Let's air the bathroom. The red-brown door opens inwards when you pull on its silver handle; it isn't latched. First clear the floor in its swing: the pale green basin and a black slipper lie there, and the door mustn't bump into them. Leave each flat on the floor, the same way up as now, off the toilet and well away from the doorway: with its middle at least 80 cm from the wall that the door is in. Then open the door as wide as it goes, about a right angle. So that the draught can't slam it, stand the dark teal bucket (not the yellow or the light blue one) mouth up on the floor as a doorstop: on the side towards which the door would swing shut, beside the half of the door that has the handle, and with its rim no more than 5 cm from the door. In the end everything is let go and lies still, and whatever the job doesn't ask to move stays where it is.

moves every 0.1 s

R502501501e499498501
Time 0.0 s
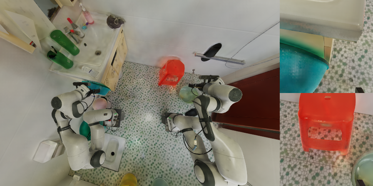C577 R622683312503588548600499496089e601637163 L383685303504587549600498495089e400672160

R506502502499502500500e494494505
R514505505498504500500e488487512
R521507509497505500500e482479521
R527510511496506499500e478474529
R533513511495508500500e477471536
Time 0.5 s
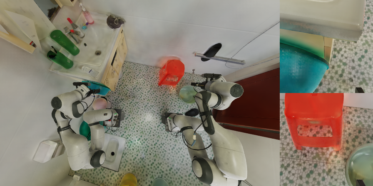C577 R632687315507590543599498487089e595630172 L383685303504587549600498495089e400672160

R540517511494509500500e478469543
R546521511494510501500e482468552
R552527510494511502500e487468559
R557533507494511503500e495471564
R562538502494512505500e506474568
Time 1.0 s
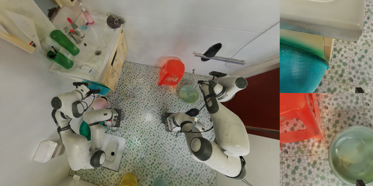C577 R658701318511595530595500467089e590615199 L383685303504587549600498495089e400672160

R564544498494512506500e517479569
R566549492495513507500e529485568
R566556485496514508500e540491563
R565561478497514508500e551498555
R561565472499514509500e560505546
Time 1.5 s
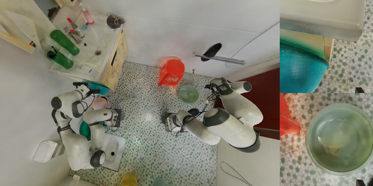C577 R692731309503598520582509443089e609610230 L383685303504587549600498495089e400672160

R556568466501515510500e566512535
R550569461502515510500e569518523
R544569458503515510500e570524510
R537571456505517510500e573530496
R534576450506517510500e574536486
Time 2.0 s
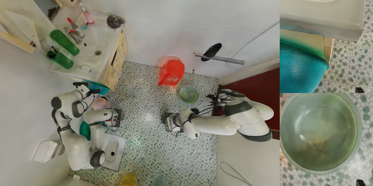C577 R715768285492596525558525423089e642621236 L383685303504587549600498495089e400672160

R522568459506516508500e562537480
R514556467506515507500e547535475
R509551466506515506500e540534470
R506548468507514505500e535535467
R503541475506513504500e527532469
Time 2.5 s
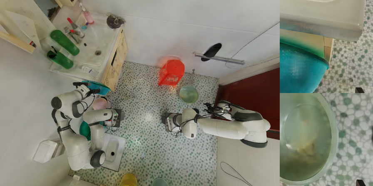C577 R720797265489592538530540413089e666639223 L383685303504587549600498495089e400672160

R501533481505511503500e520528474
R500526486504508503500e514523479
R500519491503506502500e509517484
R501511496502503501500e505510490
R501503500e502503497
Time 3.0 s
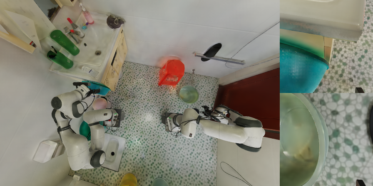C577 R720807259489589544519545413089e672649214 L383685303504587549600498495089e400672160

hold
hold
hold
hold
R499512506
R497525512
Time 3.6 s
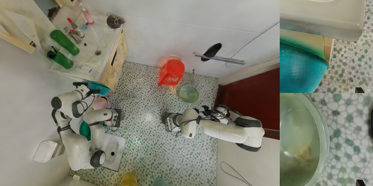C577 R719809261489589544519546413089e673651214 L383685303504587549600498495089e400672160

R497535516500501499492
R499534515500501499492
R500529513500500500491
R500529513
R499532514499500500494
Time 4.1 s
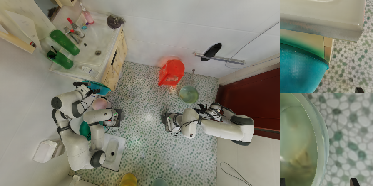C577 R717826269489589544518546413078e680665217 L383685303504587549600498495089e400672160

R498532514
R499529512500500499492
R500524510
R501519508
R501510505
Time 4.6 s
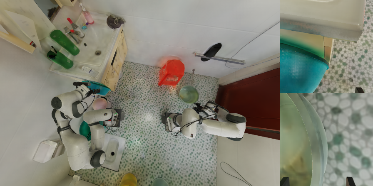C577 R716838274490589544519545413069e683678219 L383685303504587549600498495089e400672160

R501508505
R500509504
R500512504
R500510504
R500507503
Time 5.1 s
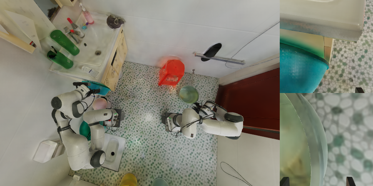C577 R716842276490589544519545413069e684682220 L383685303504587549600498495089e400672160

R500507503
R500509503
R500508503
R501504502
hold
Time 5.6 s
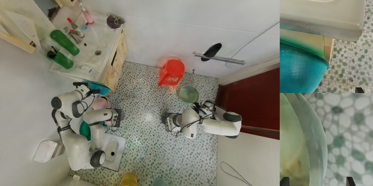C577 R716844277490589544519545413069e684685222 L383685303504587549600498495089e400672160

hold
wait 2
R499512508
R499524517
R498534520
R499534517
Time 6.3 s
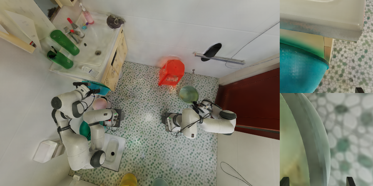C577 R714854283490589544519545413069e685693225 L383685303504587549600498495089e400672160

R500522510
R502513505
R501506503
R500504502
R500503501500500500460
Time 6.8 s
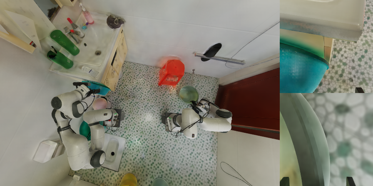C577 R714860286490589544519545413068e684700228 L383685303504587549600498495089e400672160

R501501500500500500460
R501500500500500500460
R500500500500500500460
R500500500500500500460
R500500500500500500463
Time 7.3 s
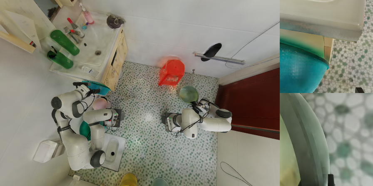C577 R715860286490589544519545413024e684700228 L383685303504587549600498495089e400672160

R500500500500500500473
R500500499500500500480
R500501499500500500480
R500501499500500500480
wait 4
R500492500
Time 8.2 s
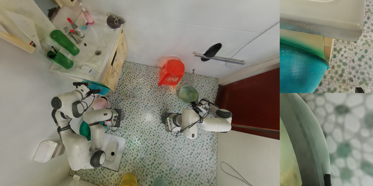C577 R715860286490589544519545413020e684698228 L383685303504587549600498495089e400672160

R500483500
R498460500
R498441502
R498456502
R497484503
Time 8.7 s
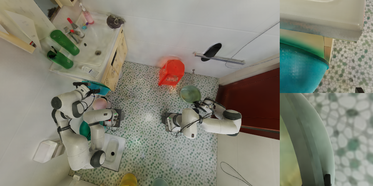C577 R715842285490589544519545413020e684683226 L383685303504587549600498495089e400672160

R496505502
R499502502
R503494503
R502494504
R498498502
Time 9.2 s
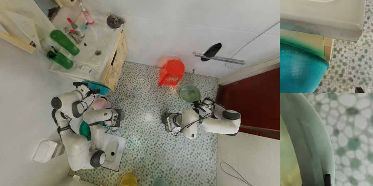C577 R714844286490589544519545413020e684684226 L383685303504587549600498495089e400672160

hold
hold
hold
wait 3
R486495500500495500490
R472491500500490500490
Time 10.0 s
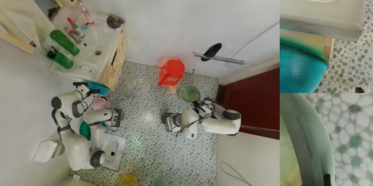C577 R711843286488589544523545414020e684683226 L383685303504587549600498495089e400672160

R462493500500488501490
R465498500500489500490
R466502500500489500490
R465501501500489500490
R466500503500489500490
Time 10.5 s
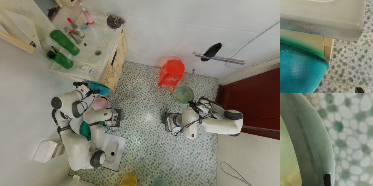C577 R692842287478589541540546421020e684680227 L383685303504587549600498495089e400672160

R466500503499489499490
R466500505499489500490
R465501505500489500490
R467500506500489500490
R467501506500490500490
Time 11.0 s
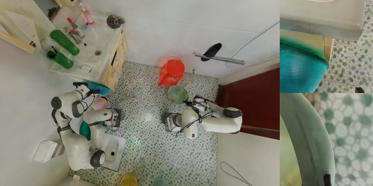C577 R674842289471589535555546431020e684680232 L383685303504587549600498495089e400672160

R467501509500490500490
R467501510500490499490
R467502510499490499490
R467501511499491500490
R468501512500491500490
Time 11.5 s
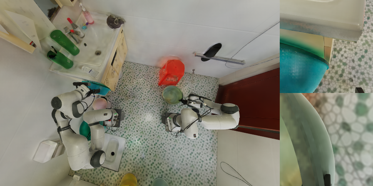C577 R657842295465589529567545442020e682680241 L383685303504587549600498495089e400672160

R468501512500491500490
R468502512500491500490
R468502513500491500490
R469501515500491499490
R468501514500492500490
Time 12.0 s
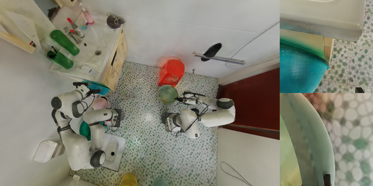C577 R640842302461589523576546454020e679682253 L383685303504587549600498495089e400672160

R469501515500492500490
R469501515500492500490
R470502516500492499490
R469502515499492500490
R469502515499493500490
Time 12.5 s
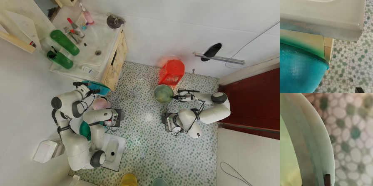C577 R623842310458589517582546466020e672683267 L383685303504587549600498495089e400672160

R469501515500492500490
R469501515500492500490
R470502515500493500490
R470502516500493500490
R468502516500493500490
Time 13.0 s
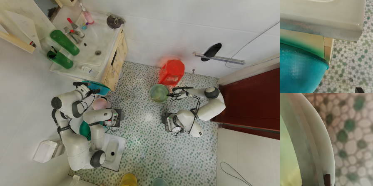C577 R607842318456589511586546479020e662683280 L383685303504587549600498495089e400672160

R468502515499493500490
R469502515499493500490
R470501515500492500490
R471501514500492500490
R470501513499493500490
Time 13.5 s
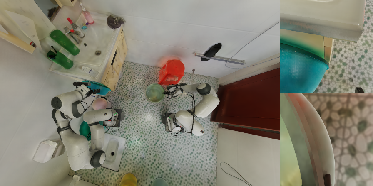C577 R591842326454589504588546492020e648683292 L383685303504587549600498495089e400672160

R470501514499493499490
R469501514499493499490
R470501514499493500490
R478512511500495500490
R485522508500496500490
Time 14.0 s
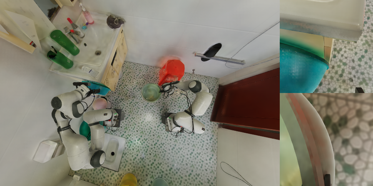C577 R576844333455589499589545502020e633684300 L383685303504587549600498495089e400672160

R493520503
R498518501
R501514502
R500517500
R500517499
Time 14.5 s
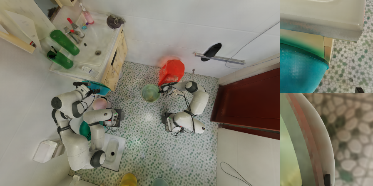C577 R575853333454589498589546503020e630692302 L383685303504587549600498495089e400672160

R500512501
R500509501
R500509500
R500509499
R501509499
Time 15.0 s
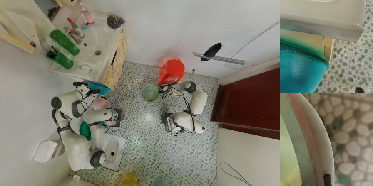C577 R574856333454589498589546503020e630696302 L383685303504587549600498495089e400672160

R501509499
R501509500
R501507500
R501505499
R501504499
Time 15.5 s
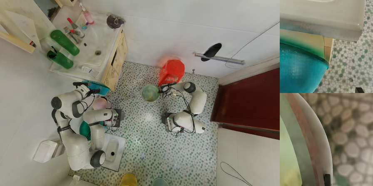C577 R574858333454589498589546503020e630698302 L383685303504587549600498495089e400672160

R501503499
R501503499
R501503499
R501503499
R500502499
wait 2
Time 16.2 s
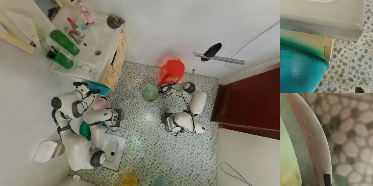C577 R575859333455589498589545503020e629698302 L383685303504587549600498495089e400672160

hold
hold
R500500500500500500536
R501500500500500500536
R500500500500500500536
R499500500500500500527
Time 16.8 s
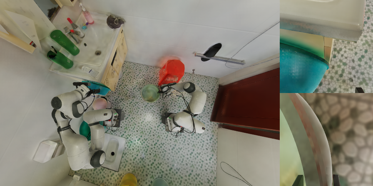C577 R575859333455589498589545503043e629698302 L383685303504587549600498495089e400672160

R499500500500500500517
R500500500500500500508
hold
hold
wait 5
R511478500500500500516
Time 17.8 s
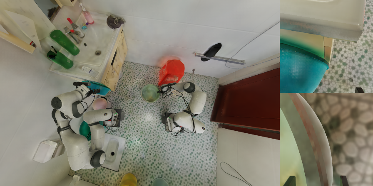C577 R575858333455589498589545503058e630696301 L383685303504587549600498495089e400672160

R522456501500500500516
R529439500499500501530
R527441498499500501520
R513470497500500500517
R501492497500500500511
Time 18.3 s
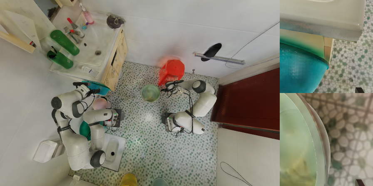C577 R586836334455589498589546504088e637675297 L383685303504587549600498495089e400672160

R495505498
R499503500
hold
hold
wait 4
R512502502500503499500e504501498
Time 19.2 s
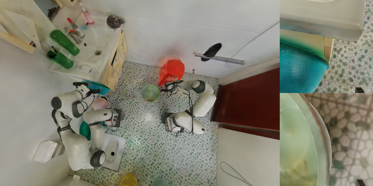C577 R586837333455589498589545503089e639676297 L383685303504587549600498495089e400672160

R545509507500509497500e518505492
R592519510499516494500e538511482
R634527501499523493500e557518468
R662532479498527491500e566523455
R597520481499516495500e539515471
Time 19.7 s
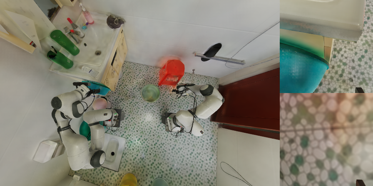C577 R645848330468594510589533469089e658682284 L383685303504587549600498495089e400672160

R600519464498517494500e535515466
R632523435494525488500e536517457
R610520439496517491500e533516460
R594518419497517497500e540518441
R600515402494523491500e527517447
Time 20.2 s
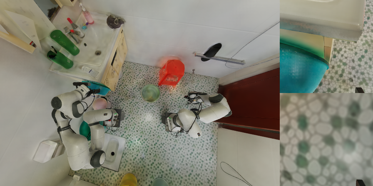C577 R700856296487599510575516436089e676688261 L383685303504587549600498495089e400672160

R579514417493515492500e517514464
R555513413497513497500e520515449
R552509411494516494500e512513458
R556508392491515493500e510513457
R526507433497509498500e507510462
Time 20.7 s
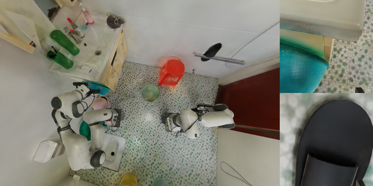C577 R732860244499600500555501417089e683694239 L383685303504587549600498495089e400672160

R505504483e502505489
R499502509
R499502506
R500502496
R500502496
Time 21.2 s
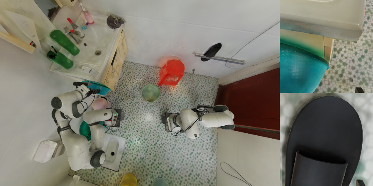C577 R733861243499600500554500416089e684695237 L383685303504587549600498495089e400672160

R499502501
hold
hold
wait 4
R491507496500505499500
R481514492500510499500
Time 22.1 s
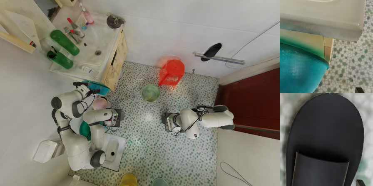C577 R730863242499600500550500413089e684696236 L383685303504587549600498495089e400672160

R475518490500511500500
R477516492500511500500
R484517494500509500500
R486522496500507500500
R494525498500504500500
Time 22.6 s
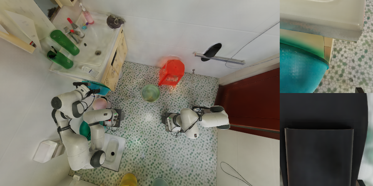C577 R720873239499600499535500406089e683704236 L383685303504587549600498495089e400672160

R501523500
R503516501
R501511501
R500505501
R500503500
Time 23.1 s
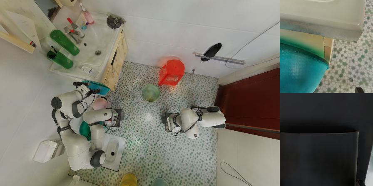C577 R720880239499600500534500406089e681712236 L383685303504587549600498495089e400672160

R500501500500500500460
R500501500500500500460
R500500500500500500460
R500500500500500500460
R500500500500500500460
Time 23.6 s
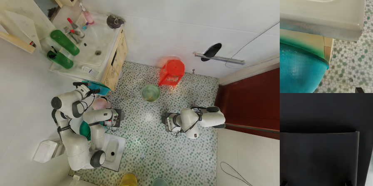C577 R720880239499600500534500406063e681712236 L383685303504587549600498495089e400672160

R500500500500500500460
R500500500500500500460
R500500500500500500460
hold
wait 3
R500477500
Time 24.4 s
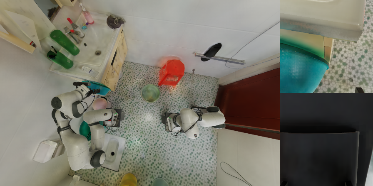C577 R720880239500600500534500406063e681711236 L383685303504587549600498495089e400672160

R500455500
R499460500
R497484501
R496507500
R499505500
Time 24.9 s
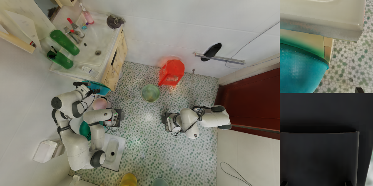C577 R720870238499600499534500406063e683701236 L383685303504587549600498495089e400672160

R503497501
R501497501
R498499500
hold
hold
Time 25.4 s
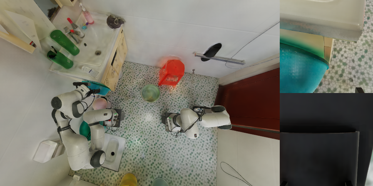C577 R720869239499600500534500406063e683700236 L383685303504587549600498495089e400672160

hold
hold
R490500510500495500490
R480499520500491500490
R473498526500489500490
R475497524499489500490
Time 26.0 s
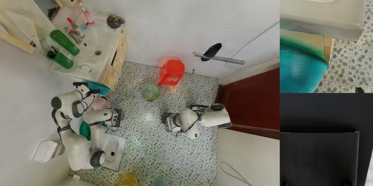C577 R712869247499600500547501412063e682699241 L383685303504587549600498495089e400672160

R477497522500490500490
R477497521500490499490
R476497522500490499490
R476497523499489500490
R477497523499489500490
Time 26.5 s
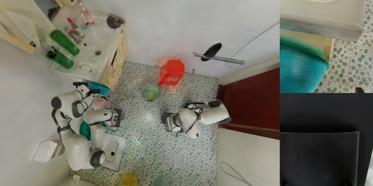C577 R700868260499600500563501423063e680698252 L383685303504587549600498495089e400672160

R478498522499490500490
R477498521500490499490
R477498521500489499490
R475498521500489499490
R475498521499489500490
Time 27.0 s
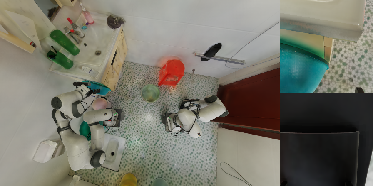C577 R687867272499600500578501437063e674697264 L383685303504587549600498495089e400672160

R476498521499489500490
R476498520499490500490
R475499518500490499490
R474499518500490499490
R473499518500490499490
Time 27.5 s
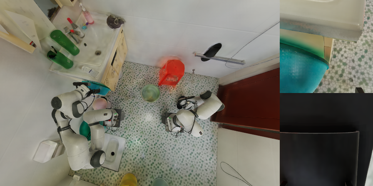C577 R674866283499600500589501454063e666697276 L383685303504587549600498495089e400672160

R473500518499490500490
R473500517499490500490
R473500517499491499490
R473500516500491499490
R472501515500490499490
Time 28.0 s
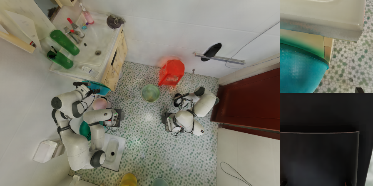C577 R659866293499600500596501471063e655697287 L383685303504587549600498495089e400672160

R472501514500491500490
R473501514500491499490
R472500515500491499490
R471501515499491499490
R471501515499491499490
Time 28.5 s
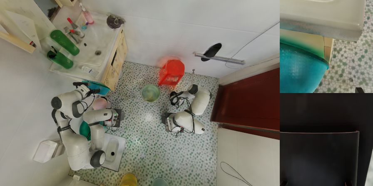C577 R643866301499600500599501489063e642698296 L383685303504587549600498495089e400672160

R473501515500490499490
R472501515500490500490
R473501515500491500490
R473501515500491499490
R472501515500491499490
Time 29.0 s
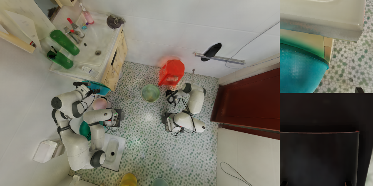C577 R628867310499600500600501508063e628698302 L383685303504587549600498495089e400672160

R472504515499491499490
R476506515499491500490
R487505509500494499490
R497512501
R502517498
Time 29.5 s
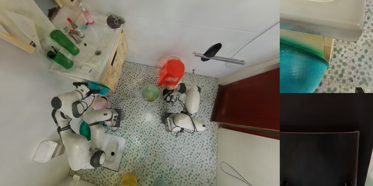C577 R619870314500600499598500518063e618700304 L383685303504587549600498495089e400672160

R501520501
R499515502
R499511501
R500509500
R501509500
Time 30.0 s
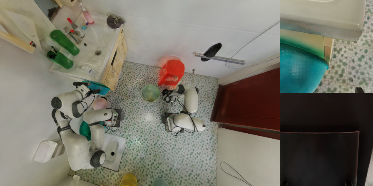C577 R619876315500600500598500518063e617707303 L383685303504587549600498495089e400672160

R501508500
R501506500
R501506499
R501507499
R501505500
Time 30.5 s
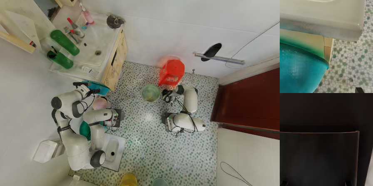C577 R619879315500600500598500518063e617710303 L383685303504587549600498495089e400672160

R501503500
hold
hold
hold
R501500499499500500526
R501500500500501500526
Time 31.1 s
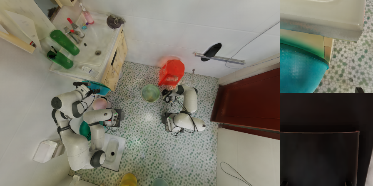C577 R619880315500600499598500518067e617710303 L383685303504587549600498495089e400672160

R501500500500500500526
R500500500500500500519
R500500499500500500509
hold
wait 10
R501477499
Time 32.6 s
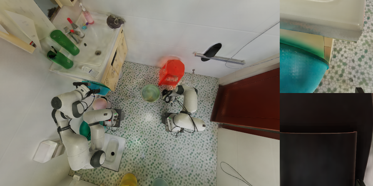C577 R619879315500600500598500518089e618708303 L383685303504587549600498495089e400672160

R502453499
R512440492
R521446487499500499500
R531460481
R532464481500500499500
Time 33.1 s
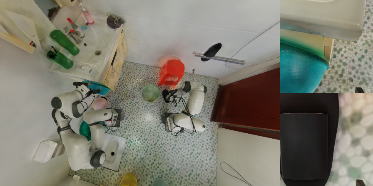C577 R629854310502600500598498517089e624685303 L383685303504587549600498495089e400672160

R531464482500501499495
R531463482500501498495
R530463482500500498495
R531463483
R532463483501500499500
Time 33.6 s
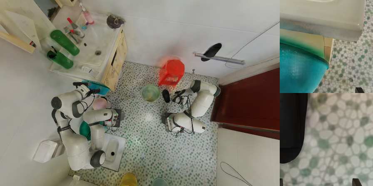C577 R646835301505600500599495516082e634667296 L383685303504587549600498495089e400672160

R532464482
R531464481500500499500
R530464483500500499500
R531463483500500498495
R531464482500500499495
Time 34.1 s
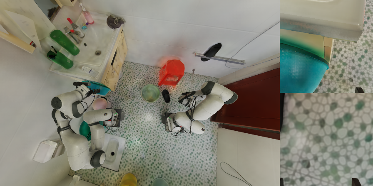C577 R663817292508600502599491515079e642649283 L383685303504587549600498495089e400672160

R531464481500500499495
R532464482500500499500
R531464482500500498500
R530464483
R530464483500501499500
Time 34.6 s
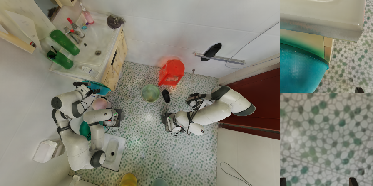C577 R681798283512599502598488514075e643632265 L383685303504587549600498495089e400672160

R532463481
R532464481500500499495
R531465483500500499494
R531463483500500498495
R532461483
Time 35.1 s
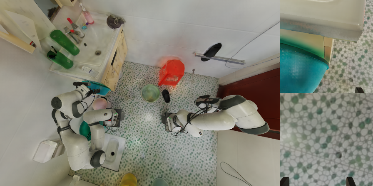C577 R698779273515599503598485512069e638620245 L383685303504587549600498495089e400672160

R533458482500500499500
R533458482500501499500
R530458484
R528457486500500499500
R529455486500500498494
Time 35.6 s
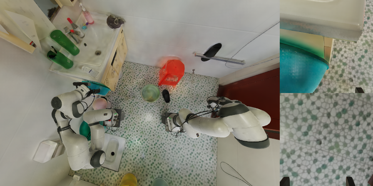C577 R716756264518598503598481511068e626613233 L383685303504587549600498495089e400672160

R528455485500500498494
R526455486500500499494
R526453486501501499500
R525452487501502497500
R524452487502502494500
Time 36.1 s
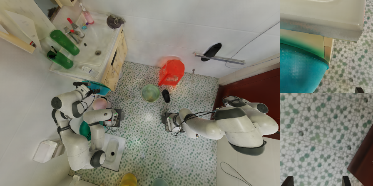C577 R730731257525597504597475508061e615610228 L383685303504587549600498495089e400672160

R522451488502502491500
R520451488502503490500
R519449490502503490500
R520449490502504490500
R519449490502504490500
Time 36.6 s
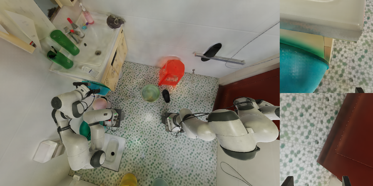C577 R742704251543590506590457501061e604609224 L383685303504587549600498495089e400672160

R517449490502504490500
R515448492502503490500
R515447492502503490500
R514447493502504490500
R513447493501504490500
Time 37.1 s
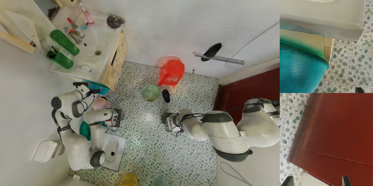C577 R750676246560580506580440493061e596609222 L383685303504587549600498495089e400672160

R512446494501504490500
R512446494502503490500
R512446493502503490500
R513447493502504490500
R512446494502504490500
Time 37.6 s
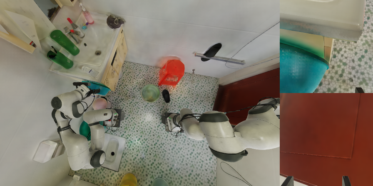C577 R757647243575566504566426486061e592610222 L383685303504587549600498495089e400672160

R513446495502504490500
R513446494502504490500
R513446493502504490500
R514447494502503490500
R515447494502503490500
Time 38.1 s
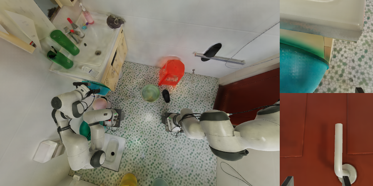C577 R763618239586551501550416478061e593610223 L383685303504587549600498495089e400672160

R509470497501502495500
R503492500
R500503501
hold
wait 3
R512506502
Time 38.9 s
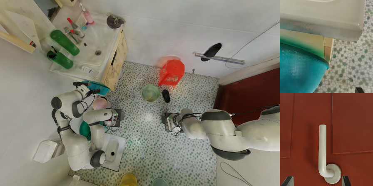C577 R765613239587549500547415478061e596609224 L383685303504587549600498495089e400672160

R524512503
R533515504
R532513503
R528511503500500499494
R529512503500500499494
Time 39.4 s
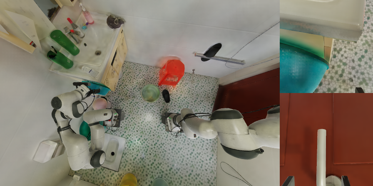C577 R780621240588548501547415478057e609609225 L383685303504587549600498495089e400672160

R530513503500500499494
R530513503
R529512503
R530513502
R518507501
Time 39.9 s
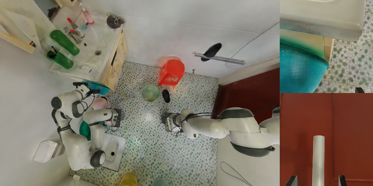C577 R795628242588548501547415478053e624612227 L383685303504587549600498495089e400672160

R515505501
R514505500
R519510501
R513507500
R508502500
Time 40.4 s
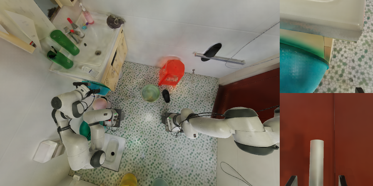C577 R801632242588548501547414478053e631614227 L383685303504587549600498495089e400672160

R507501500
R509505500
R509505501
R507502500
R507502500
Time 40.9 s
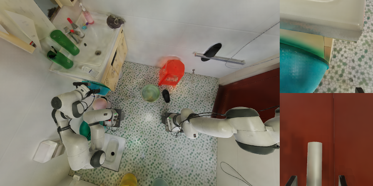C577 R805634242588548501547415478053e634615227 L383685303504587549600498495089e400672160

R508503500
R507503500
R503501500
hold
hold
hold
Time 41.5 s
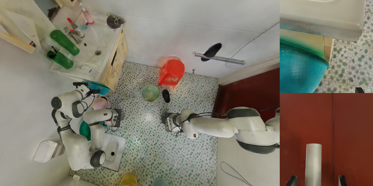C577 R807635242588548501547415478053e636616227 L383685303504587549600498495089e400672160

R500500500500499500460
R500500500500499500460
R500500500500500500460
R500500500500500500461
R500500500500500501470
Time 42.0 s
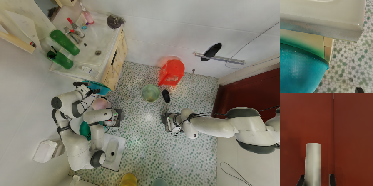C577 R807634242588548501547414478030e636616227 L383685303504587549600498495089e400672160

R500500500500500501470
R500500500500500501470
hold
hold
hold
hold
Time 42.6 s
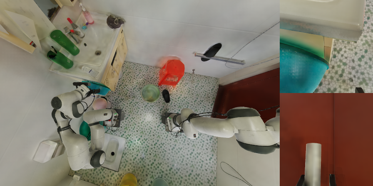C577 R807634242587549501547415478030e636616227 L383685303504587549600498495089e400672160

R496500502500501500490
R492500505500502500490
R483500510500504500490
R478500513500505499490
R473500517500506499490
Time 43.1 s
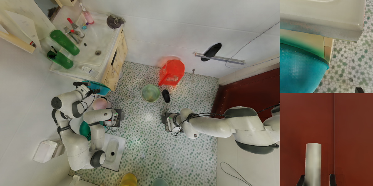C577 R800634246587549496546415476030e631614228 L383685303504587549600498495089e400672160

R471500519500506499490
R471500521500507500490
R471500522500507500490
R472500522500507499490
R472499523501506499490
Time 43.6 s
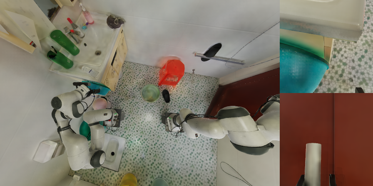C577 R786635256586549485543415470030e620611229 L383685303504587549600498495089e400672160

R474499523500506499490
R474499524500506500490
R475499525500506499490
R475499525500506499490
R476499526500506499490
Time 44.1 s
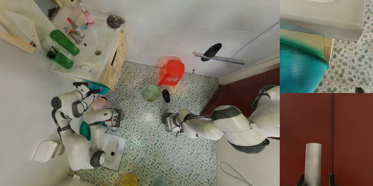C577 R773635268583549474539415465030e613610230 L383685303504587549600498495089e400672160

R477499526500506499490
R478499527500506499490
R479499527500506499490
R480499527500507500490
R481499527499507500490
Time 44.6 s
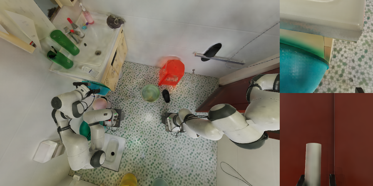C577 R761635282580549465534415460030e612610233 L383685303504587549600498495089e400672160

R483498525499506499490
R487498522500505499490
R491498517500504499490
R497498508
R498498506
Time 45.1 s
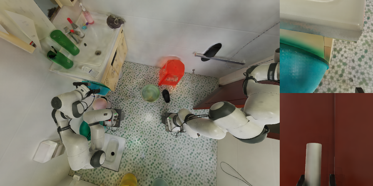C577 R755635291577549459531415458030e616611237 L383685303504587549600498495089e400672160

R498498507500501499490
R496498509500502499490
R496498510
R497498508500502499490
R498498506
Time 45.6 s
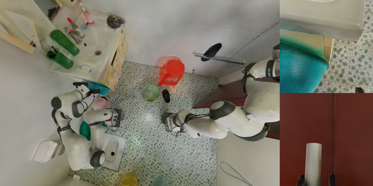C577 R753635294576549456530415457030e617611239 L383685303504587549600498495089e400672160

R498498506
R498498507500501499490
R499498504
R500498502
R501498500
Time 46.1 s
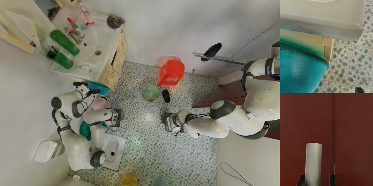C577 R752635296575549455530415457030e618612240 L383685303504587549600498495089e400672160

R502498500
R502498500
R502498500
R502498500
R501498500
R501498501
R501498501
R501498501
R501498501
R501498501
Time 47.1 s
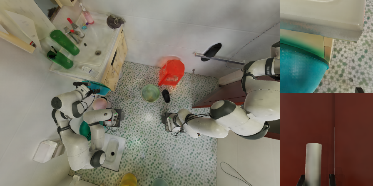C577 R752635296575548455529415457030e618612240 L383685303504587549600498495089e400672160

R501499501500500499522
R501498501500500499522
R501498501500500499522
R498503499500500502514
R498505500500500502505
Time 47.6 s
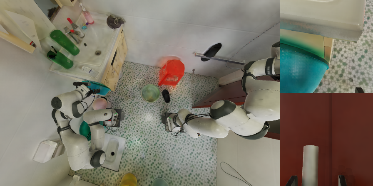C577 R752634296576548456529415457052e618612240 L383685303504587549600498495089e400672160

R499502500
hold
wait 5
R489494507
R478487513
R469484509502499501500
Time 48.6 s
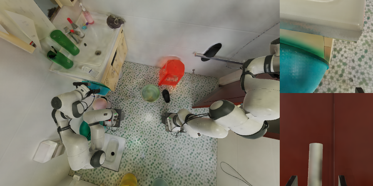C577 R746631300576549456529415457052e616611239 L383685303504587549600498495089e400672160

R469487500503497501500
R474495486506494502492
R475501480509492503492
R476503474510491504489
R476503475509490504495
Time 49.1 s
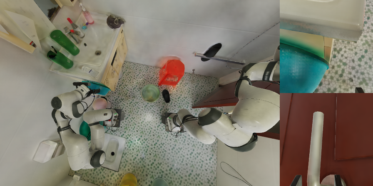C577 R733628292577557472539423450040e597610228 L383685303504587549600498495089e400672160

R476505477509490504491
R477504476510491504495
R477503476510491504490
R476504477509491504495
R479504475510490504489
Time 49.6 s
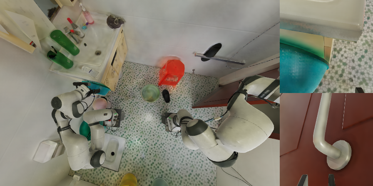C577 R721630279575565494552435445027e579614212 L383685303504587549600498495089e400672160

R482504473511489504494
R491504473512488505491
R496505476513488506500
R503504479514487506492
R506503480514486505500
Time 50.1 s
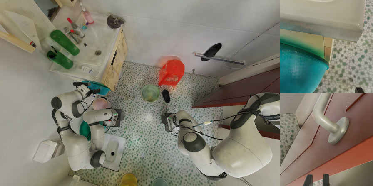C577 R718631266567570525569453445015e575621193 L383685303504587549600498495089e400672160

R510504480513486505493
R513504480513487505500
R515503480514487506494
R515502479514487506500
R515502482513487506494
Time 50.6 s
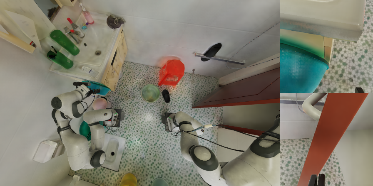C577 R726633254551566555585473454006e585626178 L383685303504587549600498495089e400672160

R516502487513487505500
R519503494514487505494
R522504496514487505500
R526504505512488505500
R529503512511489505500
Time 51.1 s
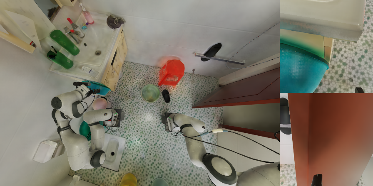C577 R736635253530554578595490470000e603631169 L383685303504587549600498495089e400672160

R527503517508491504500
R523503515506494503500
R516502511505496502500
R509502505503497501500
R508503505503497501500
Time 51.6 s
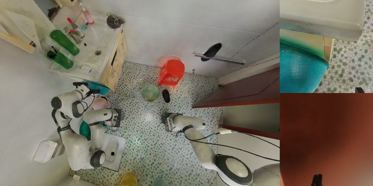C577 R745637259521548585598496478000e619632170 L383685303504587549600498495089e400672160

R508501506503498501500
R509502507503497501500
R508502506502498501500
R506501504502498502500
R506502504502498501500
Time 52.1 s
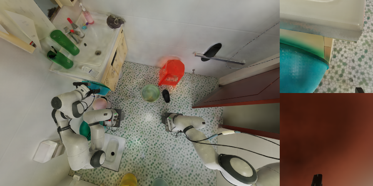C577 R749637262517545588598499482000e624634170 L383685303504587549600498495089e400672160

R506501504503498501500
R506501504503498501500
R504501502
R502501501
hold
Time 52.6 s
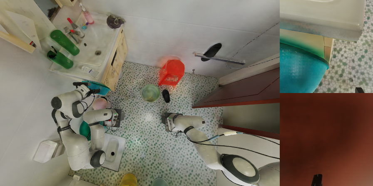C577 R750637263515543589599500484000e628635170 L383685303504587549600498495089e400672160

hold
hold
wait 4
R495500507
R490500515
R488500518
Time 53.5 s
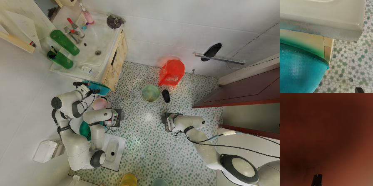C577 R748637267514542590599500485000e626634170 L383685303504587549600498495089e400672160

R488501515499502500500
R485501519499503500500
R479501527500503500500
R476501534500503500500
R478500533
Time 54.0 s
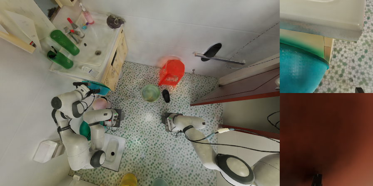C577 R739637280518542589598500481000e620631171 L383685303504587549600498495089e400672160

R483500528499504500500
R483501528500504501500
R483502530500504500500
R484502530499503500500
R486500530499503500500
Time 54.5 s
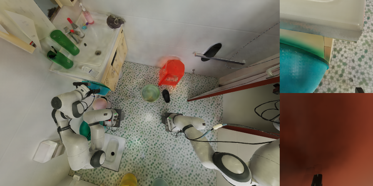C577 R730637296522543588597500476000e616627175 L383685303504587549600498495089e400672160

R487500530500503500500
R487501531500504500500
R488502531500504500500
R488501532499504500500
R489501532499503500500
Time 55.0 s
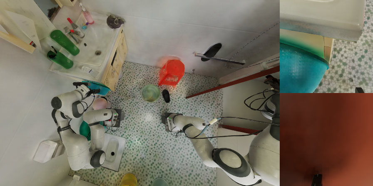C577 R723637312527543586596500471000e615622182 L383685303504587549600498495089e400672160

R490501533500503500500
R490501535500503500500
R491501535500503500500
R492500534500503500500
R494500534500503500500
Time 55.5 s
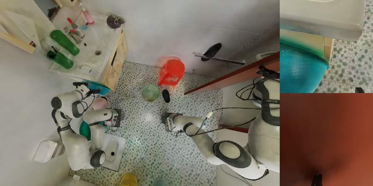C577 R717637330530543585594500466000e616617193 L383685303504587549600498495089e400672160

R495500534500504500500
R495500535500504500500
R495500536500503500500
R496500536500503500500
R498500535500503500500
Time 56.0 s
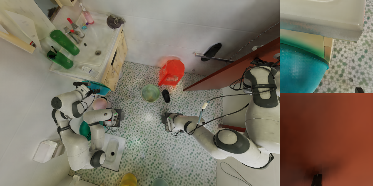C577 R714637348535543583592500461000e617612208 L383685303504587549600498495089e400672160

R498500535500503500500
R499500536500503500500
R500499536500503500500
R500500536499503500500
R501500536499503500500
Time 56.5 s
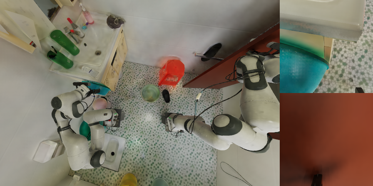C577 R713638366539543581590500457000e616610226 L383685303504587549600498495089e400672160

R502500536500504500500
R503500536500503500500
R503500536500503500500
R504499532
R504500528500503500500
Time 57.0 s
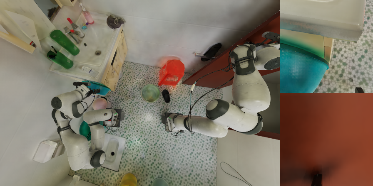C577 R714637384543543580588500453000e614612244 L383685303504587549600498495089e400672160

R504500522
R504501519
R504501514
R503500511500501500500
R502501508
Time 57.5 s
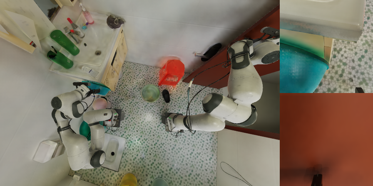C577 R715637391544543579587500451000e614615253 L383685303504587549600498495089e400672160

R502501506
R502501504
R502501503
R496502489
R492501475
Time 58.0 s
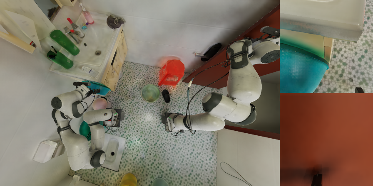C577 R714637390545543579587500450000e614614252 L383685303504587549600498495089e400672160

R484501467500500500514
R479502469499500500508
R476503480499501500534
R478503488500501500526
R482501492500500500526
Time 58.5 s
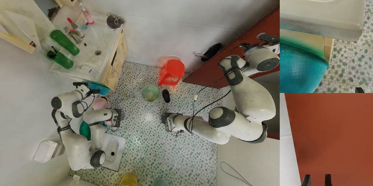C577 R704637379545543578587500450025e615610233 L383685303504587549600498495089e400672160

R491502496500500500517
R492501496500500500536
R491502496500501500528
R489502496500500500527
R492501496499500499517
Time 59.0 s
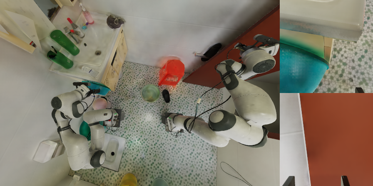C577 R699637377545543579587500450062e613610229 L383685303504587549600498495089e400672160

R494501497499500500508
R493502498
R493502497
R494501497
R497501498
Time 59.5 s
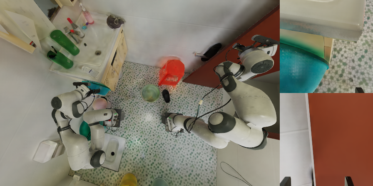C577 R696637376545543578587500450066e612609227 L383685303504587549600498495089e400672160

R499502499
R500502500
hold
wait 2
L488495493498496497500
L476490485497492494500
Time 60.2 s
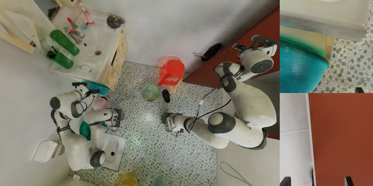C577 R696637375545543578587500450066e612609227 L381684301505587548600495499089e401671160

L467486480496490494500
L470487481496490494495
L472489483495491494495e520480510
L471488483496491493500e518477511
L470489481496490493500
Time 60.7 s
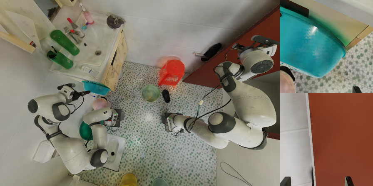C577 R696638375545543578587500450066e612609227 L365678292507590543597484519084e410663164

L471491479496490493500
L473493480495491493500
L474496479496491493500
L474500476497490494500
L476503475498490494500
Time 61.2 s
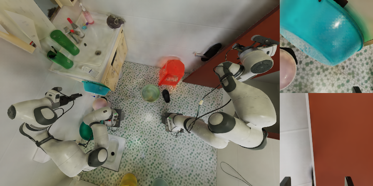C577 R696638376545543578587500450066e612609227 L351676280510591539589474538084e415657168

L478507475499491495494
L479511475500491496494
L480513474501491497500
L483516473502491497500
L485519474502492497500e523509505
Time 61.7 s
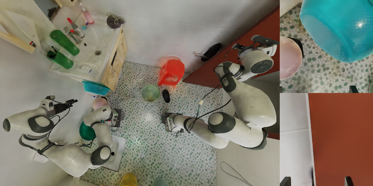C577 R696638376545543578587500450066e612609227 L341682267510590542579467552078e422659170

L486521474502492497500e523507507
L486520474501492498500
L486521474501492498500
L486521476502492497500
L486521476502492497500
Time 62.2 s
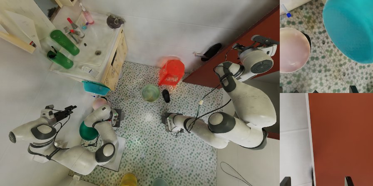C577 R696638376545543578587500450066e612609227 L334692254509588546568461562078e432662173

L486520475502492498500e515499509
L486520475502492498500e514496510
L486522474501492497500
L485522474501492497500
L484521476501492497500
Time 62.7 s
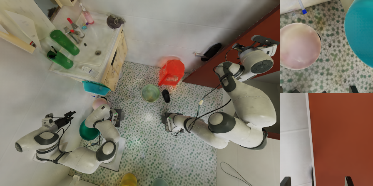C577 R696638376545543578587500450066e612609227 L327703240506587550555456571078e437661177

L485520474502492497496
L486521474501492497500
L486521474501492498500
L487521474501492498500
L487521474502492497500
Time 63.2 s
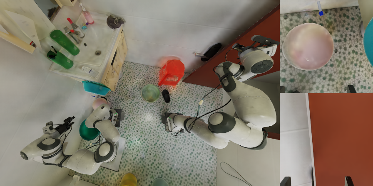C577 R696638376545543578587500450066e612609227 L320713227502585553541451577074e437659178

L488522473502492497500
L488522474501492497500
L490522474501492497500
L490522474501492497500
L491523474502492497500
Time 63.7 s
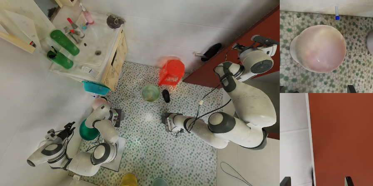C577 R696638376545543578587500450066e612609227 L315724213499583555525447581074e435658177

L492524474502492497500
L493524474501492497500
L494524474500492497500
L495524475500493497500
L495525474500493498500
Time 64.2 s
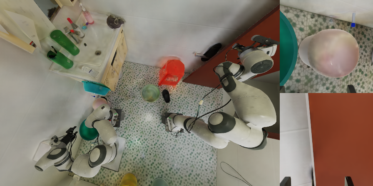C577 R696638376545543578587500450066e612609227 L312737199495582557510444582074e433658176

L496525474499493499496
L498525474499494499495
L500525475499494499500
L500525474499494499500
L500526474499494498500
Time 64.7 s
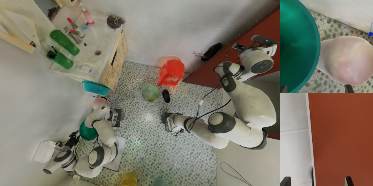C577 R696638376545543578587500450066e612609227 L312749186490583555498445583069e432660174

L501526475499494498500
L502526475499494499500
L504526476499494499500
L505525475499493499500
L504525476499494499500
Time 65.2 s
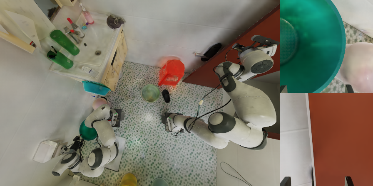C577 R696638376545543578587500450066e612609227 L315762173486584552487447583069e431663172

L504526476499494499500
L504527476499494499500
L505526476500494499500
L505526477500494498500
L504526476499494498500
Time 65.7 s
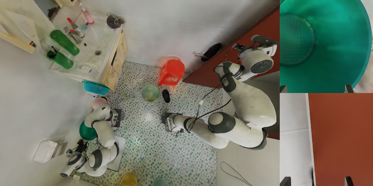C577 R696638376545543578587500450066e612609227 L318776160482585549476448582069e430668170

L504526476499494499500
L505526476499494499500
L505524477499494499500
L502516486499496499500
L500512490500497499500
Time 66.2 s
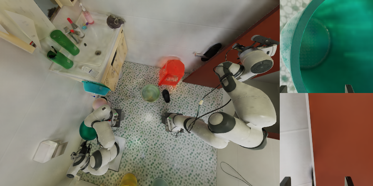C577 R696638376545543578587500450066e612609227 L320786150479586546467449580069e429673168

L502512489500497499500
L503513487
L501511491499498500500
L500508493
L500507494500498500500
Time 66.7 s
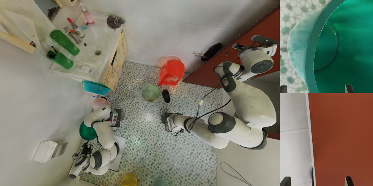C577 R696638376545543578587500450066e612609227 L322791145478587545463450579069e428675167

L501507495
L500506495500499500500
L500505496500499500500
L500505495
L500505497
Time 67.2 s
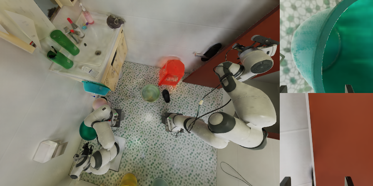C577 R696638376545543578587500450066e612609227 L322794143478587544462450578069e428677166

L499503499
hold
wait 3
L498513505
L497525509
L494532513
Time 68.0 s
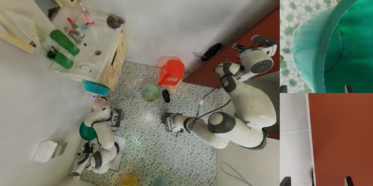C577 R696638376545543578587500450066e612609227 L321800145477586545462450578069e426680165

L495530511
L495527510
L494527512
L492526513
L493524511
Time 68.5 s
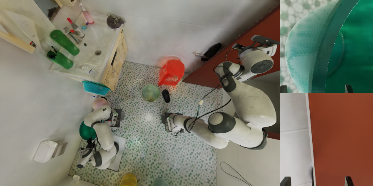C577 R696638376545543578587500450066e612609227 L318815152477586545462450578069e423688163

L496516506
L497511504
L499505502e494497498
L499503501e494495498
L500501500500499499460
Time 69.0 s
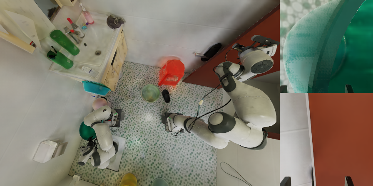C577 R696638376545543578587500450066e612609227 L317819154477587544462450578068e420690162

L500499500500499500460
L501499500500500500460
L501499501500500500460
L500498501500500500460
L500499501500500500464
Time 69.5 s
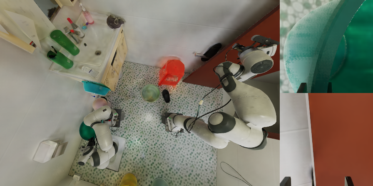C577 R696638376545543578587500450066e612609227 L317819154478587544462451578024e420690162

L500499500500500500474
L500500500500500500479
L499500501500500500480
L499500501500500500480
L499500501500500500480
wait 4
L500491500
L500483500
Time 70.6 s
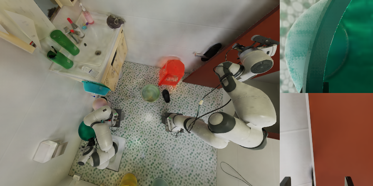C577 R696638376545543578587500450066e612609227 L317818154478587544462451578020e420688162

L503462496
L506447492501501500490
L506462494
L503487499
L499504503
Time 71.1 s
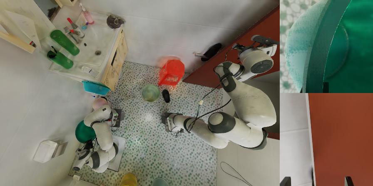C577 R696638376545543578587500450066e612609227 L319804152478587545462450578020e424680164

L497501501
L500496496
L501498499
L501500502
hold
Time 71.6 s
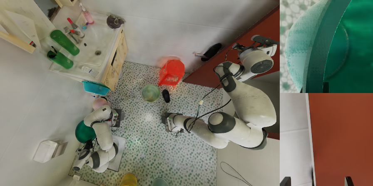C577 R696638376545543578587500450066e612609227 L318804152478587544462450578020e424680164

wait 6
L505498487500504500490
L509495474500508500490
L513496464500509499490
L512498466500509499490
L511501469501509499490
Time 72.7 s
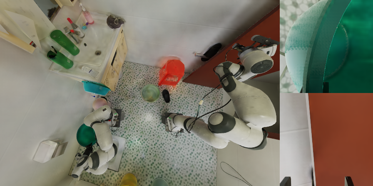C577 R696638376545543578587500450066e612609227 L324802138484587546474451583020e421681163

L512500468501509499490
L513499466501510499490
L513499468500510499490
L516500469501510499490
L518500469500510499490
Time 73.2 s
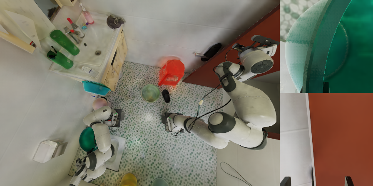C577 R696638376545543578587500450066e612609227 L331802122492587549489451586020e414685160

L522500471501511499490
L523499472500512499490
L527500476500511498490
L530500478500510498490
L533500483500509498490
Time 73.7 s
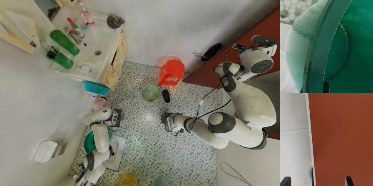C577 R696638376545543578587500450066e612609227 L344802110501587550506450587020e410687159

L534500485500509498490
L535500489500510498490
L537499492500510498490
L538498493500509498490
L539497493499509498490
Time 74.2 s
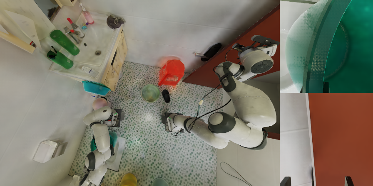C577 R696638376545543578587500450066e612609227 L361802105509587549521450584020e413686160

L539498495500509498490
L538498495499510498490
L538498497500510498490
L539498497499509498490
L539498499500509498490
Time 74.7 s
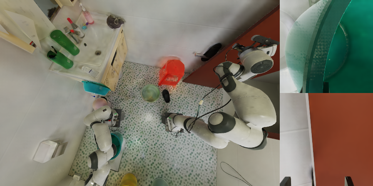C577 R696638376545543578587500450066e612609227 L379802103516587547535451580020e420683162

L539498500499509498490
L538498501499510497490
L538498502499510497490
L539498504499511498490
L539499506499511498490
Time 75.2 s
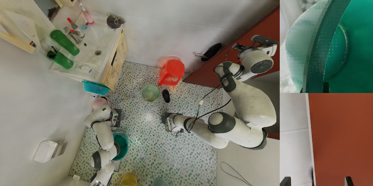C577 R696638376545543578587500450066e612609227 L397803105524587543548451572020e428679166

L539498508499511498490
L538498509499512497490
L536498508499511498490
L537497510499511498490
L538497511499510498490
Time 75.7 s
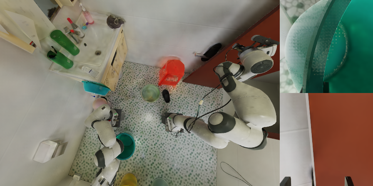C577 R696638376545543578587500450066e612609227 L415803111532587537562451562020e437673173

L538498512499511497490
L537498512499511497490e517489516
L536498511499510497490e517490517
L537497511499510498490
L537497512499510498490
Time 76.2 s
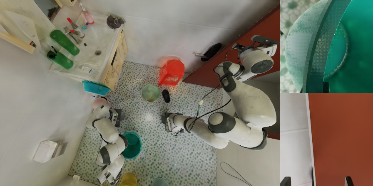C577 R696638376545543578587500450066e612609227 L432803118538587531572451550020e446668181

L531506508499509498490
L524516506499506498490
L513514501499503498490
L507513497499502497490
L505510495499501497490
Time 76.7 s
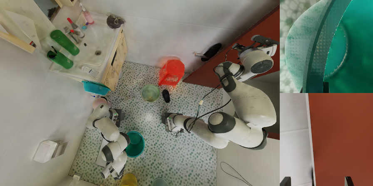C577 R696638376545543578587500450066e612609227 L439810121540588527575452545020e450670184

L505513496500501497490
L505513497
L507508496499501497490
L507506496499501497490
L505505497
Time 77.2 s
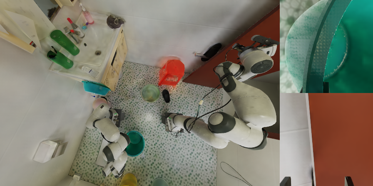C577 R696638376545543578587500450066e612609227 L438816121540588527575452545020e449674182

L505506497
L506504496
L506503496499501497490
L506503496
L506502496
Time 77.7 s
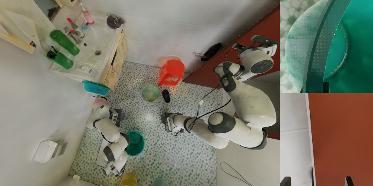C577 R696638376545543578587500450066e612609227 L438819121540588527575452545020e449676181

L506500497
L506499497
L506499497
L506499497
L506499497
L503499498
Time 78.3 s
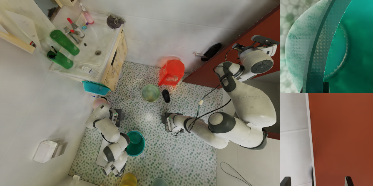C577 R696638376545543578587500450066e612609227 L440819120541587527575451545020e449676181

hold
L502499500
L502499500
hold
hold
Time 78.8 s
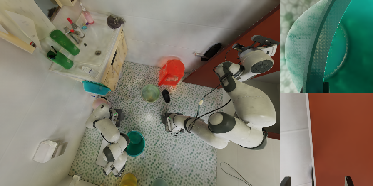C577 R696638376545543578587500450066e612609227 L440819120542587526574450545020e448676181

hold
hold
L500500500500500500540
L500500500500500500540
L500500500500500500540
L497502500500500501533
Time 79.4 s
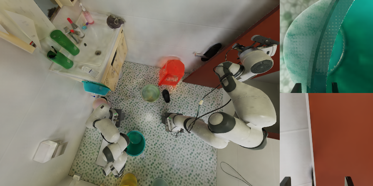C577 R696638376545543578587500450066e612609227 L440818120543586526574450545043e448676181

L499503501500499501523
L499503500500499501514
L500502500500500501505
hold
hold
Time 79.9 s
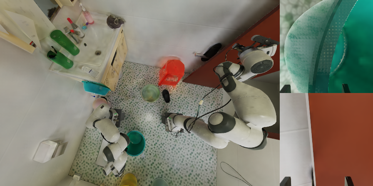C577 R696638376545543578587500450066e612609227 L440819120542587527574451545062e448675181

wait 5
L491481494
L482463489
L477449487
L478452489
L479458490
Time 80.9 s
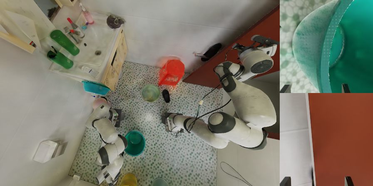C577 R696638376545543578587500450066e612609227 L430800114542587526575451545062e445665181

L479458489
L479455489
L478455489
L488474494
L497493499
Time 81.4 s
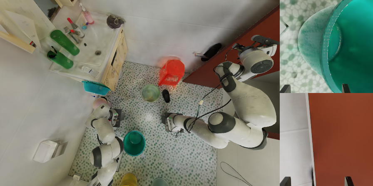C577 R696638376545543578587500450066e612609227 L422781108542587526574450545062e440657181

L501506503
L500503501
L500498499
L500498499
hold
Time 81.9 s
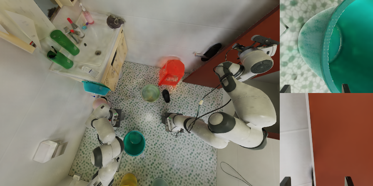C577 R696638376545543578587500450066e612609227 L422782109542587526575451545062e440657181

hold
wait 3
R492504505500499500500e499500502
R470515520497495501500e499500507
R437530539494489502500e497500515
R403545553491483503500e495501523
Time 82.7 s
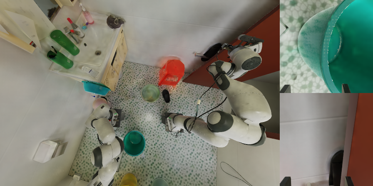C577 R677647387535549580592499461066e611610231 L422782109542587527574451545062e440657181

R371559556488478503500e490502529
R341572549486473503500e485504532
R402543525492484502500e490503519
R390549512490482502500e487504519
R343573494483473500500e478505522
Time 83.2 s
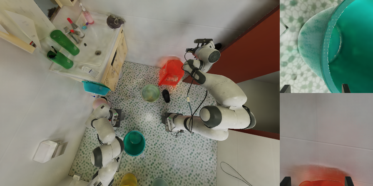C577 R609678402502568573600497501066e604611243 L422782109542587527574451545062e440657181

R355560497487478503500e480505521
R366560479489479502500e475507521
R352578440483471497500e467508515
R337569440484473502500e466508513
R328582410484469500500e458512515
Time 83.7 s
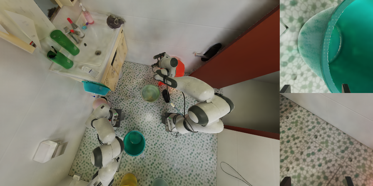C577 R531713381472584547589504545066e589615251 L422782109542587527575451545062e440657181

R419550445490482498500e478508509
R389557404486477499500e468510503
R381574356481467496500e459513497
R403559381485477498500e465511498
R429551384489480499500e465513494
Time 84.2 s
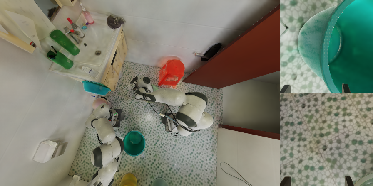C577 R477747323464593508561517577066e569621252 L422782109542587527575451545062e440657181

R455556350483471494500e469512488
R449543365485478497500e469511486
R467540375491482497500e468513483
R500540367485475493500e476512485
R493528384488483496500e479510484
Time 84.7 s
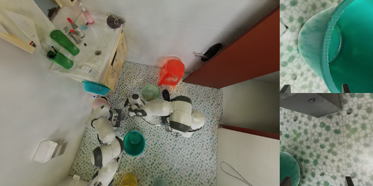C577 R462770248479593468526536590066e556627245 L422782109542587527575451545062e440657181

R499527396494487497500e477511478
R523522400488482494500e484509484
R527524379486481493500e480513478
R519519412494488497500e484510478
R514508459496493498500e494504491
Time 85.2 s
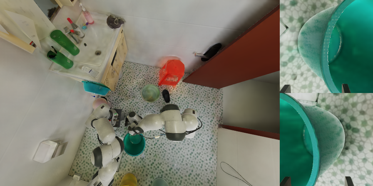C577 R472781198497587452506548587066e546632234 L422782109542587527574451545062e440657181

R504500492498498500500e500501501
hold
hold
hold
hold
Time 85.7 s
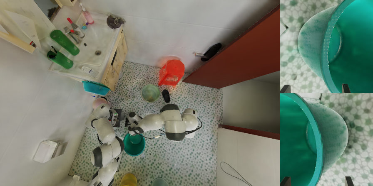C577 R472781197498587451505550587066e546633234 L422782109542587527574451545062e440657181

hold
R499509495
R499519489
R498526485
R498525485
R497519488
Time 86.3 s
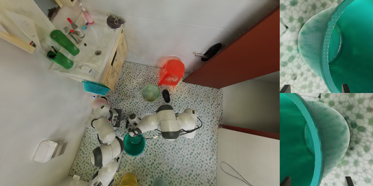C577 R472791191498587451505549587066e540639234 L422782109542587527574451545062e440657181

R498516490
R498513492
R498507495
R498506496
R499506496
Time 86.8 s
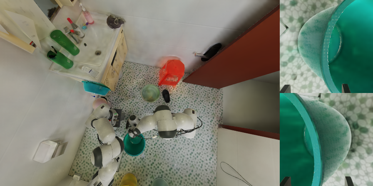C577 R472796188498587451505549587066e537644233 L422782109542587527574451545062e440657181

R499508495
R499507495
R498506496
R499506496
R498506497
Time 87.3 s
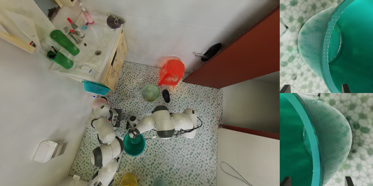C577 R472799186498587451505549587066e535646233 L422782109542587527574451545062e440657181

R498503498
hold
hold
hold
R500511494
R500523488
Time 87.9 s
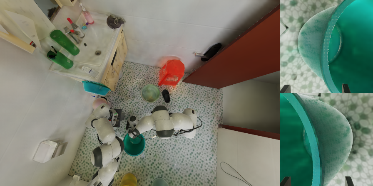C577 R472802185498587450505550587066e533649232 L422782109542587527574451545062e440657181

R499531483
R498529484
R497522486
R497520488
R498515491
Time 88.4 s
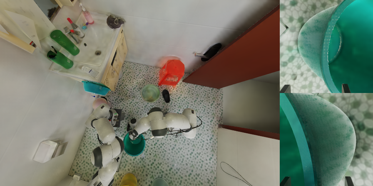C577 R471816177498587451505549587066e527661230 L422782109542587527574451545062e440657181

R498510494
R499504497
R499503498
R500502498500500500460
R499501499500500500460
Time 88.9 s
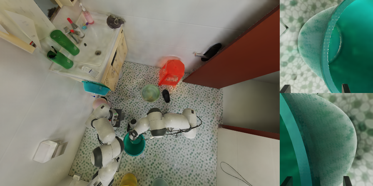C577 R471818176498587451505549587057e526663229 L422782109542587527574451545062e440657181

R499500500500500500460
R499500500500500500460
R500500500500500500460
R500500499500500500467
R500500500500500500477
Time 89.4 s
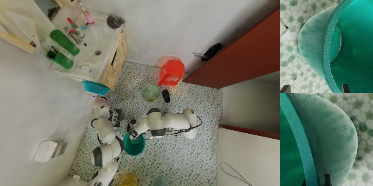C577 R471818176498587450505550587020e526663229 L422782109542587527574451545062e440657181

R500500501500500500480
R500500501500500500480
R500500501500500500480
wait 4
R500491500
R500483500
R502460502
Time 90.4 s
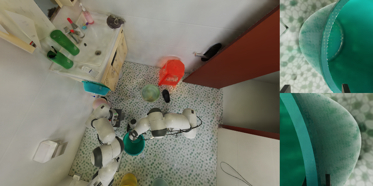C577 R471814177498587451505549587019e528659230 L422782109542587527574451545062e440657181

R503443503
R515445515499502499490
R524459526498505499490
R527477532499505500490
R521480526499504501490
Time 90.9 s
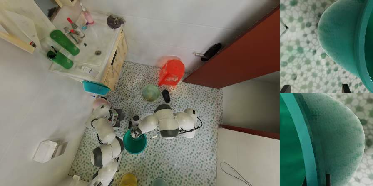C577 R480795189495587451511549587019e540640235 L422782109542587527574451545062e440657181

R516478517499504501490
R518479517499504500490
R519480522499504500490
R518480523499503501490
R518479520498503501490
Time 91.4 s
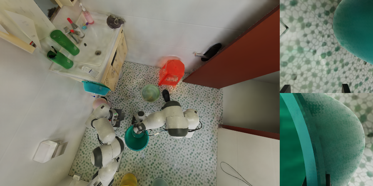C577 R489786202491587452517549586019e550630239 L422782109542587527574451545062e440657181

R518479520499504500490
R517479521499504500490
R517480522499503501490
R518481521498503501490
R516483521499503500490
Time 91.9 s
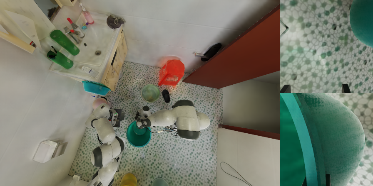C577 R499778215488587453523549584019e562621239 L422782109542587527574451545062e440657181

R509487512
R506490508499502500490
R506492508
R506491512499502501490
R505491508
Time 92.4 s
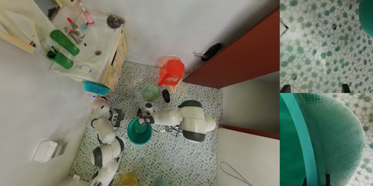C577 R503775222486587453526549583019e568618238 L422782109542587527574451545062e440657181

R503493504499501500490
R503494504
R502494505
R502494504499501501490
R502494503
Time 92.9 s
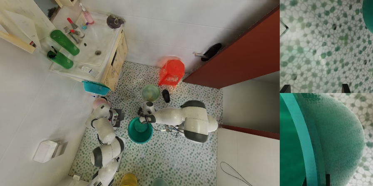C577 R505773225485587453528549583019e571617238 L422782109542587527574451545062e440657181

R502494502
R500494500
R499496498
R499497498
R499497498
R499497498
R498497498
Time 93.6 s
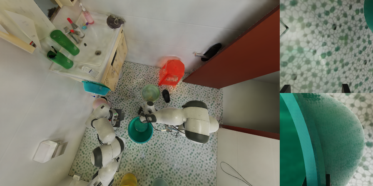C577 R505772226485587453527549582019e572616237 L422782109542587527574451545062e440657181

R498497498
R499498499
hold
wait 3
R507496512500503500490
R514492525500506500490
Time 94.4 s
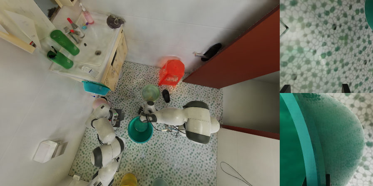C577 R506771228484587453530550582019e574615237 L422782109542587527574451545062e440657181

R518490533500507500490
R517491530500507500490
R516494528500509500490
R517495529500510500490
R516495531499510500490
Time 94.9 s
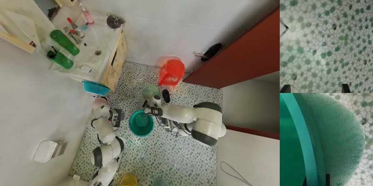C577 R515767245476587457544550575019e583612235 L422782109542587527574451545062e440657181

R514497531500510500490
R513498532500510500490
R514499532500510500490
R514499532500510500490
R514500532500510500490
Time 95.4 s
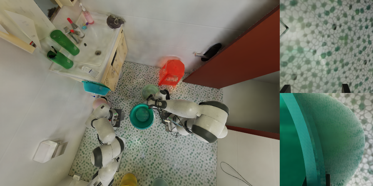C577 R523766262468587462558550565019e586612238 L422782109542587527574451545062e440657181

R515500531500511500490
R517500530500511500490
R517500530500511501490
R519500528500511501490
R520500528500511500490
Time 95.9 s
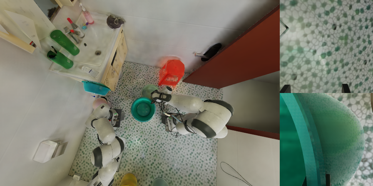C577 R532766277460587470570550551019e589612241 L422782109542587527574451545062e440657181

R522500527500510500490
R523500526501510500490
R524500525500511500490
R525500524500511500490
R526500524500511500490
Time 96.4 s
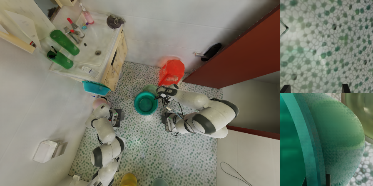C577 R544766291455587479579550535019e593612243 L422782109542587527574451545062e440657181

R527500523501510500490
R527500522501510500490
R529500520500510500490
R530500519500511500490
R530500518500511500490
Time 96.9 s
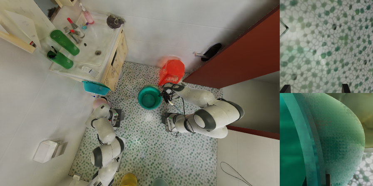C577 R559766301452587488585550519019e597612245 L422782109542587527574451545062e440657181

R531500516500511500490
R532500515500511500490
R532500514501511500490
R533500512501511500490
R533500510500511500490
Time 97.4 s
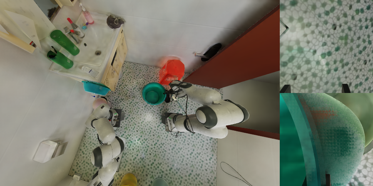C577 R576766309450587499587550500019e601612245 L422782109542587527574451545062e440657181

R535501509500510500490
R535500508500510500490
R535500507500511500490
R535500506500511500490
R535500504500510499490
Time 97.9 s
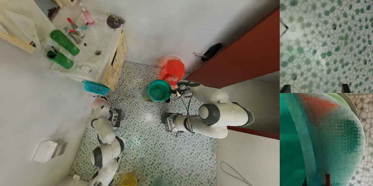C577 R594766312451587509585550482019e606612245 L422782109542587527574451545062e440657181

R535500502500510499490
R535500502500510500490
R536500499501511500490
R536500498501511500490
R536501497500511499490
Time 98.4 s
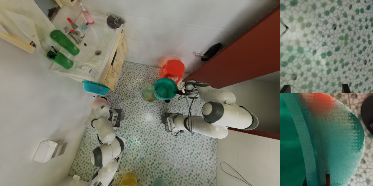C577 R612766312454587519579550465019e610611244 L422782109542587527574451545062e440657181

R535500495500510499490
R535500493500511499490
R535500492500511500490
R535500490501511500490
R534500489501511500490
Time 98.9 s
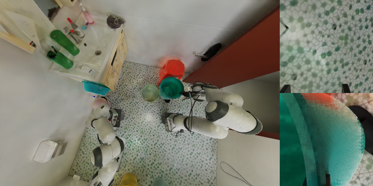C577 R630766308459587528570550449019e614611242 L422782109542587527574451545062e440657181

R534500488500511499490
R533500487500510499490
R533500486500510499490
R533500484500510500490
R534502485500511500490
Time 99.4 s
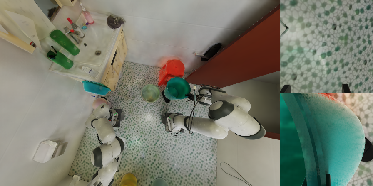C577 R647766301465587536558550436019e617612240 L422782109542587527574451545062e440657181

R534503487500511500490
R534505488500512499490
R534507490500511499490
R535508492500510499490
R536510494500509499490
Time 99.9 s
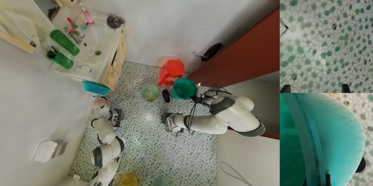C577 R664769295474587543544550425019e621614245 L422782109542587527574451545062e440657181

R536511498500507499490
R536511500500506500490
R536512501499505500490
R536513502499505499490
R534515503500504499490
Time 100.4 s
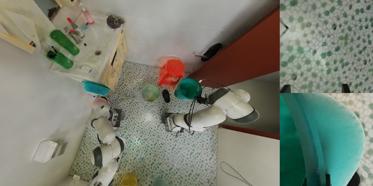C577 R681774296479587545535550421019e627621260 L422782109542587527574451545062e440657181

R534515504500504499490
R535516504500504500490
R535516505500505499490
R533516507500505500490
R533517505499505499490
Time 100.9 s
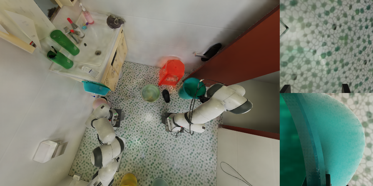C577 R697782299483586547528550418019e636632271 L422782109542587527574451545062e440657181

R533517505499504500490
R533516506500505499490
R534517506500505500490
R534517506499505499490
R533517506499504500490
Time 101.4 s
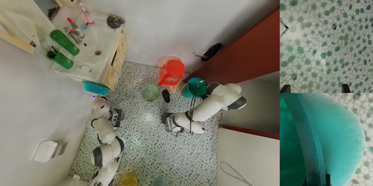C577 R714790303487587548521550416019e644644277 L422782109542587527574451545062e440657181

R533517506499505499490
R533516506500505500490
R534516505500505499490
R530521507500504500490
R526526508499504499490
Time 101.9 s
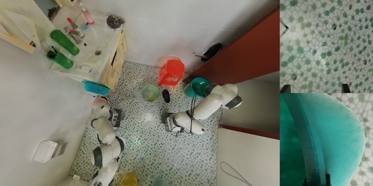C577 R729799306491586550513550415019e652656280 L422782109542587527574451545062e440657181

R522526508
R515525506
R508522504
R503521502
R503515501
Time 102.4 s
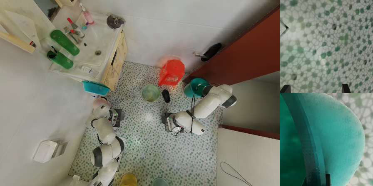C577 R733811310492587549512550414019e657667282 L422782109542587527574451545062e440657181

R503511500
R503510499
R502511497
R502511497
R502510498
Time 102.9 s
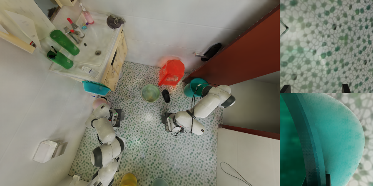C577 R734814310492586550512551415019e658670282 L422782109542587527574451545062e440657181

R501510497
R501511497
R500512496
R500511496
R500509496
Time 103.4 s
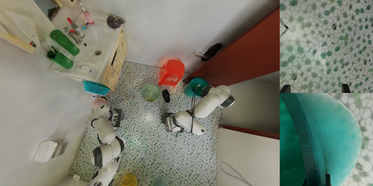C577 R734816310492586550512551415019e659672282 L422782109542587527574451545062e440657181

R501506496
R501506496
R501505497
R500504498
R500504498
R500504498
R500503499
R500503499
R500503499
R500503499
R500503499
R500503499
R500503499
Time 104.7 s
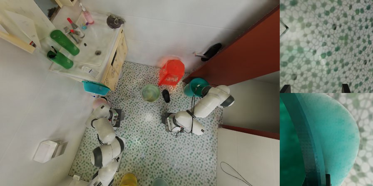C577 R734817310492587549512550414019e659673282 L422782109542587527574451545062e440657181

R500503499499501500540
R500503499499501500540
R500503499500500500540
R500499499501500500533
R501497499501500500524
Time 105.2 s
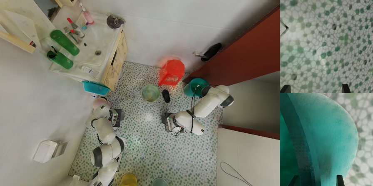C577 R734818310493587549512550414052e659673282 L422782109542587527574451545062e440657181

R499498499500500500514
R498499501500500500505
hold
hold
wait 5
R501483490
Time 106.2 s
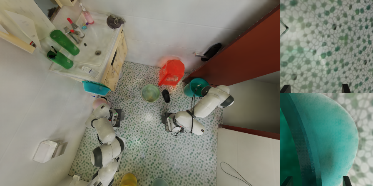C577 R734817309493587549512550414062e658671281 L422782109542587527574451545062e440657181

R503466480
R503453474
R501455476
R499461476
R500461477
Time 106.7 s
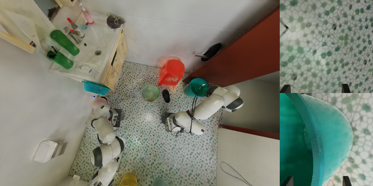C577 R736796297494587550512550414062e656656276 L422782109542587527574451545062e440657181

R501458477
R501458476
R499477486
R498494496
R498506502
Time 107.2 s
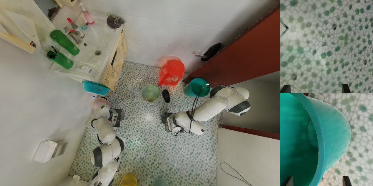C577 R736783290493587550512550414062e653646272 L422782109542587527574451545062e440657181

R501503500
R503499500
hold
hold
hold
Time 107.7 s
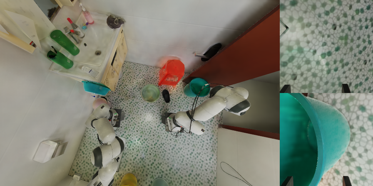C577 R737783290493587550512550414062e653646272 L422782109542587527574451545062e440657181

hold
hold
hold
hold
hold
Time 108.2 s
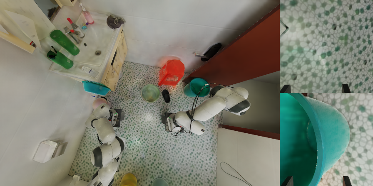C577 R737783290493587549512550414062e653647272 L422782109542587527574451545062e440657181

hold
hold
hold
hold
hold
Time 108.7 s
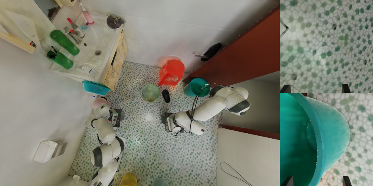C577 R737783290493587549512550414062e653647272 L422782109542587527574451545062e440657181

done
